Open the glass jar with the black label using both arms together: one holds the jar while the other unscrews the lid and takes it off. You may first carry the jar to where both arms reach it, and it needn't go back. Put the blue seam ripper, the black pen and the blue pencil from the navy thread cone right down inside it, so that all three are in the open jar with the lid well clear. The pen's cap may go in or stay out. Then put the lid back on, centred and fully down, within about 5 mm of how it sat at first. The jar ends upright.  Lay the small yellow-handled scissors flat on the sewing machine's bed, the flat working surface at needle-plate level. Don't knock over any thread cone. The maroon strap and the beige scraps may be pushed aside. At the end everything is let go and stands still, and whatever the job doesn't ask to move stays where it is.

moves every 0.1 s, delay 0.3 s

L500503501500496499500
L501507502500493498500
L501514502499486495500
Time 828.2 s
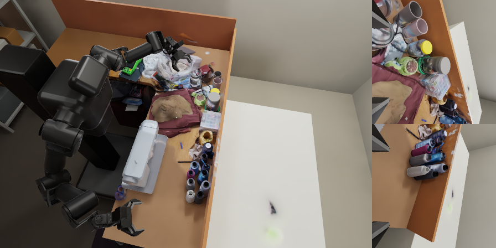C559 R457759284582555517520500402107e347750321 L501764514559559445432500427107e391743511

L501518504498481493500
L500522503497478493500
L501522504498476492500
L502523503498476491500
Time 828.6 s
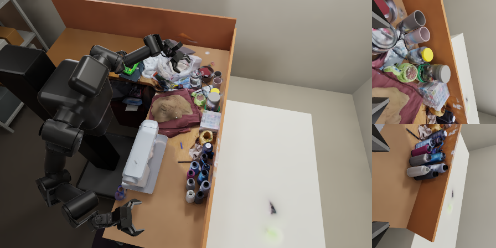C559 R457759284582555517520500402107e347750321 L502767515570555455444503417107e388747504

L502523502498477492500
L502523502497477492500e487510461
L502522501497477491500e488506465
L499527502498477493500
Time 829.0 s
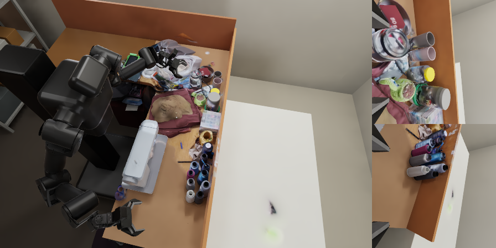C559 R457759284582555517520500402107e347750321 L503777518587546482476506403107e382756486

L500528501497476493500
L502524500497478492500e490498496
L499526499498481494500e494498502
L499521499499486497500
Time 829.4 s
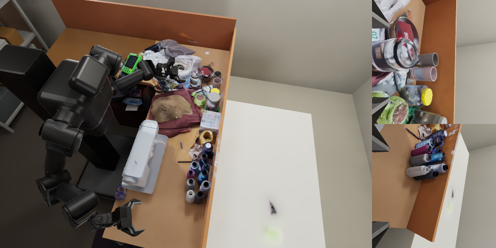C559 R457759284582555517520500402107e347750321 L504785521593534513512505401107e378759472

L501515498499491498500
L502506498499495498500e502500502
L501503498e499499505
hold
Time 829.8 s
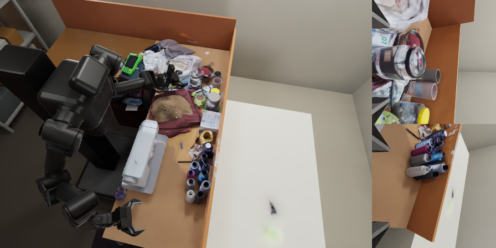C559 R457759284582555517520500402107e347750321 L504793523589527536538501407107e377759470

hold
hold
hold
hold
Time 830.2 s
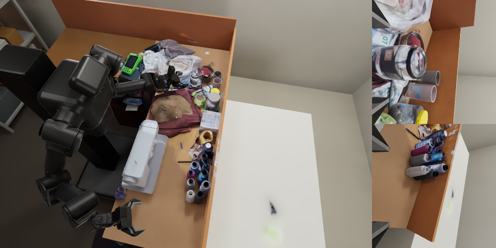C559 R457759284582555517520500402107e347750321 L504794522589526539540500408107e378759471

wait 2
L506504502
L512508505
L523512508e521501522
L529515510e528500528
L531517511
L531518510
L527513509
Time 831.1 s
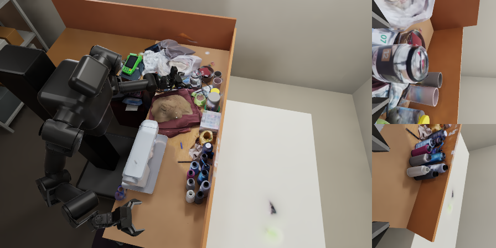C559 R457759284582555517520500402107e347750321 L510798525588526539541500409107e383760475

L521509507e525496515
L512504503500500500460e512495516
L505501500501501500460
L501500498500501500460
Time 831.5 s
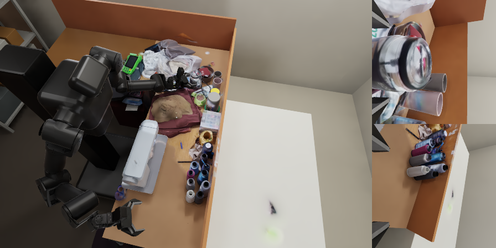C559 R457759284582555517520500402107e347750321 L520805529588526539540500409107e395760480

L500500499500500500460
L501500499500500500460
L501500499500500500460
hold
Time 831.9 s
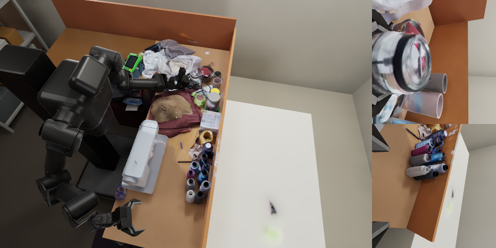C559 R457759284582555517520500402107e347750320 L522805530589526539540500408085e398759484

R499493499499498503500 L500494499
R499486497498495507500 L500489499
R499470494495490512500 L499477500
R498460492494487516500 L499466502
R498451490492485519500 L499458503e483492518
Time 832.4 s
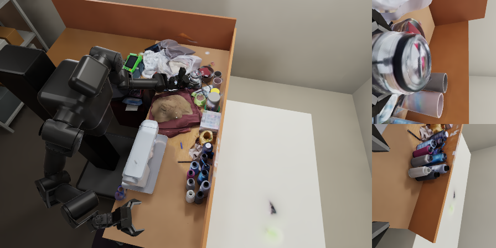C559 R456758284579558519522501403107e347747316 L522805529588527538540500408085e397759484

R497451488492485520500 L499457503e484491521
R499453489491485521500 L499458497502502498490
R499457492492485521500 L498460493501503498490
R504468502491484521500 L497461482501506498490
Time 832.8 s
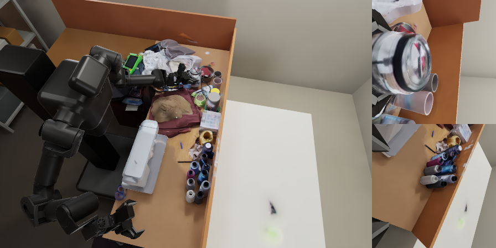C559 R455743282558576527541502409107e354727292 L521795529588528539541500409085e391757488

R508479509490485521500 L496463469501510498490
R512494520490486520500 L495470453500516499490
R516503525489488518500 L494476443501519499490
R517509528489488518500 L494479438501520498490
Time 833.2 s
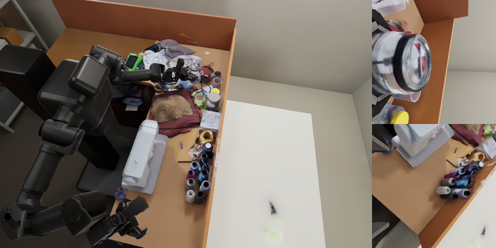C559 R455728282527592528559507420107e366694276 L519781523591527533534500406085e385754493

R518512530490488518500 L493481437501520499490
R519514534493491515500 L493483437502519500490
R520514537496493512500 L493484435503519500490
R520514541499498508500 L493489434505519500490
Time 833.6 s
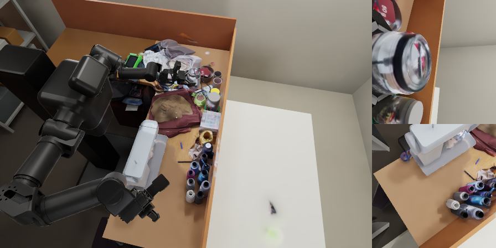C559 R462728293498599517570513430107e385661280 L517774500596527508509500400085e379750497

R521514543501502505500 L493491435506519500490
R521514547505505501500 L493496434508519500490
R522515549507508499500 L493497434510518500490e517501505
R522515550509511497500 L493498433510518500490e523503503
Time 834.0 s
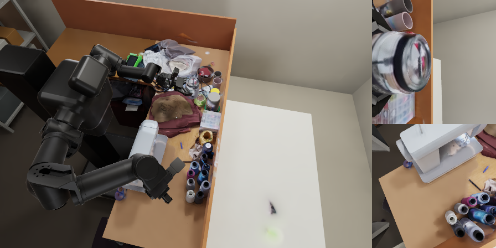C559 R469733308483598512572521434107e406654289 L514770475594529485482505402085e379747501

R522515551509511497500 L494497433510518500490
R521514550509511497500e521513511 L494498433511518500490
R522514551509512497500e519508512 L494497433510518500490
R523515547509512496500 L494497432510518500490
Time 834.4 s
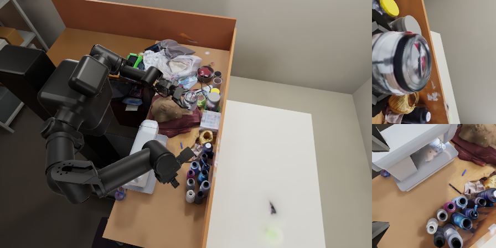C559 R478739328487596524563526427107e418660294 L510773449587536466458518411085e386747504

R521517546509512496500 L494497433510517500490
R520516548509512497500 L494496432510517500490e546509478
R520515549509512497500 L494496433510518499490
R520515547508511497500 L495496435509517499490
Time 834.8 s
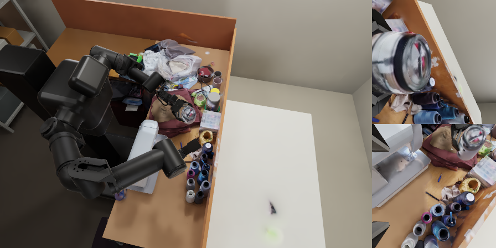C559 R487745349498592538552534421107e426665298 L507775423576545453438529428085e402748503

R517516545508510498500 L496498439509516500490
R511512535506507498500 L498495453506512500490
R506509524504504499500 L500494467504508499490
R503503512 L502495485502503498490
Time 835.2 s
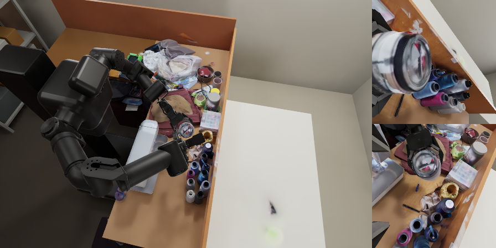C559 R496750369511587549539542418107e430671300 L504778398562555444422537450085e419751494

R500501505 L502495493
L503495499
L502495499
L502495499
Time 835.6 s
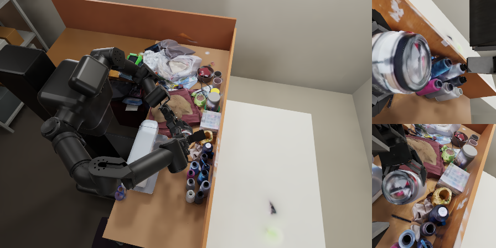C559 R498753377514584553536545418107e433674302 L503778387556558442417539460085e429750488

L502495499
L502495499
L502496499
L501497499
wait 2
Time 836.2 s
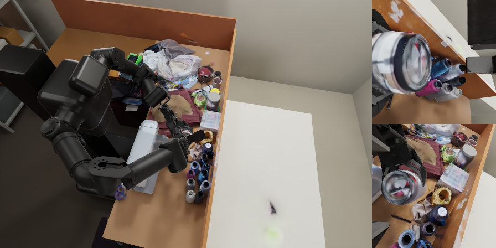C559 R498753377515584553536545418107e433674302 L503777387557558442418540460085e429750488

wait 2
R500508503
R500516507
R499525511
R499530513
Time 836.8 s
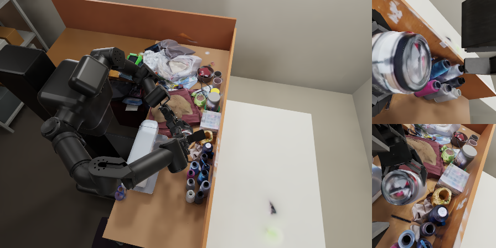C559 R498753377515584553536545418107e433675303 L503776387557557441418540459085e429750487

R500528512
R502523509
R502512504500501500460
R501505500500501500460
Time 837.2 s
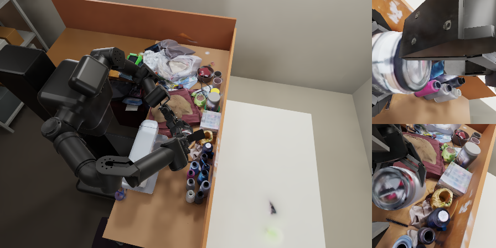C559 R498762382515584553536545418107e435679305 L503776387557557441418540459085e429750487

R500502498499500500460
R500501499500500500460
R500501499500500500460
R499501499500500500460
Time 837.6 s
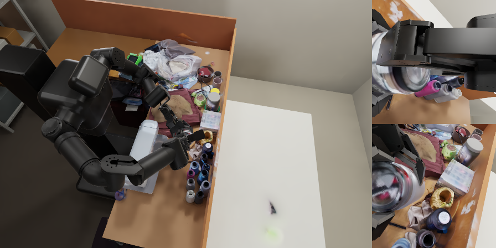C559 R499766384515584553536545418083e437681307 L503776387557558442418540459085e429750487

R499501499499495497490
R500501499498490494490
R500501499496482489490
R499501499495476485490
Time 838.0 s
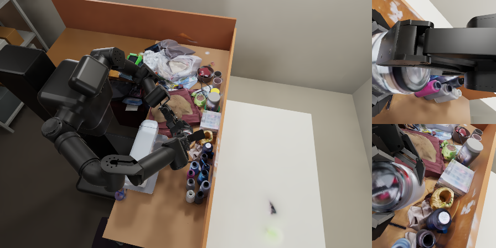C559 R499766384515584553537545419083e437681307 L503776387557558442418540459085e429750487

R499501500494472482490
R499501500494470481490
R499501499494469481490
R499500499494470481490
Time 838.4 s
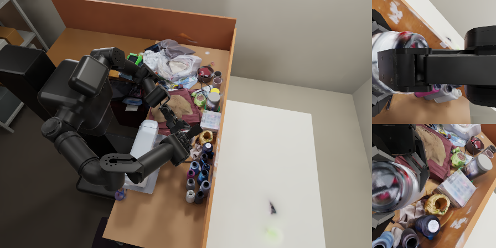C559 R499766384515583553566531432083e437680307 L503776387557558442418540459085e429750487

R499500499494470481490
R499501499494470481490
R499501499495471482490
R499501498495473483490
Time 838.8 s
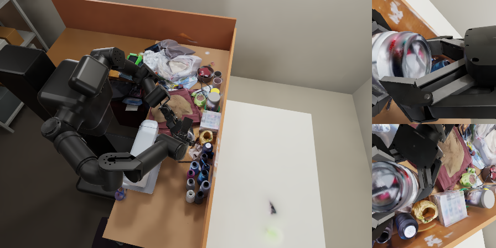C559 R499766384515584553595503468083e436677306 L504777387557558442418540459085e429750487

R499501498496481487490
R500501499497487492490
R500501499499493496490
hold
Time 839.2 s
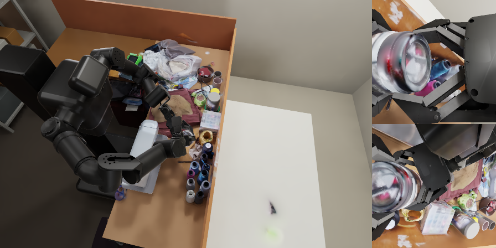C559 R499766384515584553597477509083e435676305 L503776387557558442418540459085e429750487

hold
hold
hold
R499493494
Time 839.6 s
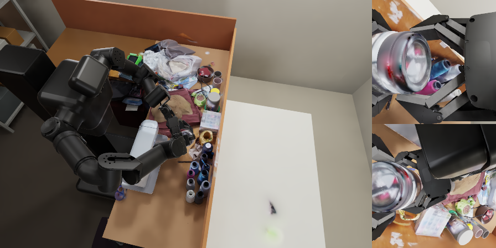C559 R499766384515584553594472518083e435676305 L503776387557558441418540459085e429750488

R497486489
R494484478498505502490 L505499505501502498490
R491486469496508503490 L509498511501504495490
R487506455492515507490 L519493521502508489490
R483521451490521509490 L523490526502511485490
R480534452489523510490 L525491529503511484490
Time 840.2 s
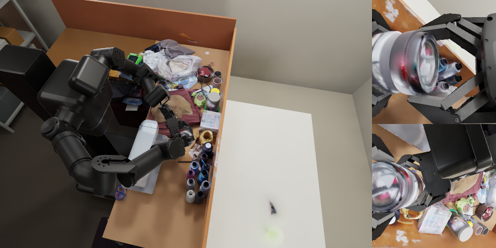C559 R497762379516584551595474514083e432673302 L503775386556555439417541462085e429749490

R481538456489523510490 L522493526503510486490
R482545463489523511490 L520494523502508488490
R483549468490523511490 L518495521502507490490
R485553472490522511490e514531509 L516496519502506491490
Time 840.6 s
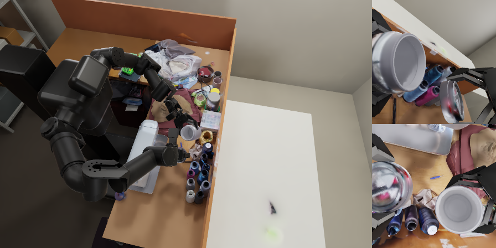C559 R491771359517593533598486487083e427671297 L511769394556544430423558476085e430741501

R487555474490522510490 L516495517501505492490
R488552480491521509490 L514496515501504493490
R489549481491519509490 L514496515501503494490
R493539486494514506490 L511497512501502496490
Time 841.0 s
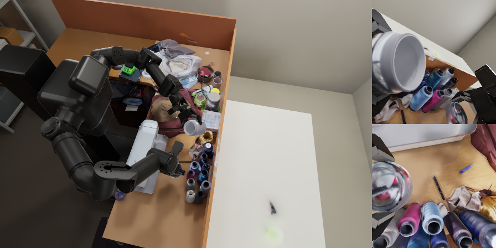C559 R484792345511598514590496456083e431680300 L515766399552537423429569485085e431736507

R495531491496509504490 L510499510501501497490
R498528495498505502490 L507500508
R500528498499503501490 L506501507
R500525499 L505500506
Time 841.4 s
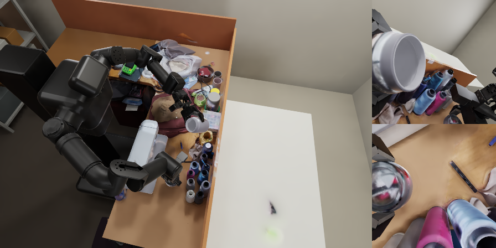C559 R480810338502600501577499436083e436693306 L518764402550533420434574489085e432733508

R499523500 L505500505
R500513501500500501524 L504500505
R499504500500500501524 L504501505
R501500500500500500521 L504501505
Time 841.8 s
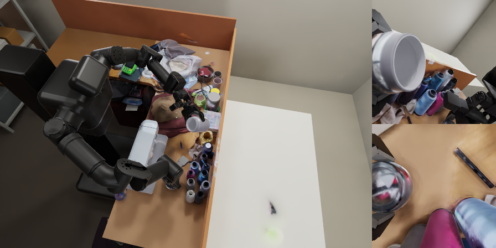C559 R480820337501600500575499433083e438700310 L519764403550533420435575490085e432733508

R500500500500500500508 L503501504
R500499500 L502501502
hold
hold
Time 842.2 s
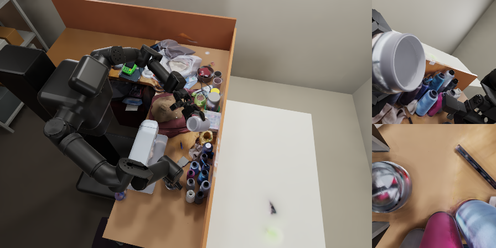C559 R480823337500600500575500433107e438702311 L520764404551533420435575490085e432733509

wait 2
R500492500
R501484500
R504470505501504498500
R505460511501507498500
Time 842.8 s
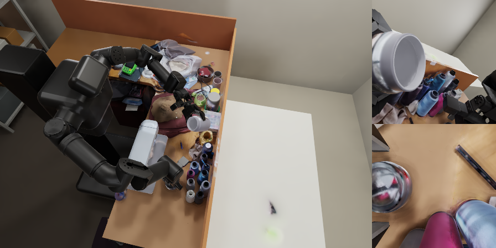C559 R479822337500600500575500434107e438701311 L520764404551533421435575490085e432733509

R511472528502518495470
R516488543503528493470
R512499548504532494460
R512499549504532494470
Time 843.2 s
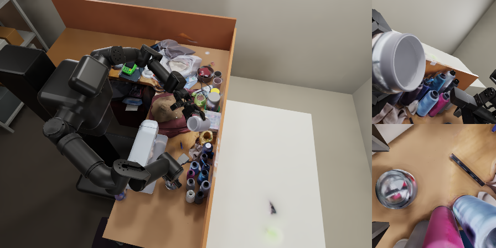C559 R480811340502600500568499426104e437697308 L520764404551533421435575490085e432733509

R511499546504530494461
R509500543504527494473
R505500534504519496477
R502500525503513498488
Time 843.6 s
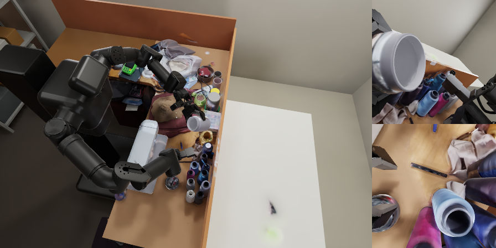C559 R486809358512599500528497404055e436703309 L520764404551533421435575490085e432733509

R502500512501507499493
R499500507
R500500503
R500500502
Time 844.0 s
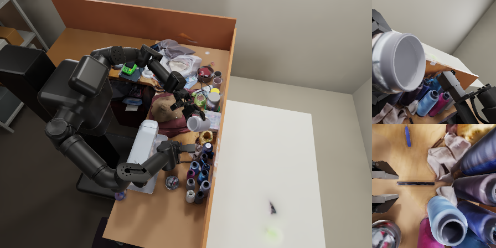C559 R489808369518598500502499400026e436709311 L520764404551533421435575490085e432733509

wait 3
R502508502
R503517502500499500500
R502523501
R501525499
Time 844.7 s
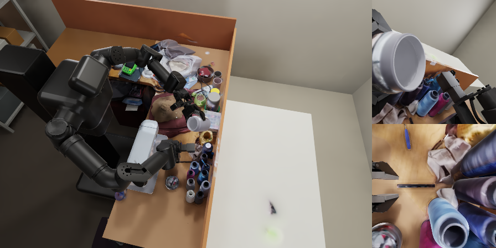C559 R489809370518598500501500400026e436710312 L520764404551533421435575490085e432733509

R501522499
R501520498
R500512499500499501474
R499505499500499501474
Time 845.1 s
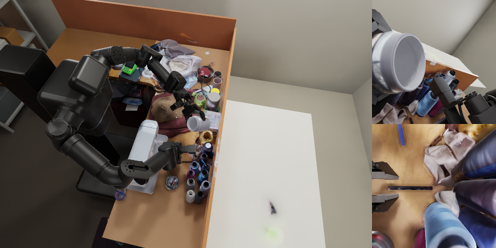C559 R490817371518598501502500400026e437714316 L520764404551533421435575490085e432733509

R500501499500500500484
R500501499500500500491
R500501499500500500491
R499501499500500500491
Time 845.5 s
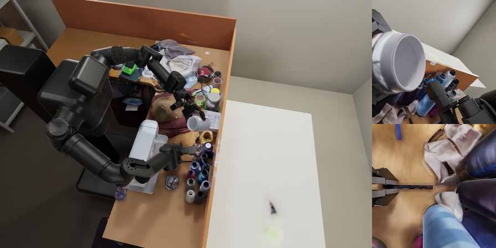C559 R491821371517598501502501400009e437716319 L520764404551533421435575490085e432733509

hold
R499491499
R499481499
R501461501500497500491 L501501497501500499490
R503446504500493501491 L502503494502501498490
R505436507499488501491 L504504489503502497490
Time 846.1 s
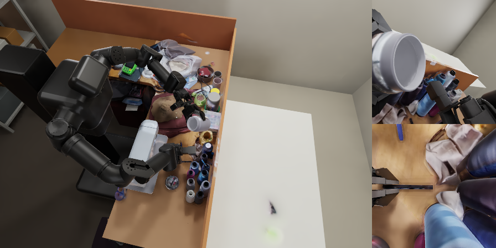C559 R490819370517599501502500400009e437714317 L520764404551533421435575490085e433733508

R505433508499485501491 L506505486504503496490
R502432508500484501491 L507505484504503496490
R499432507499483501491 L507506483504503496490
R494436506499483501491 L507506483504503496490
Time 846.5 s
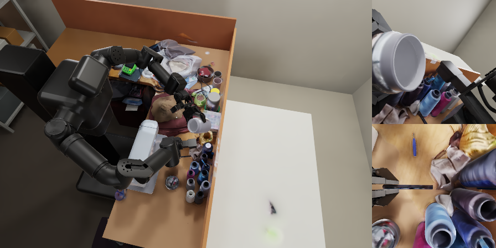C559 R489799372513599501515499401009e439703313 L521766402551535421437577493085e434734506

R492439507499484501491 L507506484504503496490
R492454505499489500491 L505503488503502497490
R496467504499492499491 L504502491502502498490
R497485502500496500491 L502501496
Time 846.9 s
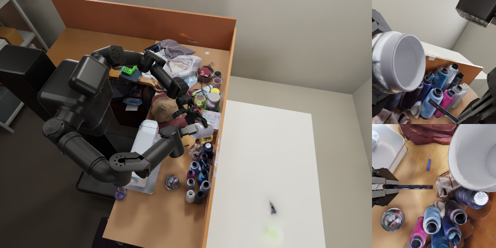C559 R486774374508600503538500407009e441688313 L524769395550537421442581501085e438736500

R501493502
R500498502
R500498502
R500498502
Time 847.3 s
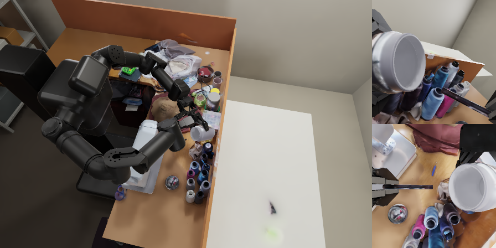C559 R484764375508600503546499411009e441681313 L525770393549537421443582504085e440737498

R500498502
R501498501
hold
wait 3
R508501504 L492499496
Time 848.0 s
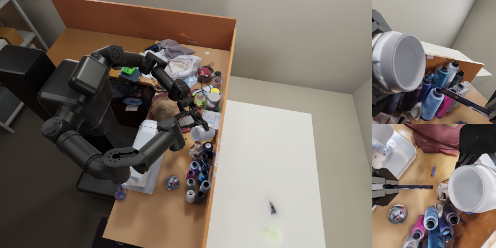C559 R484763375508600503546499411009e441680313 L525770392549537421444582504085e440737498

R516502508 L484498492
R522503512 L476498489499500500490
R524504513 L474498488
R523503512 L475499489
R521503511 L477498490
R512502506500500500514 L487500495
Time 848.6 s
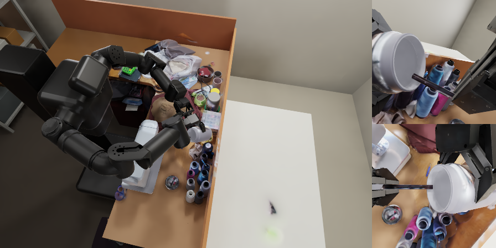C559 R490764379508600503546499411009e444681319 L519769389550537422444583503085e438738499

R504502502500500500511 L495500498
R500501500499500500509
hold
hold
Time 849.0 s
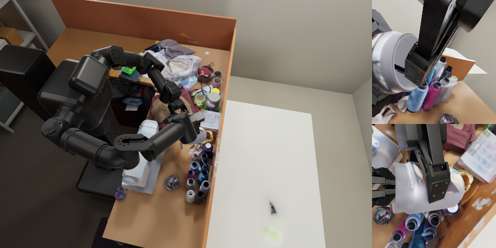C559 R497764382508600503546499411014e447681327 L513768386549537421444583503085e436739499

R500502498
R500501499
R500501499
hold
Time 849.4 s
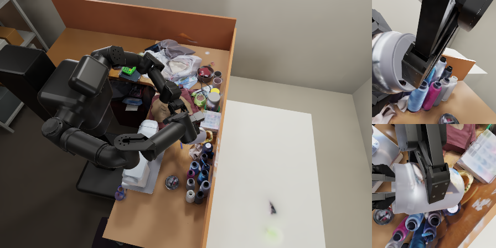C559 R497764383508600503547499412019e447681327 L513768386549537421444583503085e436739499

hold
R496493498 L501500502
R492485496 L503500505499499501490
R501486485497502495500 L506501511497498503490
R512491475494505490500 L509502517496497505490
R526509470492508485500 L510503518497497505490
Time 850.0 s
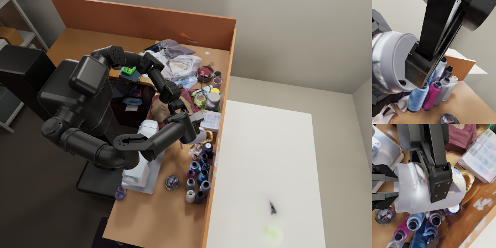C559 R496763382508600503546499411019e446681326 L513768387550537421444583503085e435739500

R537523470490509483500 L509502515498498504490
R535531472490509485500 L507501513498498503490
R534529475491508485500 L506502513498498503490
R525522481493506489500 L505502509498499503490
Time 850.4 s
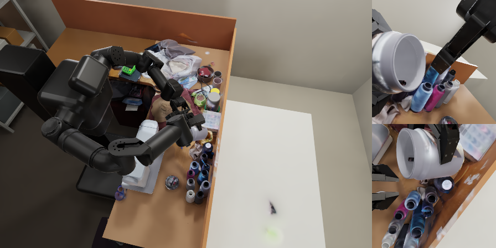C559 R504762372525596492537483409019e444679321 L516769392550536421439579497085e434738502

R515517487495504494500 L504501507
R508508494498502497500 L502501504
R502503498 L501501502
hold
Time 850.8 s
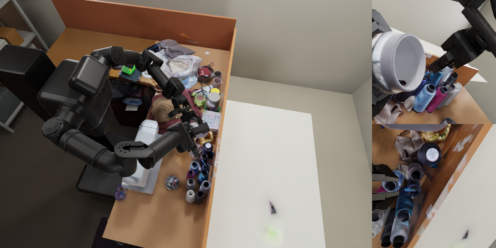C559 R517772363541588478522466409019e445686321 L517769396550535421436577494085e433737504

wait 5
R503506498499501501500
R506513496
R508521495498501502500
R509525492497502503500
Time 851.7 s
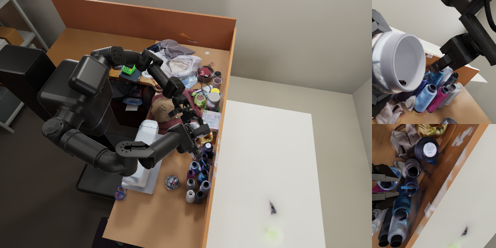C559 R519774362542587476520465409019e446687323 L518769397550536421436576494085e433737504

R509522493498501502500
R507519494
R506516495
R505515496e500515508
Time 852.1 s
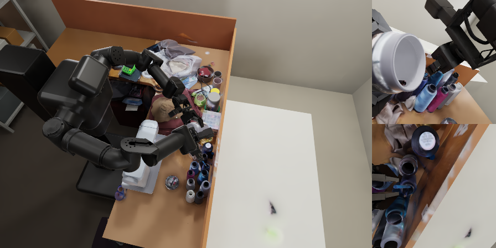C559 R522781359540588473520463409019e447691328 L518769397550536421436576494085e433737504

R502509498500500501481e499513504
R499505502501501501481
R500500502500500500489
R500499501500500500494
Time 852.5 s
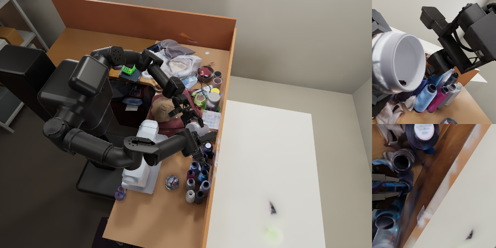C559 R525787357540587472520462410015e448695331 L518769397550536421436576494085e433737504

R500499502500500500494
R500500502500500500494
hold
hold
R496492503
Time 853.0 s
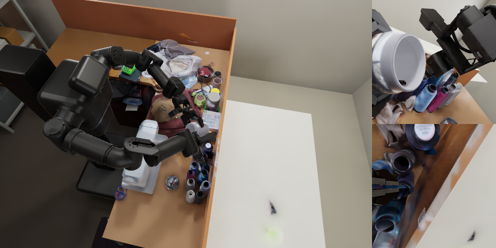C559 R525788357539588472519463409006e447697331 L518769397550536421436576494085e433737504

R493483506
R488470509
R485461511
R483457514502498499494
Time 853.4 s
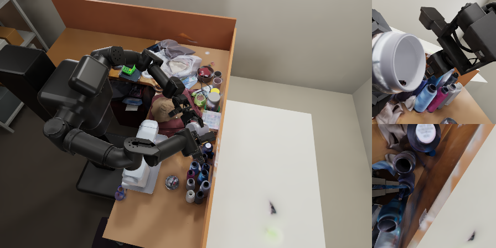C559 R524786358539588472519462409006e447696330 L518769397550536421436576494085e433737504

R482457516503497499494
R477458521509491496494 L501502499500499502490
R473459527514484494494 L503503498
R469460528517481493494 L503503498500499502490
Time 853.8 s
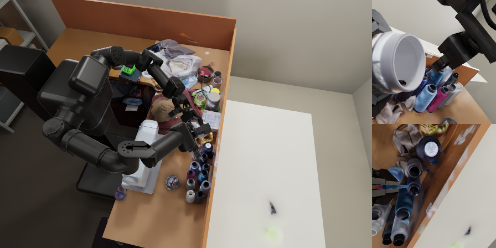C559 R517772363539588473520464409006e445689323 L518769397550536421436576494085e433737504

R468459530518481493494e473494459 L503504499500499503490
R468461528517482494494 L503504499500499503490
R470464526516483494494 L503503499500499502490
R477474519511488495494 L502502499
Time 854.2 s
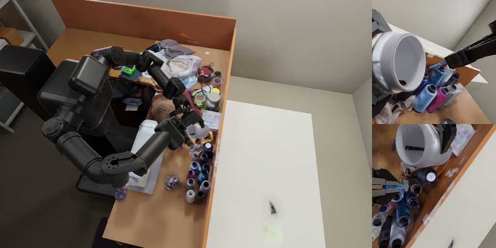C559 R506756374549587501538480410006e438683308 L519770396550537421433574493085e434738503

R484482513508492497494 L502502499501500501490
R492491507504496499494 L501502499
R498497501
L499502500
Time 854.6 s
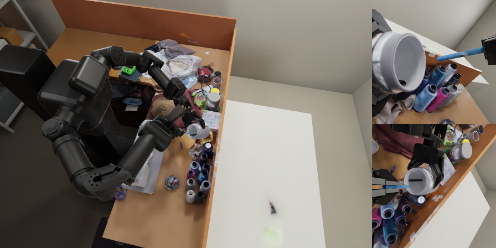C559 R495743383552581528555493417006e429682297 L520772396549538422432572492085e434738502

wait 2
R503505502 L497497498
R507510504 L494492497
R509517506 L491487494
R510520506 L491487495499500501490
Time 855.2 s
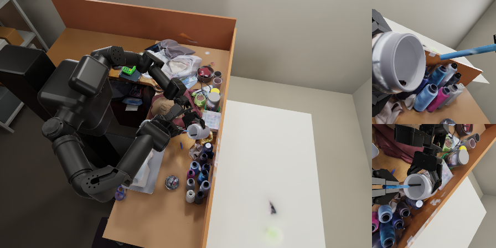C559 R494742384552580531557494418006e429683297 L520772396549539422431572493085e435738501

R510521506 L490486495
R511520507 L490486495
R509518506 L491487495
R508517505501499500494 L492488496
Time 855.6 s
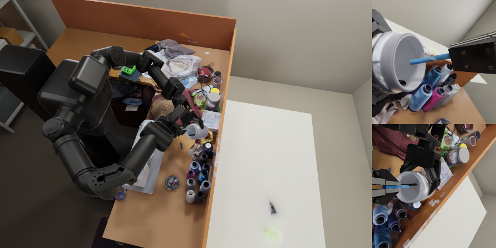C559 R498747387552579531557494418006e431685299 L517767394549539422431572492085e434738502

R505511503501499500514 L495493499
R501506501500500501514 L498497500
R500501500500500501512
hold
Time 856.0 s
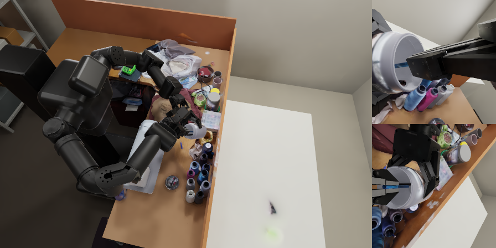C559 R502753389552579532557494418007e434688302 L514763392549539422430571492085e434737503

hold
hold
R495494497 L499502504501500501490
R491488495 L498503507502499502490
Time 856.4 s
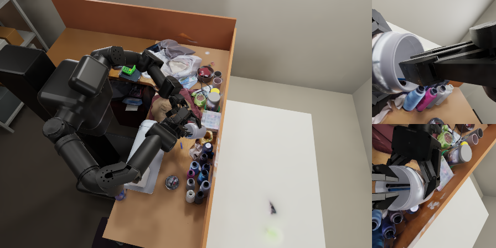C559 R502754389552579532558495418019e434689302 L513762392549539422430571492085e434737503

R485482491499496499500 L496508519506497504490
R480481488498492499500 L492511528509496506490
R488511494497483500500 L490514536511494508490
R498541501496476501500 L489515537511494508490
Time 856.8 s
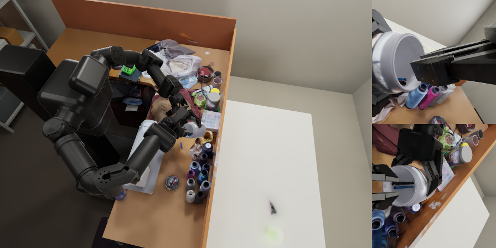C559 R499751388551580532558495419019e432688301 L513764394549542424429570493085e433736505

R498561502495474504500 L489516538512494508490
R498562503495474504500 L489516539512494509490
R499561503495474503500 L489515538511495508490
R498561503495474503500 L490515538512495508490
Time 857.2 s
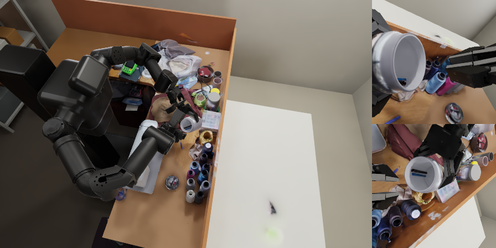C559 R496759386541581541578492439019e431688299 L509770409549559436422562497085e431731511

R496562503494474503500 L491513532510495507490e495493507
R495562504494473503500 L493510525508496505490e495496505
R493558505495475503505 L496506515505497503490
R493555504495477502505 L498503509503498501490
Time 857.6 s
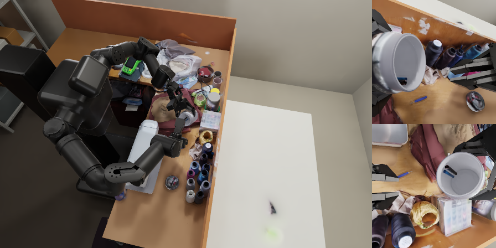C559 R496782388521585548596491474019e436694306 L505776424545574451414552500085e429725517

R494541503496483502505 L499501503
R495529502497489502500 L500501502
R498514501499495500500
R498506500
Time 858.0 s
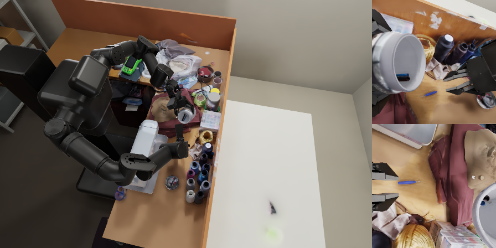C559 R494803391501589546599493510024e441703318 L503778429544579457412548500085e428725518

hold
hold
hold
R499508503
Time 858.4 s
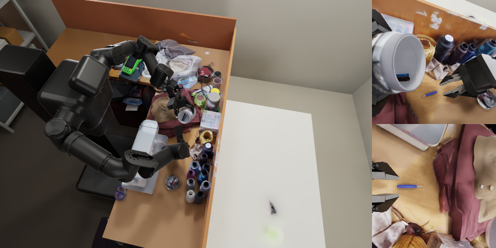C559 R493808391498590544598494517025e442707322 L503778430544579457413549500085e428725518

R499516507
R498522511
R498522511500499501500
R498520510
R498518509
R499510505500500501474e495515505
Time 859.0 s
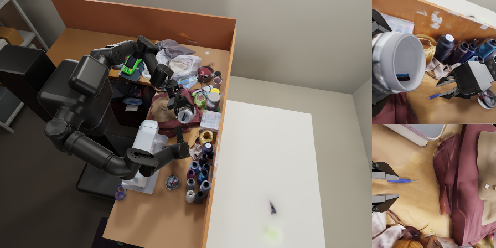C559 R493814393498590544598494517025e442711326 L503779430544579457413548500085e428725518

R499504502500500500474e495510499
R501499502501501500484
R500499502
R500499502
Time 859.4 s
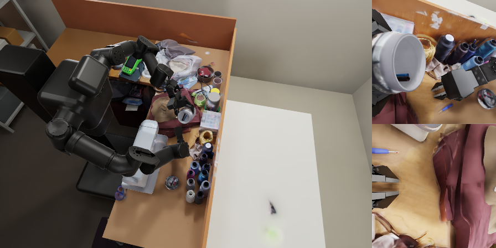C559 R493820396497590544598495518008e441716330 L503779430544579457413548500085e428725518

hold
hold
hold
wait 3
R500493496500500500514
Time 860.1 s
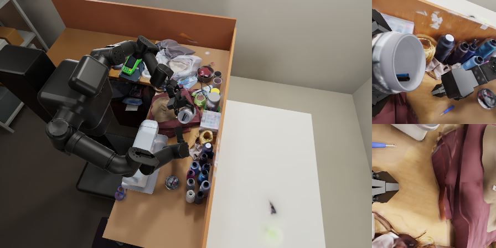C559 R493820396497590544598495518000e441717329 L503779430544579457413548500085e428725518

R500486492500500500507
R494477481498499501513
R486473472497496501508
R477479466496493501514
R470487464495492502509
R474493472495494502509
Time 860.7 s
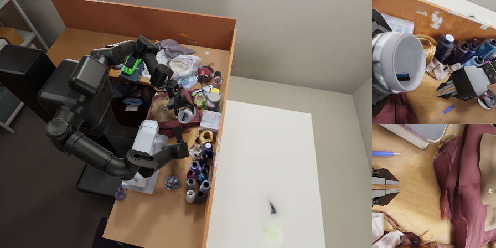C559 R491814392495590543598496519010e441712324 L503779430544579457413548500085e428725518

R483495480497496501505
R491498490e495499490
R496500495e496502495
hold
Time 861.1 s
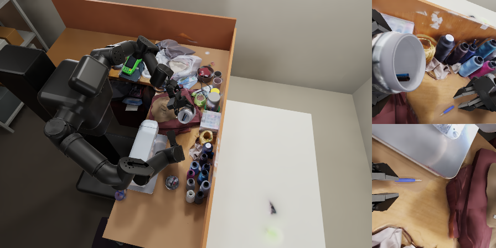C559 R481809380490593537596499528023e439704313 L503779430544579457413548500085e428725518

hold
hold
R497507504
R495515506
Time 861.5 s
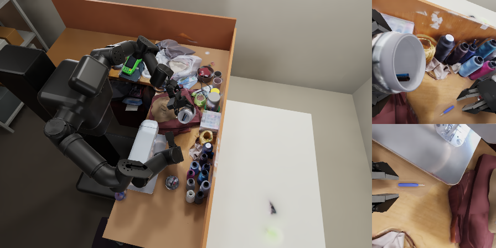C559 R480809378489593536596500530025e437704311 L503779430544579457413548500085e428725518

R494521508
R494523508
R495521508
R496519507
R498511503499500500475
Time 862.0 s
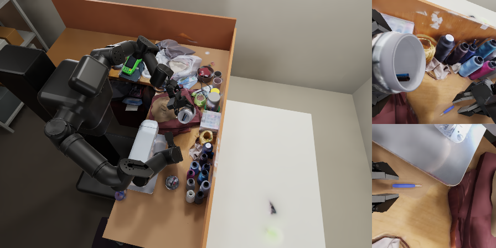C559 R478814381489593536596499529025e438707313 L503779430544579457413548500085e428725518

R499505501499500501475
R501501500500500500484
R500501500500500500493
R500501499500500500493
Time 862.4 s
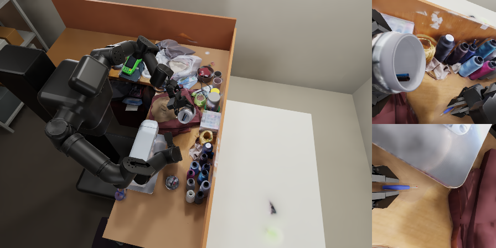C559 R477820383489593536596500529011e438711317 L503779430544579457413548500085e428725518

R500501499500500500493
hold
R502493496
R504485493
R512469495499506502493 L500502497
R518458500498511503493 L500504495
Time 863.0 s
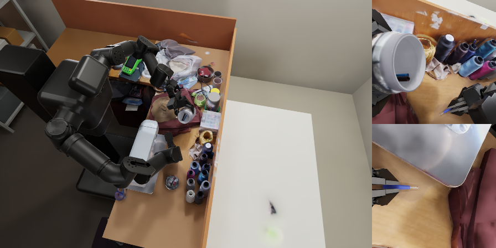C559 R477820383489593536596500529007e438711317 L503779430544579457413548500085e428725518

R524450514496519506493 L499507487
R525450524495526509493 L500510482
R516452521495529510493 L498515473499501501490
R508455508494531510493 L498518469
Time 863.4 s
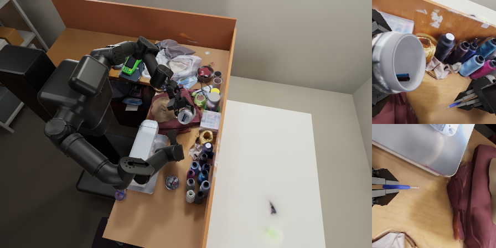C559 R482808381488593534598506516007e439704315 L503780429544579458413549500085e428726516

R498460494494529510493 L497520466
R493463490495527509493 L498520467499501500490
R493473488496521506493 L499515473
R495481492498514504493 L499511481
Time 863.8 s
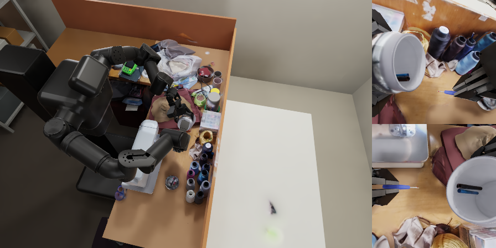C559 R486791385487595530593522472007e443698319 L503787419543579458412548500085e431733509

R497491496499507502493 L501504490
R501496499 L500500495
L501498498
L500498497
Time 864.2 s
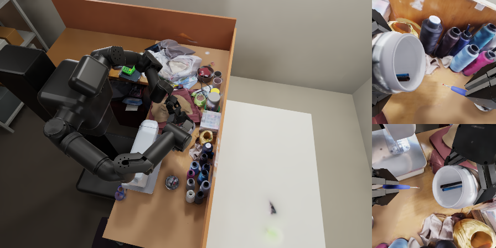C559 R482782381487595528581527447007e442696317 L502793411543579457412548501085e433738502

L500498497
L500498497
L500499498
hold
hold
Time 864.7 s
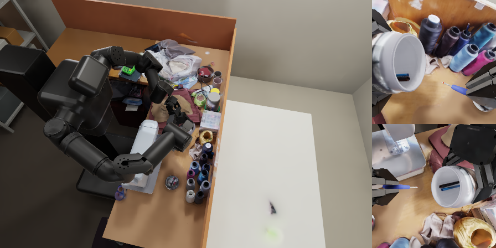C559 R483781381487595528580527446007e442696317 L502793410543579457412548500085e433739501

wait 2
R504502505 L497498495
R507503511 L494496490
R509505518501499500493 L490495484
R510506519 L489495482
R509506517 L489495483
R508505516e508496520 L491495485501501500490
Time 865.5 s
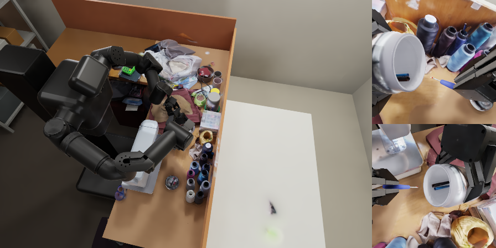C559 R485782383488595528580526446007e443697319 L501792407543579457412548500085e434740500

R504503509500499501514e505495512 L495497491
R502501502500499500513 L498499496
R501501500500499500511
hold
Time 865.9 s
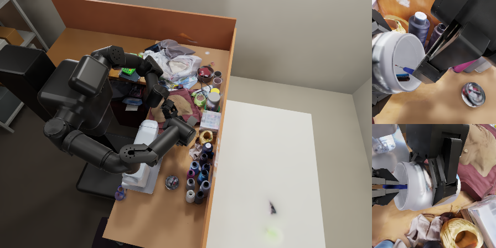C559 R488784390487595529580527447008e446697326 L498790401543579457412548501085e436741496

hold
hold
hold
hold
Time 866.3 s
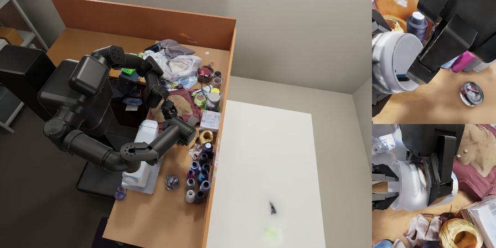C559 R489784390486595529580528447019e446696327 L497790401543579457412548502085e436742495

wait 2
R499493495 L499500498498499501490
R498486490 L499500496496500501490
R496483474498502499510 L497499487489500504490
R494483463497503499510 L496500482484500507490
R494504453494505498534 L494500478479500510490
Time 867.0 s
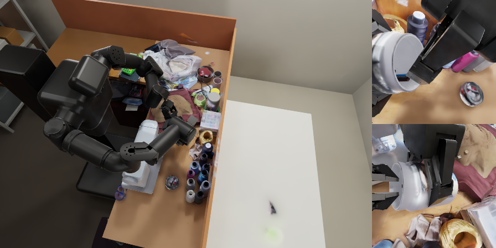C559 R488782389486595529581528448019e446695326 L497790400543579456412548501085e435742495

R495523451492506497529 L494500476477499511490
R490535450492506498540e486506477 L495501475477499511490
R489537450491506498533e486506479 L494501474476499511490
R489536448490507498532 L494501474476499511490
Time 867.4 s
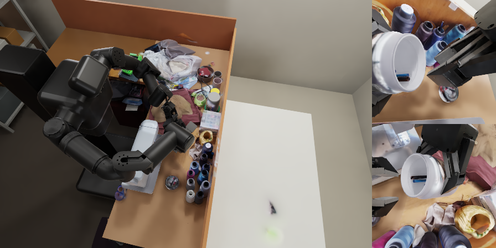C559 R487781374491597523579521442044e442693316 L494790392534570437408537491085e429746495

R488537451491507498518 L493501474476500511490
R487536455492507498517 L493501475478500510490
R487534458492506498510 L494501477479500510490
R489526469494504499510 L495500483484500508490e488512477
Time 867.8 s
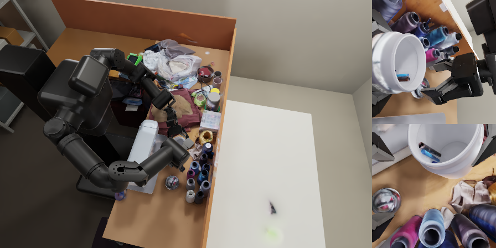C559 R484795353497599511573510433089e437697308 L492790381525549416403519482085e421752491

R491519478496503500506 L497500488489500506490e491509481
R497509489 L499499493494499503490
R498504495 L500498497497500501490
L500497499
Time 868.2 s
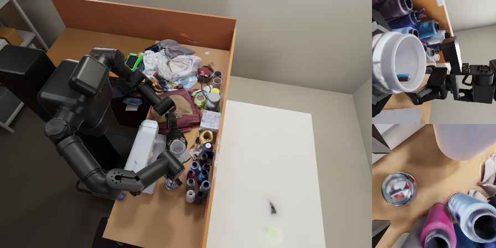C559 R480806339500600502569501427104e432702303 L489790373520529406402503480085e417756483

L500497498
L500496498
L500496498
L500496498
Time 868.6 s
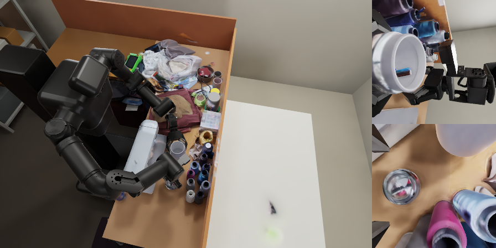C559 R480808337500600500568500427106e432702302 L489791372520527406402500479085e416757481

L500497499
L500498499
hold
hold
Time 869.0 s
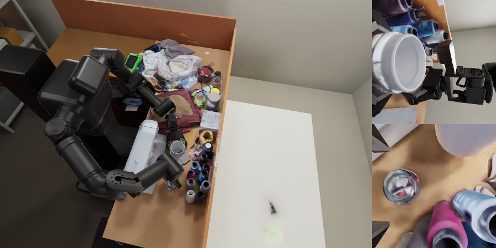C559 R480808337500600500568500427106e432703302 L489790372520526405402500479085e416757481

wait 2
R500507500 L499508495
R500515500 L498517490500499500490
R498525501 L497529488
R497530501500500500500 L497533489
R496529501 L499532494
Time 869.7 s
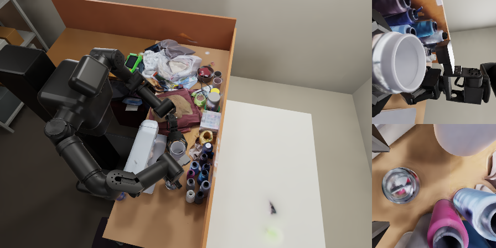C559 R480809337500600500568500426106e432704303 L489791371520525405402500479085e416758479

R496526501 L499528498
R498515501500500501460 L499517500
R498506501500500501460 L499507500
R500500501500500501460 Le504498504
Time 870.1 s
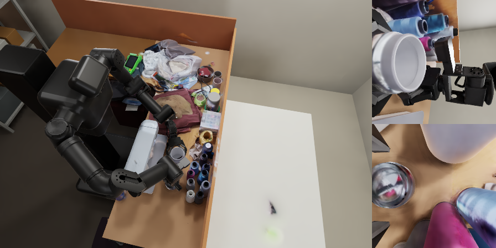C559 R480820337501600500567499426106e432709305 L489802367521525405402500478085e417759472

R499500501500499501460 Le504498504
R499500501500499500460 L499503502
R500500501500500500460 L500503501
L500502501
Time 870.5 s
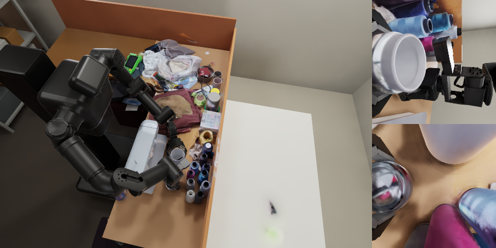C559 R480822337500600500567500426083e432710307 L489804367521525405402500478085e418759471

hold
hold
hold
R500491501500498500490
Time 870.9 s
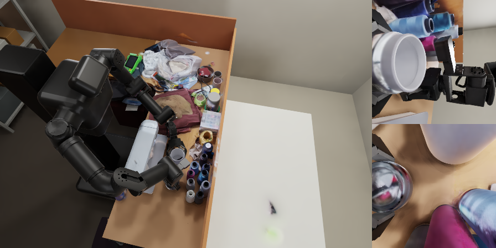C559 R480823337500600500567500426083e432710307 L489805367521525406402500479085e418759472

R500483502500495500490
R502465503500491499490
R501454503499489500490
R504443504499487499490
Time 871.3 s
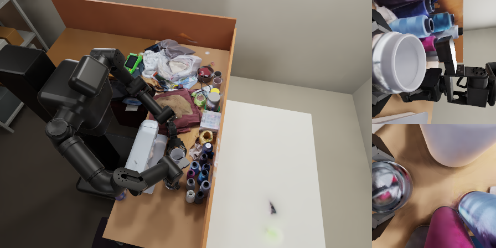C559 R480821337500600500569501427083e432709306 L489805367521525406402500479085e419759472

R504440505500486499490
R505442511500484499490
R507447518499482499490
R510469537499481499490
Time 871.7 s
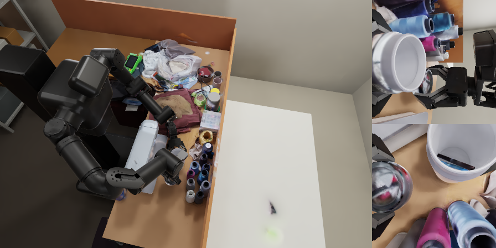C559 R480802340499600500580501439083e433697303 L489805367521525406402500479085e419759472

R513490552499481499490
R510502556500482500490
R511503550499484500490
R509502536499489500490
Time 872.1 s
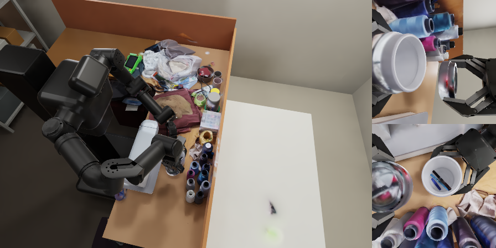C559 R483785351500600500592500461083e437685307 L489805367521525406402500479085e419759472

R506502525500492500490
R504501510500496500490
R501501503
R501500498
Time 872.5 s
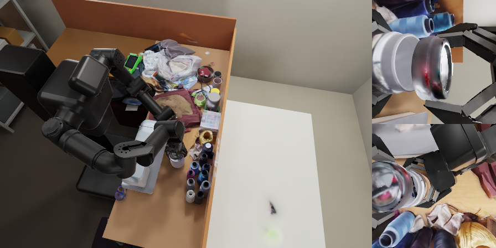C559 R486786369500600500598500480083e445685320 L489805367521525406402500479085e419759472

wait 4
R501507499
R501515499500501499490
R500519499500501500507
R499518500
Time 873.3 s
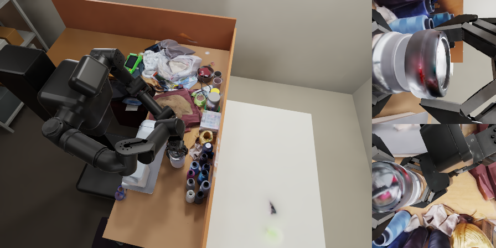C559 R487787371500600500598500483083e445685322 L489805367521525406402500479085e419759472

R499516500
R500515500
R500509500499506500490
R500504500500512499490e498519498
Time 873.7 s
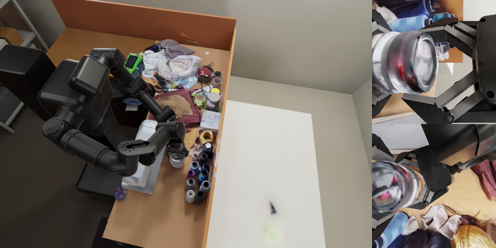C559 R488793370500600500598500482083e446689323 L489805367521525406402500478085e419759472

R500502500500522499490e496528498
R499502500501531500490
R499502500501535500490
R500502500501537500490
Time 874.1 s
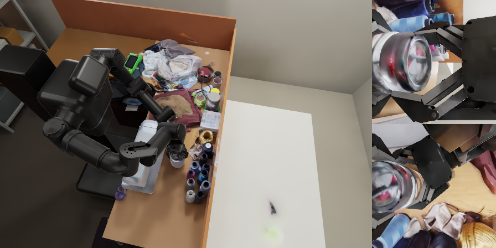C559 R488795370501600499595499470083e445695324 L489805367521525406402500478085e419759472

R500502500502538501490e493521499
R500502500502540501490e493511491
R500501499501543501490
R499501498500544501490
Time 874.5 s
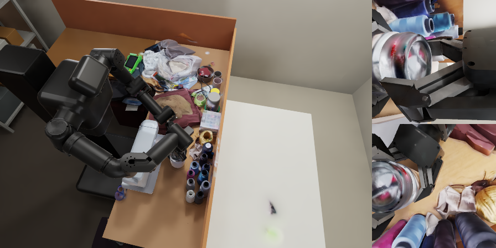C559 R487795370502600499571498430083e442708323 L489805367521525406402500479085e419759472

R499502498500539501490
R499501499500534500490
R499501499500524500490e490503486
R499501499501517500490e495497490
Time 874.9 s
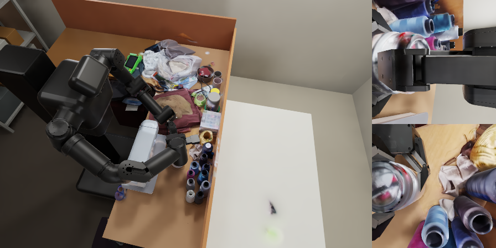C559 R488795371500600499521499402083e438713318 L489805367521525406402500478085e419759472

R499501499500508499490
hold
hold
hold
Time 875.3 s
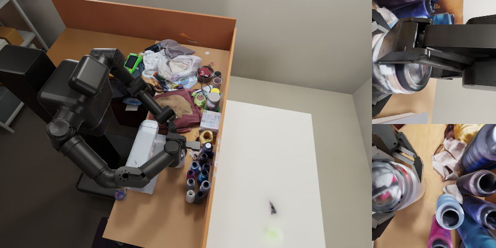C559 R488795371501600500489500401083e434715313 L489805367521525406402500478085e419759472

hold
R499500499500500501524 L499500500500500501522
R499500499500500501524 L499500500500500501522
R500500499500500500519 L500500501501499500520
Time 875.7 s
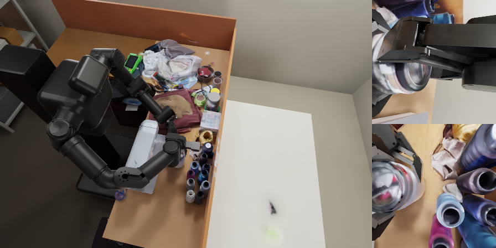C559 R487795371501600499488500401083e434715312 L489805367521525406402500478085e419759472

R500500500500500500505 L501501502501499500507
R500494501 L499496510
R500488501 L498492519
R501477500e504480493 L495483534
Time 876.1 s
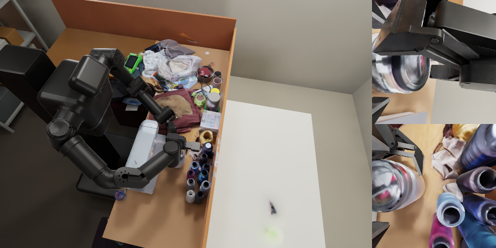C559 R487795370501600499488499401107e434714312 L488804367521525406402500478106e418759473

R502469499e505474491 L492476545
R501470486499499498500 L497478557503492501500
R497476475499499497500 L502483561505485502500
R494481466 L504487563507481504500
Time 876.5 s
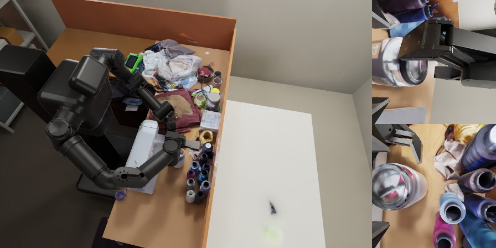C559 R486790371500600500488500401106e434711310 L487799376521526406402499478107e414757482

R494482464500500497500e483476472 L506489564508479505500
R494484462500500497500e482474473 L506489564508479504500
R493484461499500497500 L506490565508479504500
R493486465 L506492565507479505500e467480522
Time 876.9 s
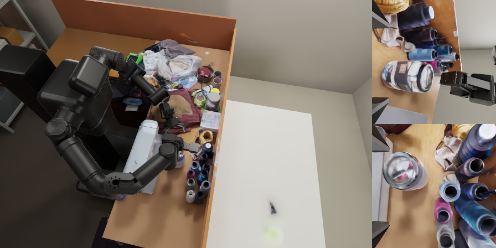C559 R485781360502600499488500401106e430704302 L488793400540533415410497457107e404750501

R494487470500500498500 L506493565507478506500e467483515
R496489476 L505496566506477507500
R497490479500500497500 L503498565505478507500
R499492485e490489492 L503502567505478507483
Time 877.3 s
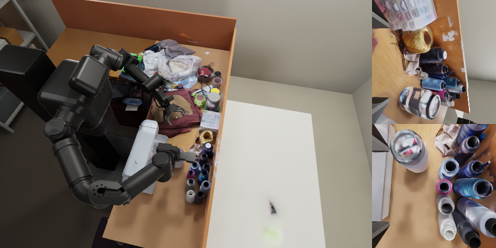C559 R482776345505600498488499401106e423697292 L491790426561545434427497431107e392741512

R499494490e494489495 L502504566504478508483
R499496495 L501507566503478509473
R499498498 L501508566502478509483e480505489
L501509566502478509478e485509486
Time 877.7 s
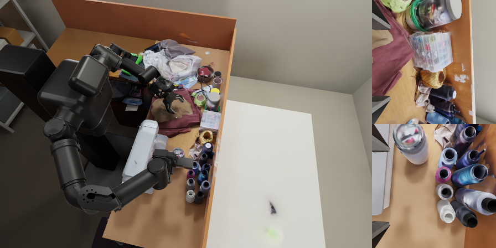C559 R481773338508600498488499401106e418694288 L493790453572556459453495412099e382736515

L501509567502477509485
L502508567502477509478
L502508567502477509485
L502507566502478509478
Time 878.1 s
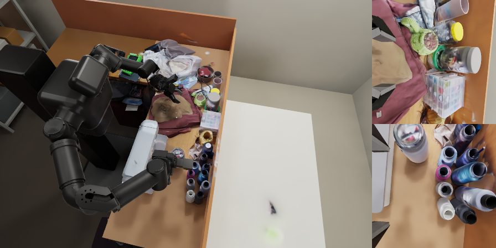C559 R480772337508600498488499401106e417693287 L492795479572567483484493402070e375738511

L502507566502478509485
L503507563502479508480
L503507559501480507487e524515491
L502504544501485506487e521512492
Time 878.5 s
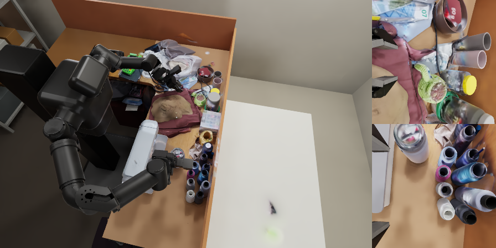C559 R480772337508600498488499401106e417692287 L492799505563577507517495402045e377741508

L502502530500489504493
L502500515500495501500
L501498506
L501498501
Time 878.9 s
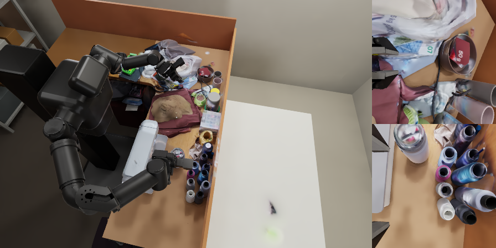C559 R480772337508600498488499401106e417692287 L492803526552583523540500409027e385746506

hold
hold
hold
hold
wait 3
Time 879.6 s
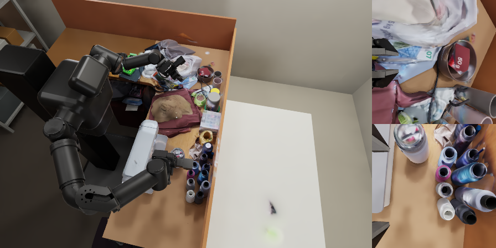C559 R480772337508600498488499401106e417692287 L492803528551583524543500410025e387746506

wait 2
L502507503
L505514505
L507524505
L509529506
L508528504
L506523503
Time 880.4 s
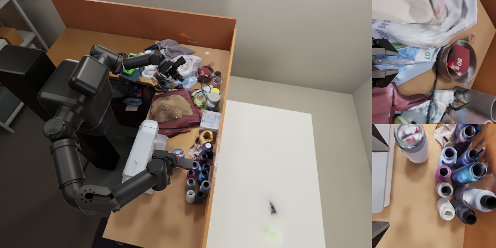C559 R480772337508600498488499401106e417692287 L494806530551582525543500410025e388746506

L505519501
L504517501
L502511500500499501476
L500505499500499501476
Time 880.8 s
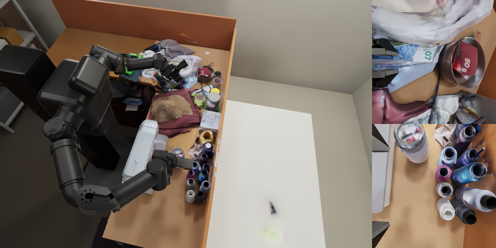C559 R480772337508600498488499401106e417692287 L497815532551583524543500410025e392747506

L500502498500500500486
L498503498499500500490
L498503498499500500490
L498503499499500501490
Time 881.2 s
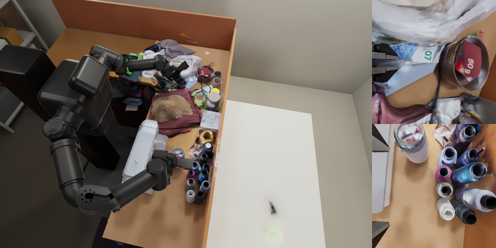C559 R480772337508600498488499401106e417692287 L498818533550583525544501410012e394747506

L499502500
L499502500
L499502500
L499501500
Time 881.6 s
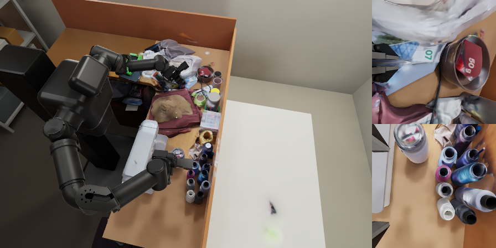C559 R480772337508600498488499401106e417692287 L498818532550583525544500410012e394747506

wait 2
L508499502500503500490
L516498504500506500490
L524498506501510500490
L529498507501513500490
L528491506501514500490
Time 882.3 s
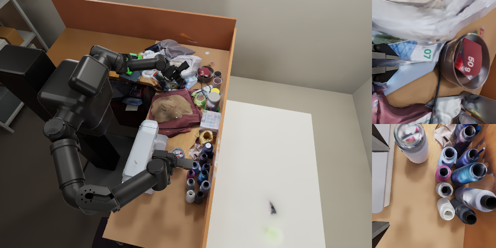C559 R480772337508600498488499401106e417692287 L500818533551583523541500409011e396746507

L525484504500514499490
L517465499501513499490
L510451497502512499490
L507454496501510498490
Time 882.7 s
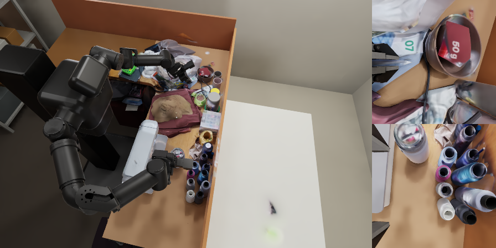C559 R480772337508600498488499401106e417692287 L509817534553584512524499403012e405740513

L504466497501507499490
L502482499501503499490
L504490499
L502497499
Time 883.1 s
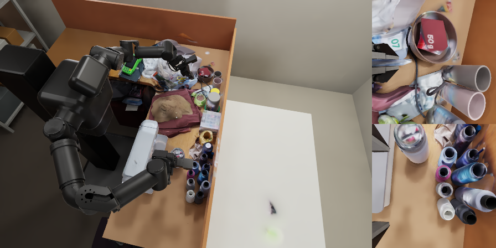C559 R480772337508600498488499401106e417692287 L512802533555584505509500400012e406733520

L503497499
L503497499
L503497499
L502498499
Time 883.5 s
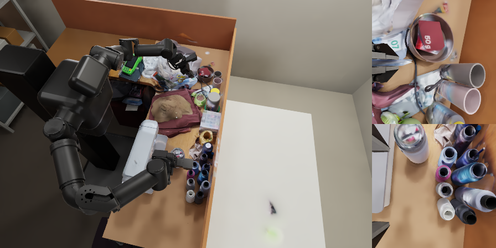C559 R480772337508600498488499401106e417692287 L513800533555583504507500400012e406731521

L501498499
hold
hold
hold
hold
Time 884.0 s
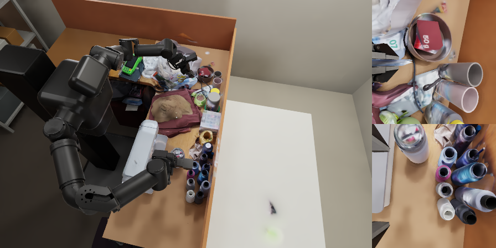C559 R480772337508600498488499401106e417692287 L513799533556583504507500400012e405731521

L498498491500503500490
L496495483500506500490
L493489467500512500490
L491484455500516500490
L489481446500519500490
L487481443500519501490
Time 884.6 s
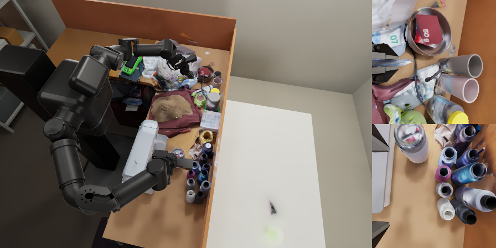C559 R480772337508600498488499401106e417692287 L512798527556583501501500400011e404730521

L486484442499520501490
L486486441498520501490
L484492440498520503490e507496502
L483494439497520504490e511497501
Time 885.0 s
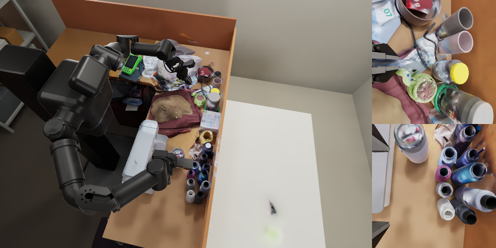C559 R480772337508600498488499401106e417692287 L508791506554583486476499403011e401727524

L485495439496519503490
L484497439496519504490
L482500438495519505490
L483500439495519504490
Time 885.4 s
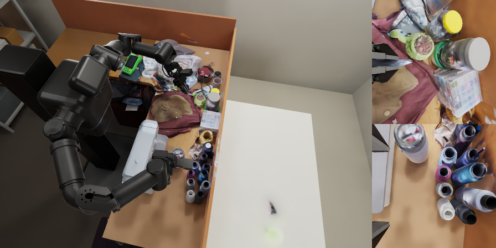C559 R480772337508600498488499401106e417692287 L501788481544584469450494414011e404725525

L483500440495519504490
L484499439496519504490
L484499439496519504490
L483498437495519504490
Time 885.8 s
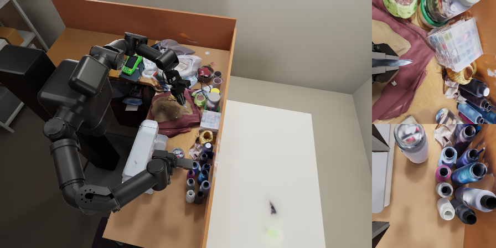C559 R480772337508600498488499401106e417692287 L494788457528584453430484430011e413724523

L482499439495519505490
L482501439496519505490
L481503441497517505490
L479503440497517506490
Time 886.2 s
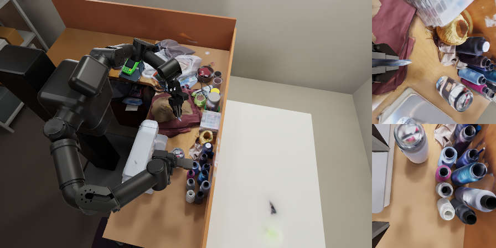C559 R480772337508600498488499401106e417692287 L486788433508582443416475452011e425730516

L478505442498517506490
L478506443498517506490
L477507444499516507490
L478507446499515506490
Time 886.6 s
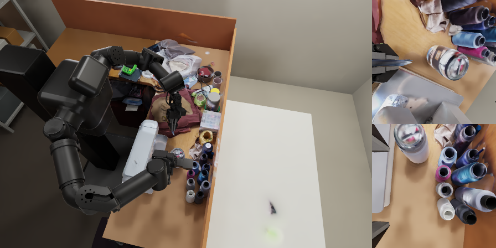C559 R480772337508600498488499401106e417692287 L478789409487578439409466476011e437736502

L482506456500512505490
L486506467500510504490
L489509477500506502490
L488512483500504501490
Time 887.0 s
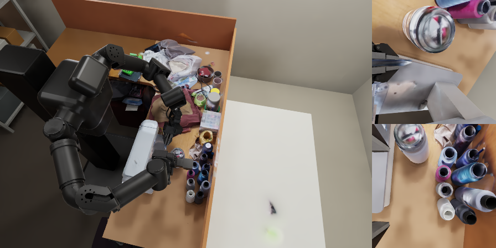C559 R480772337508600498488499401106e417692287 L469792387467575443410457496011e447738485

L489514489
L489515492
L493511497501500501514
L496505499501500501511
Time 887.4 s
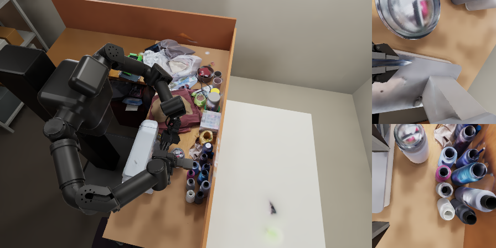C559 R480772337508600498488499401106e417692287 L464795377460574445411455504011e450739476

L500502501500500500509
hold
L500502502
L500502502
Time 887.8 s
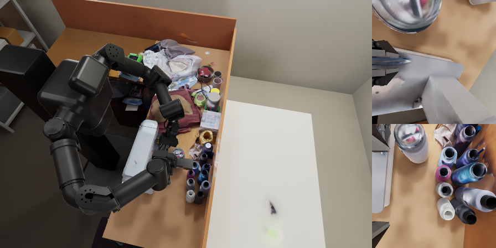C559 R480772337508600498488499401106e417692287 L462798375460573446411454504020e449741474

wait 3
L504494505
L509487509
L518475515
L523467519
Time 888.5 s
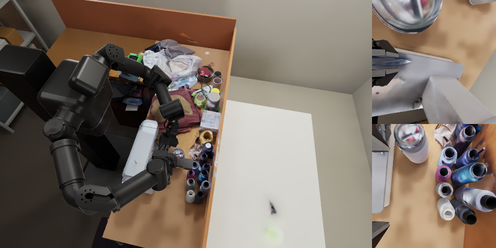C559 R480772337508600498488499401106e417692287 L462799376459573446411454504021e449740475

L522471516
L517478511
L508488505
L504495502
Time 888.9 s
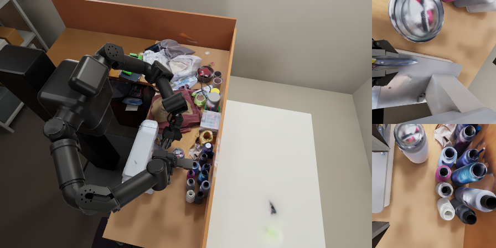C559 R480772337508600498488499401106e417692287 L468790383459573446412454504021e452736479

L501498499
L501498499
L501498499
L501498499
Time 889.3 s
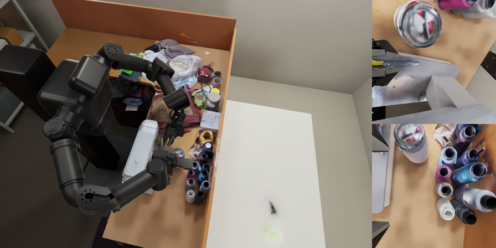C559 R480772337508600498488499401106e417692287 L471786385460574446411454504021e453734481

L500498499
hold
hold
hold
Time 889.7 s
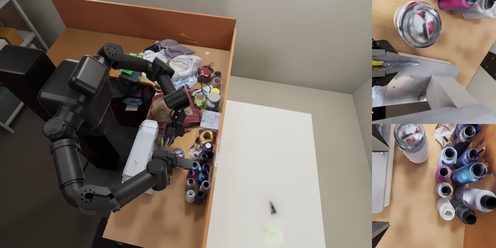C559 R480772337508600498488499401106e417692287 L471786385460574446411454504021e453734481

hold
hold
hold
hold
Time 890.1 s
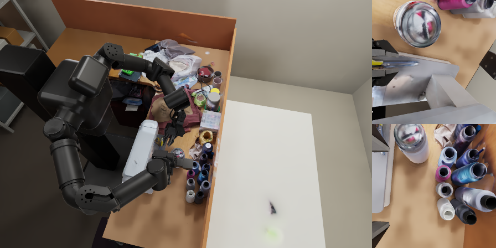C559 R480772337508600498488499401106e417692287 L471786385460573446411454504021e453734481

hold
hold
hold
hold
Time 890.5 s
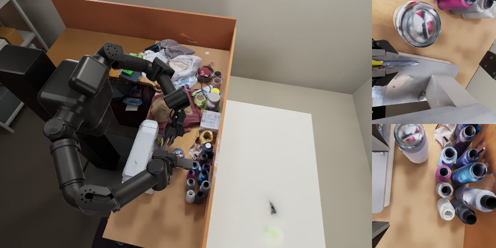C559 R480772337508600498488499401106e417692287 L471786385460574446411454504021e453734481

done
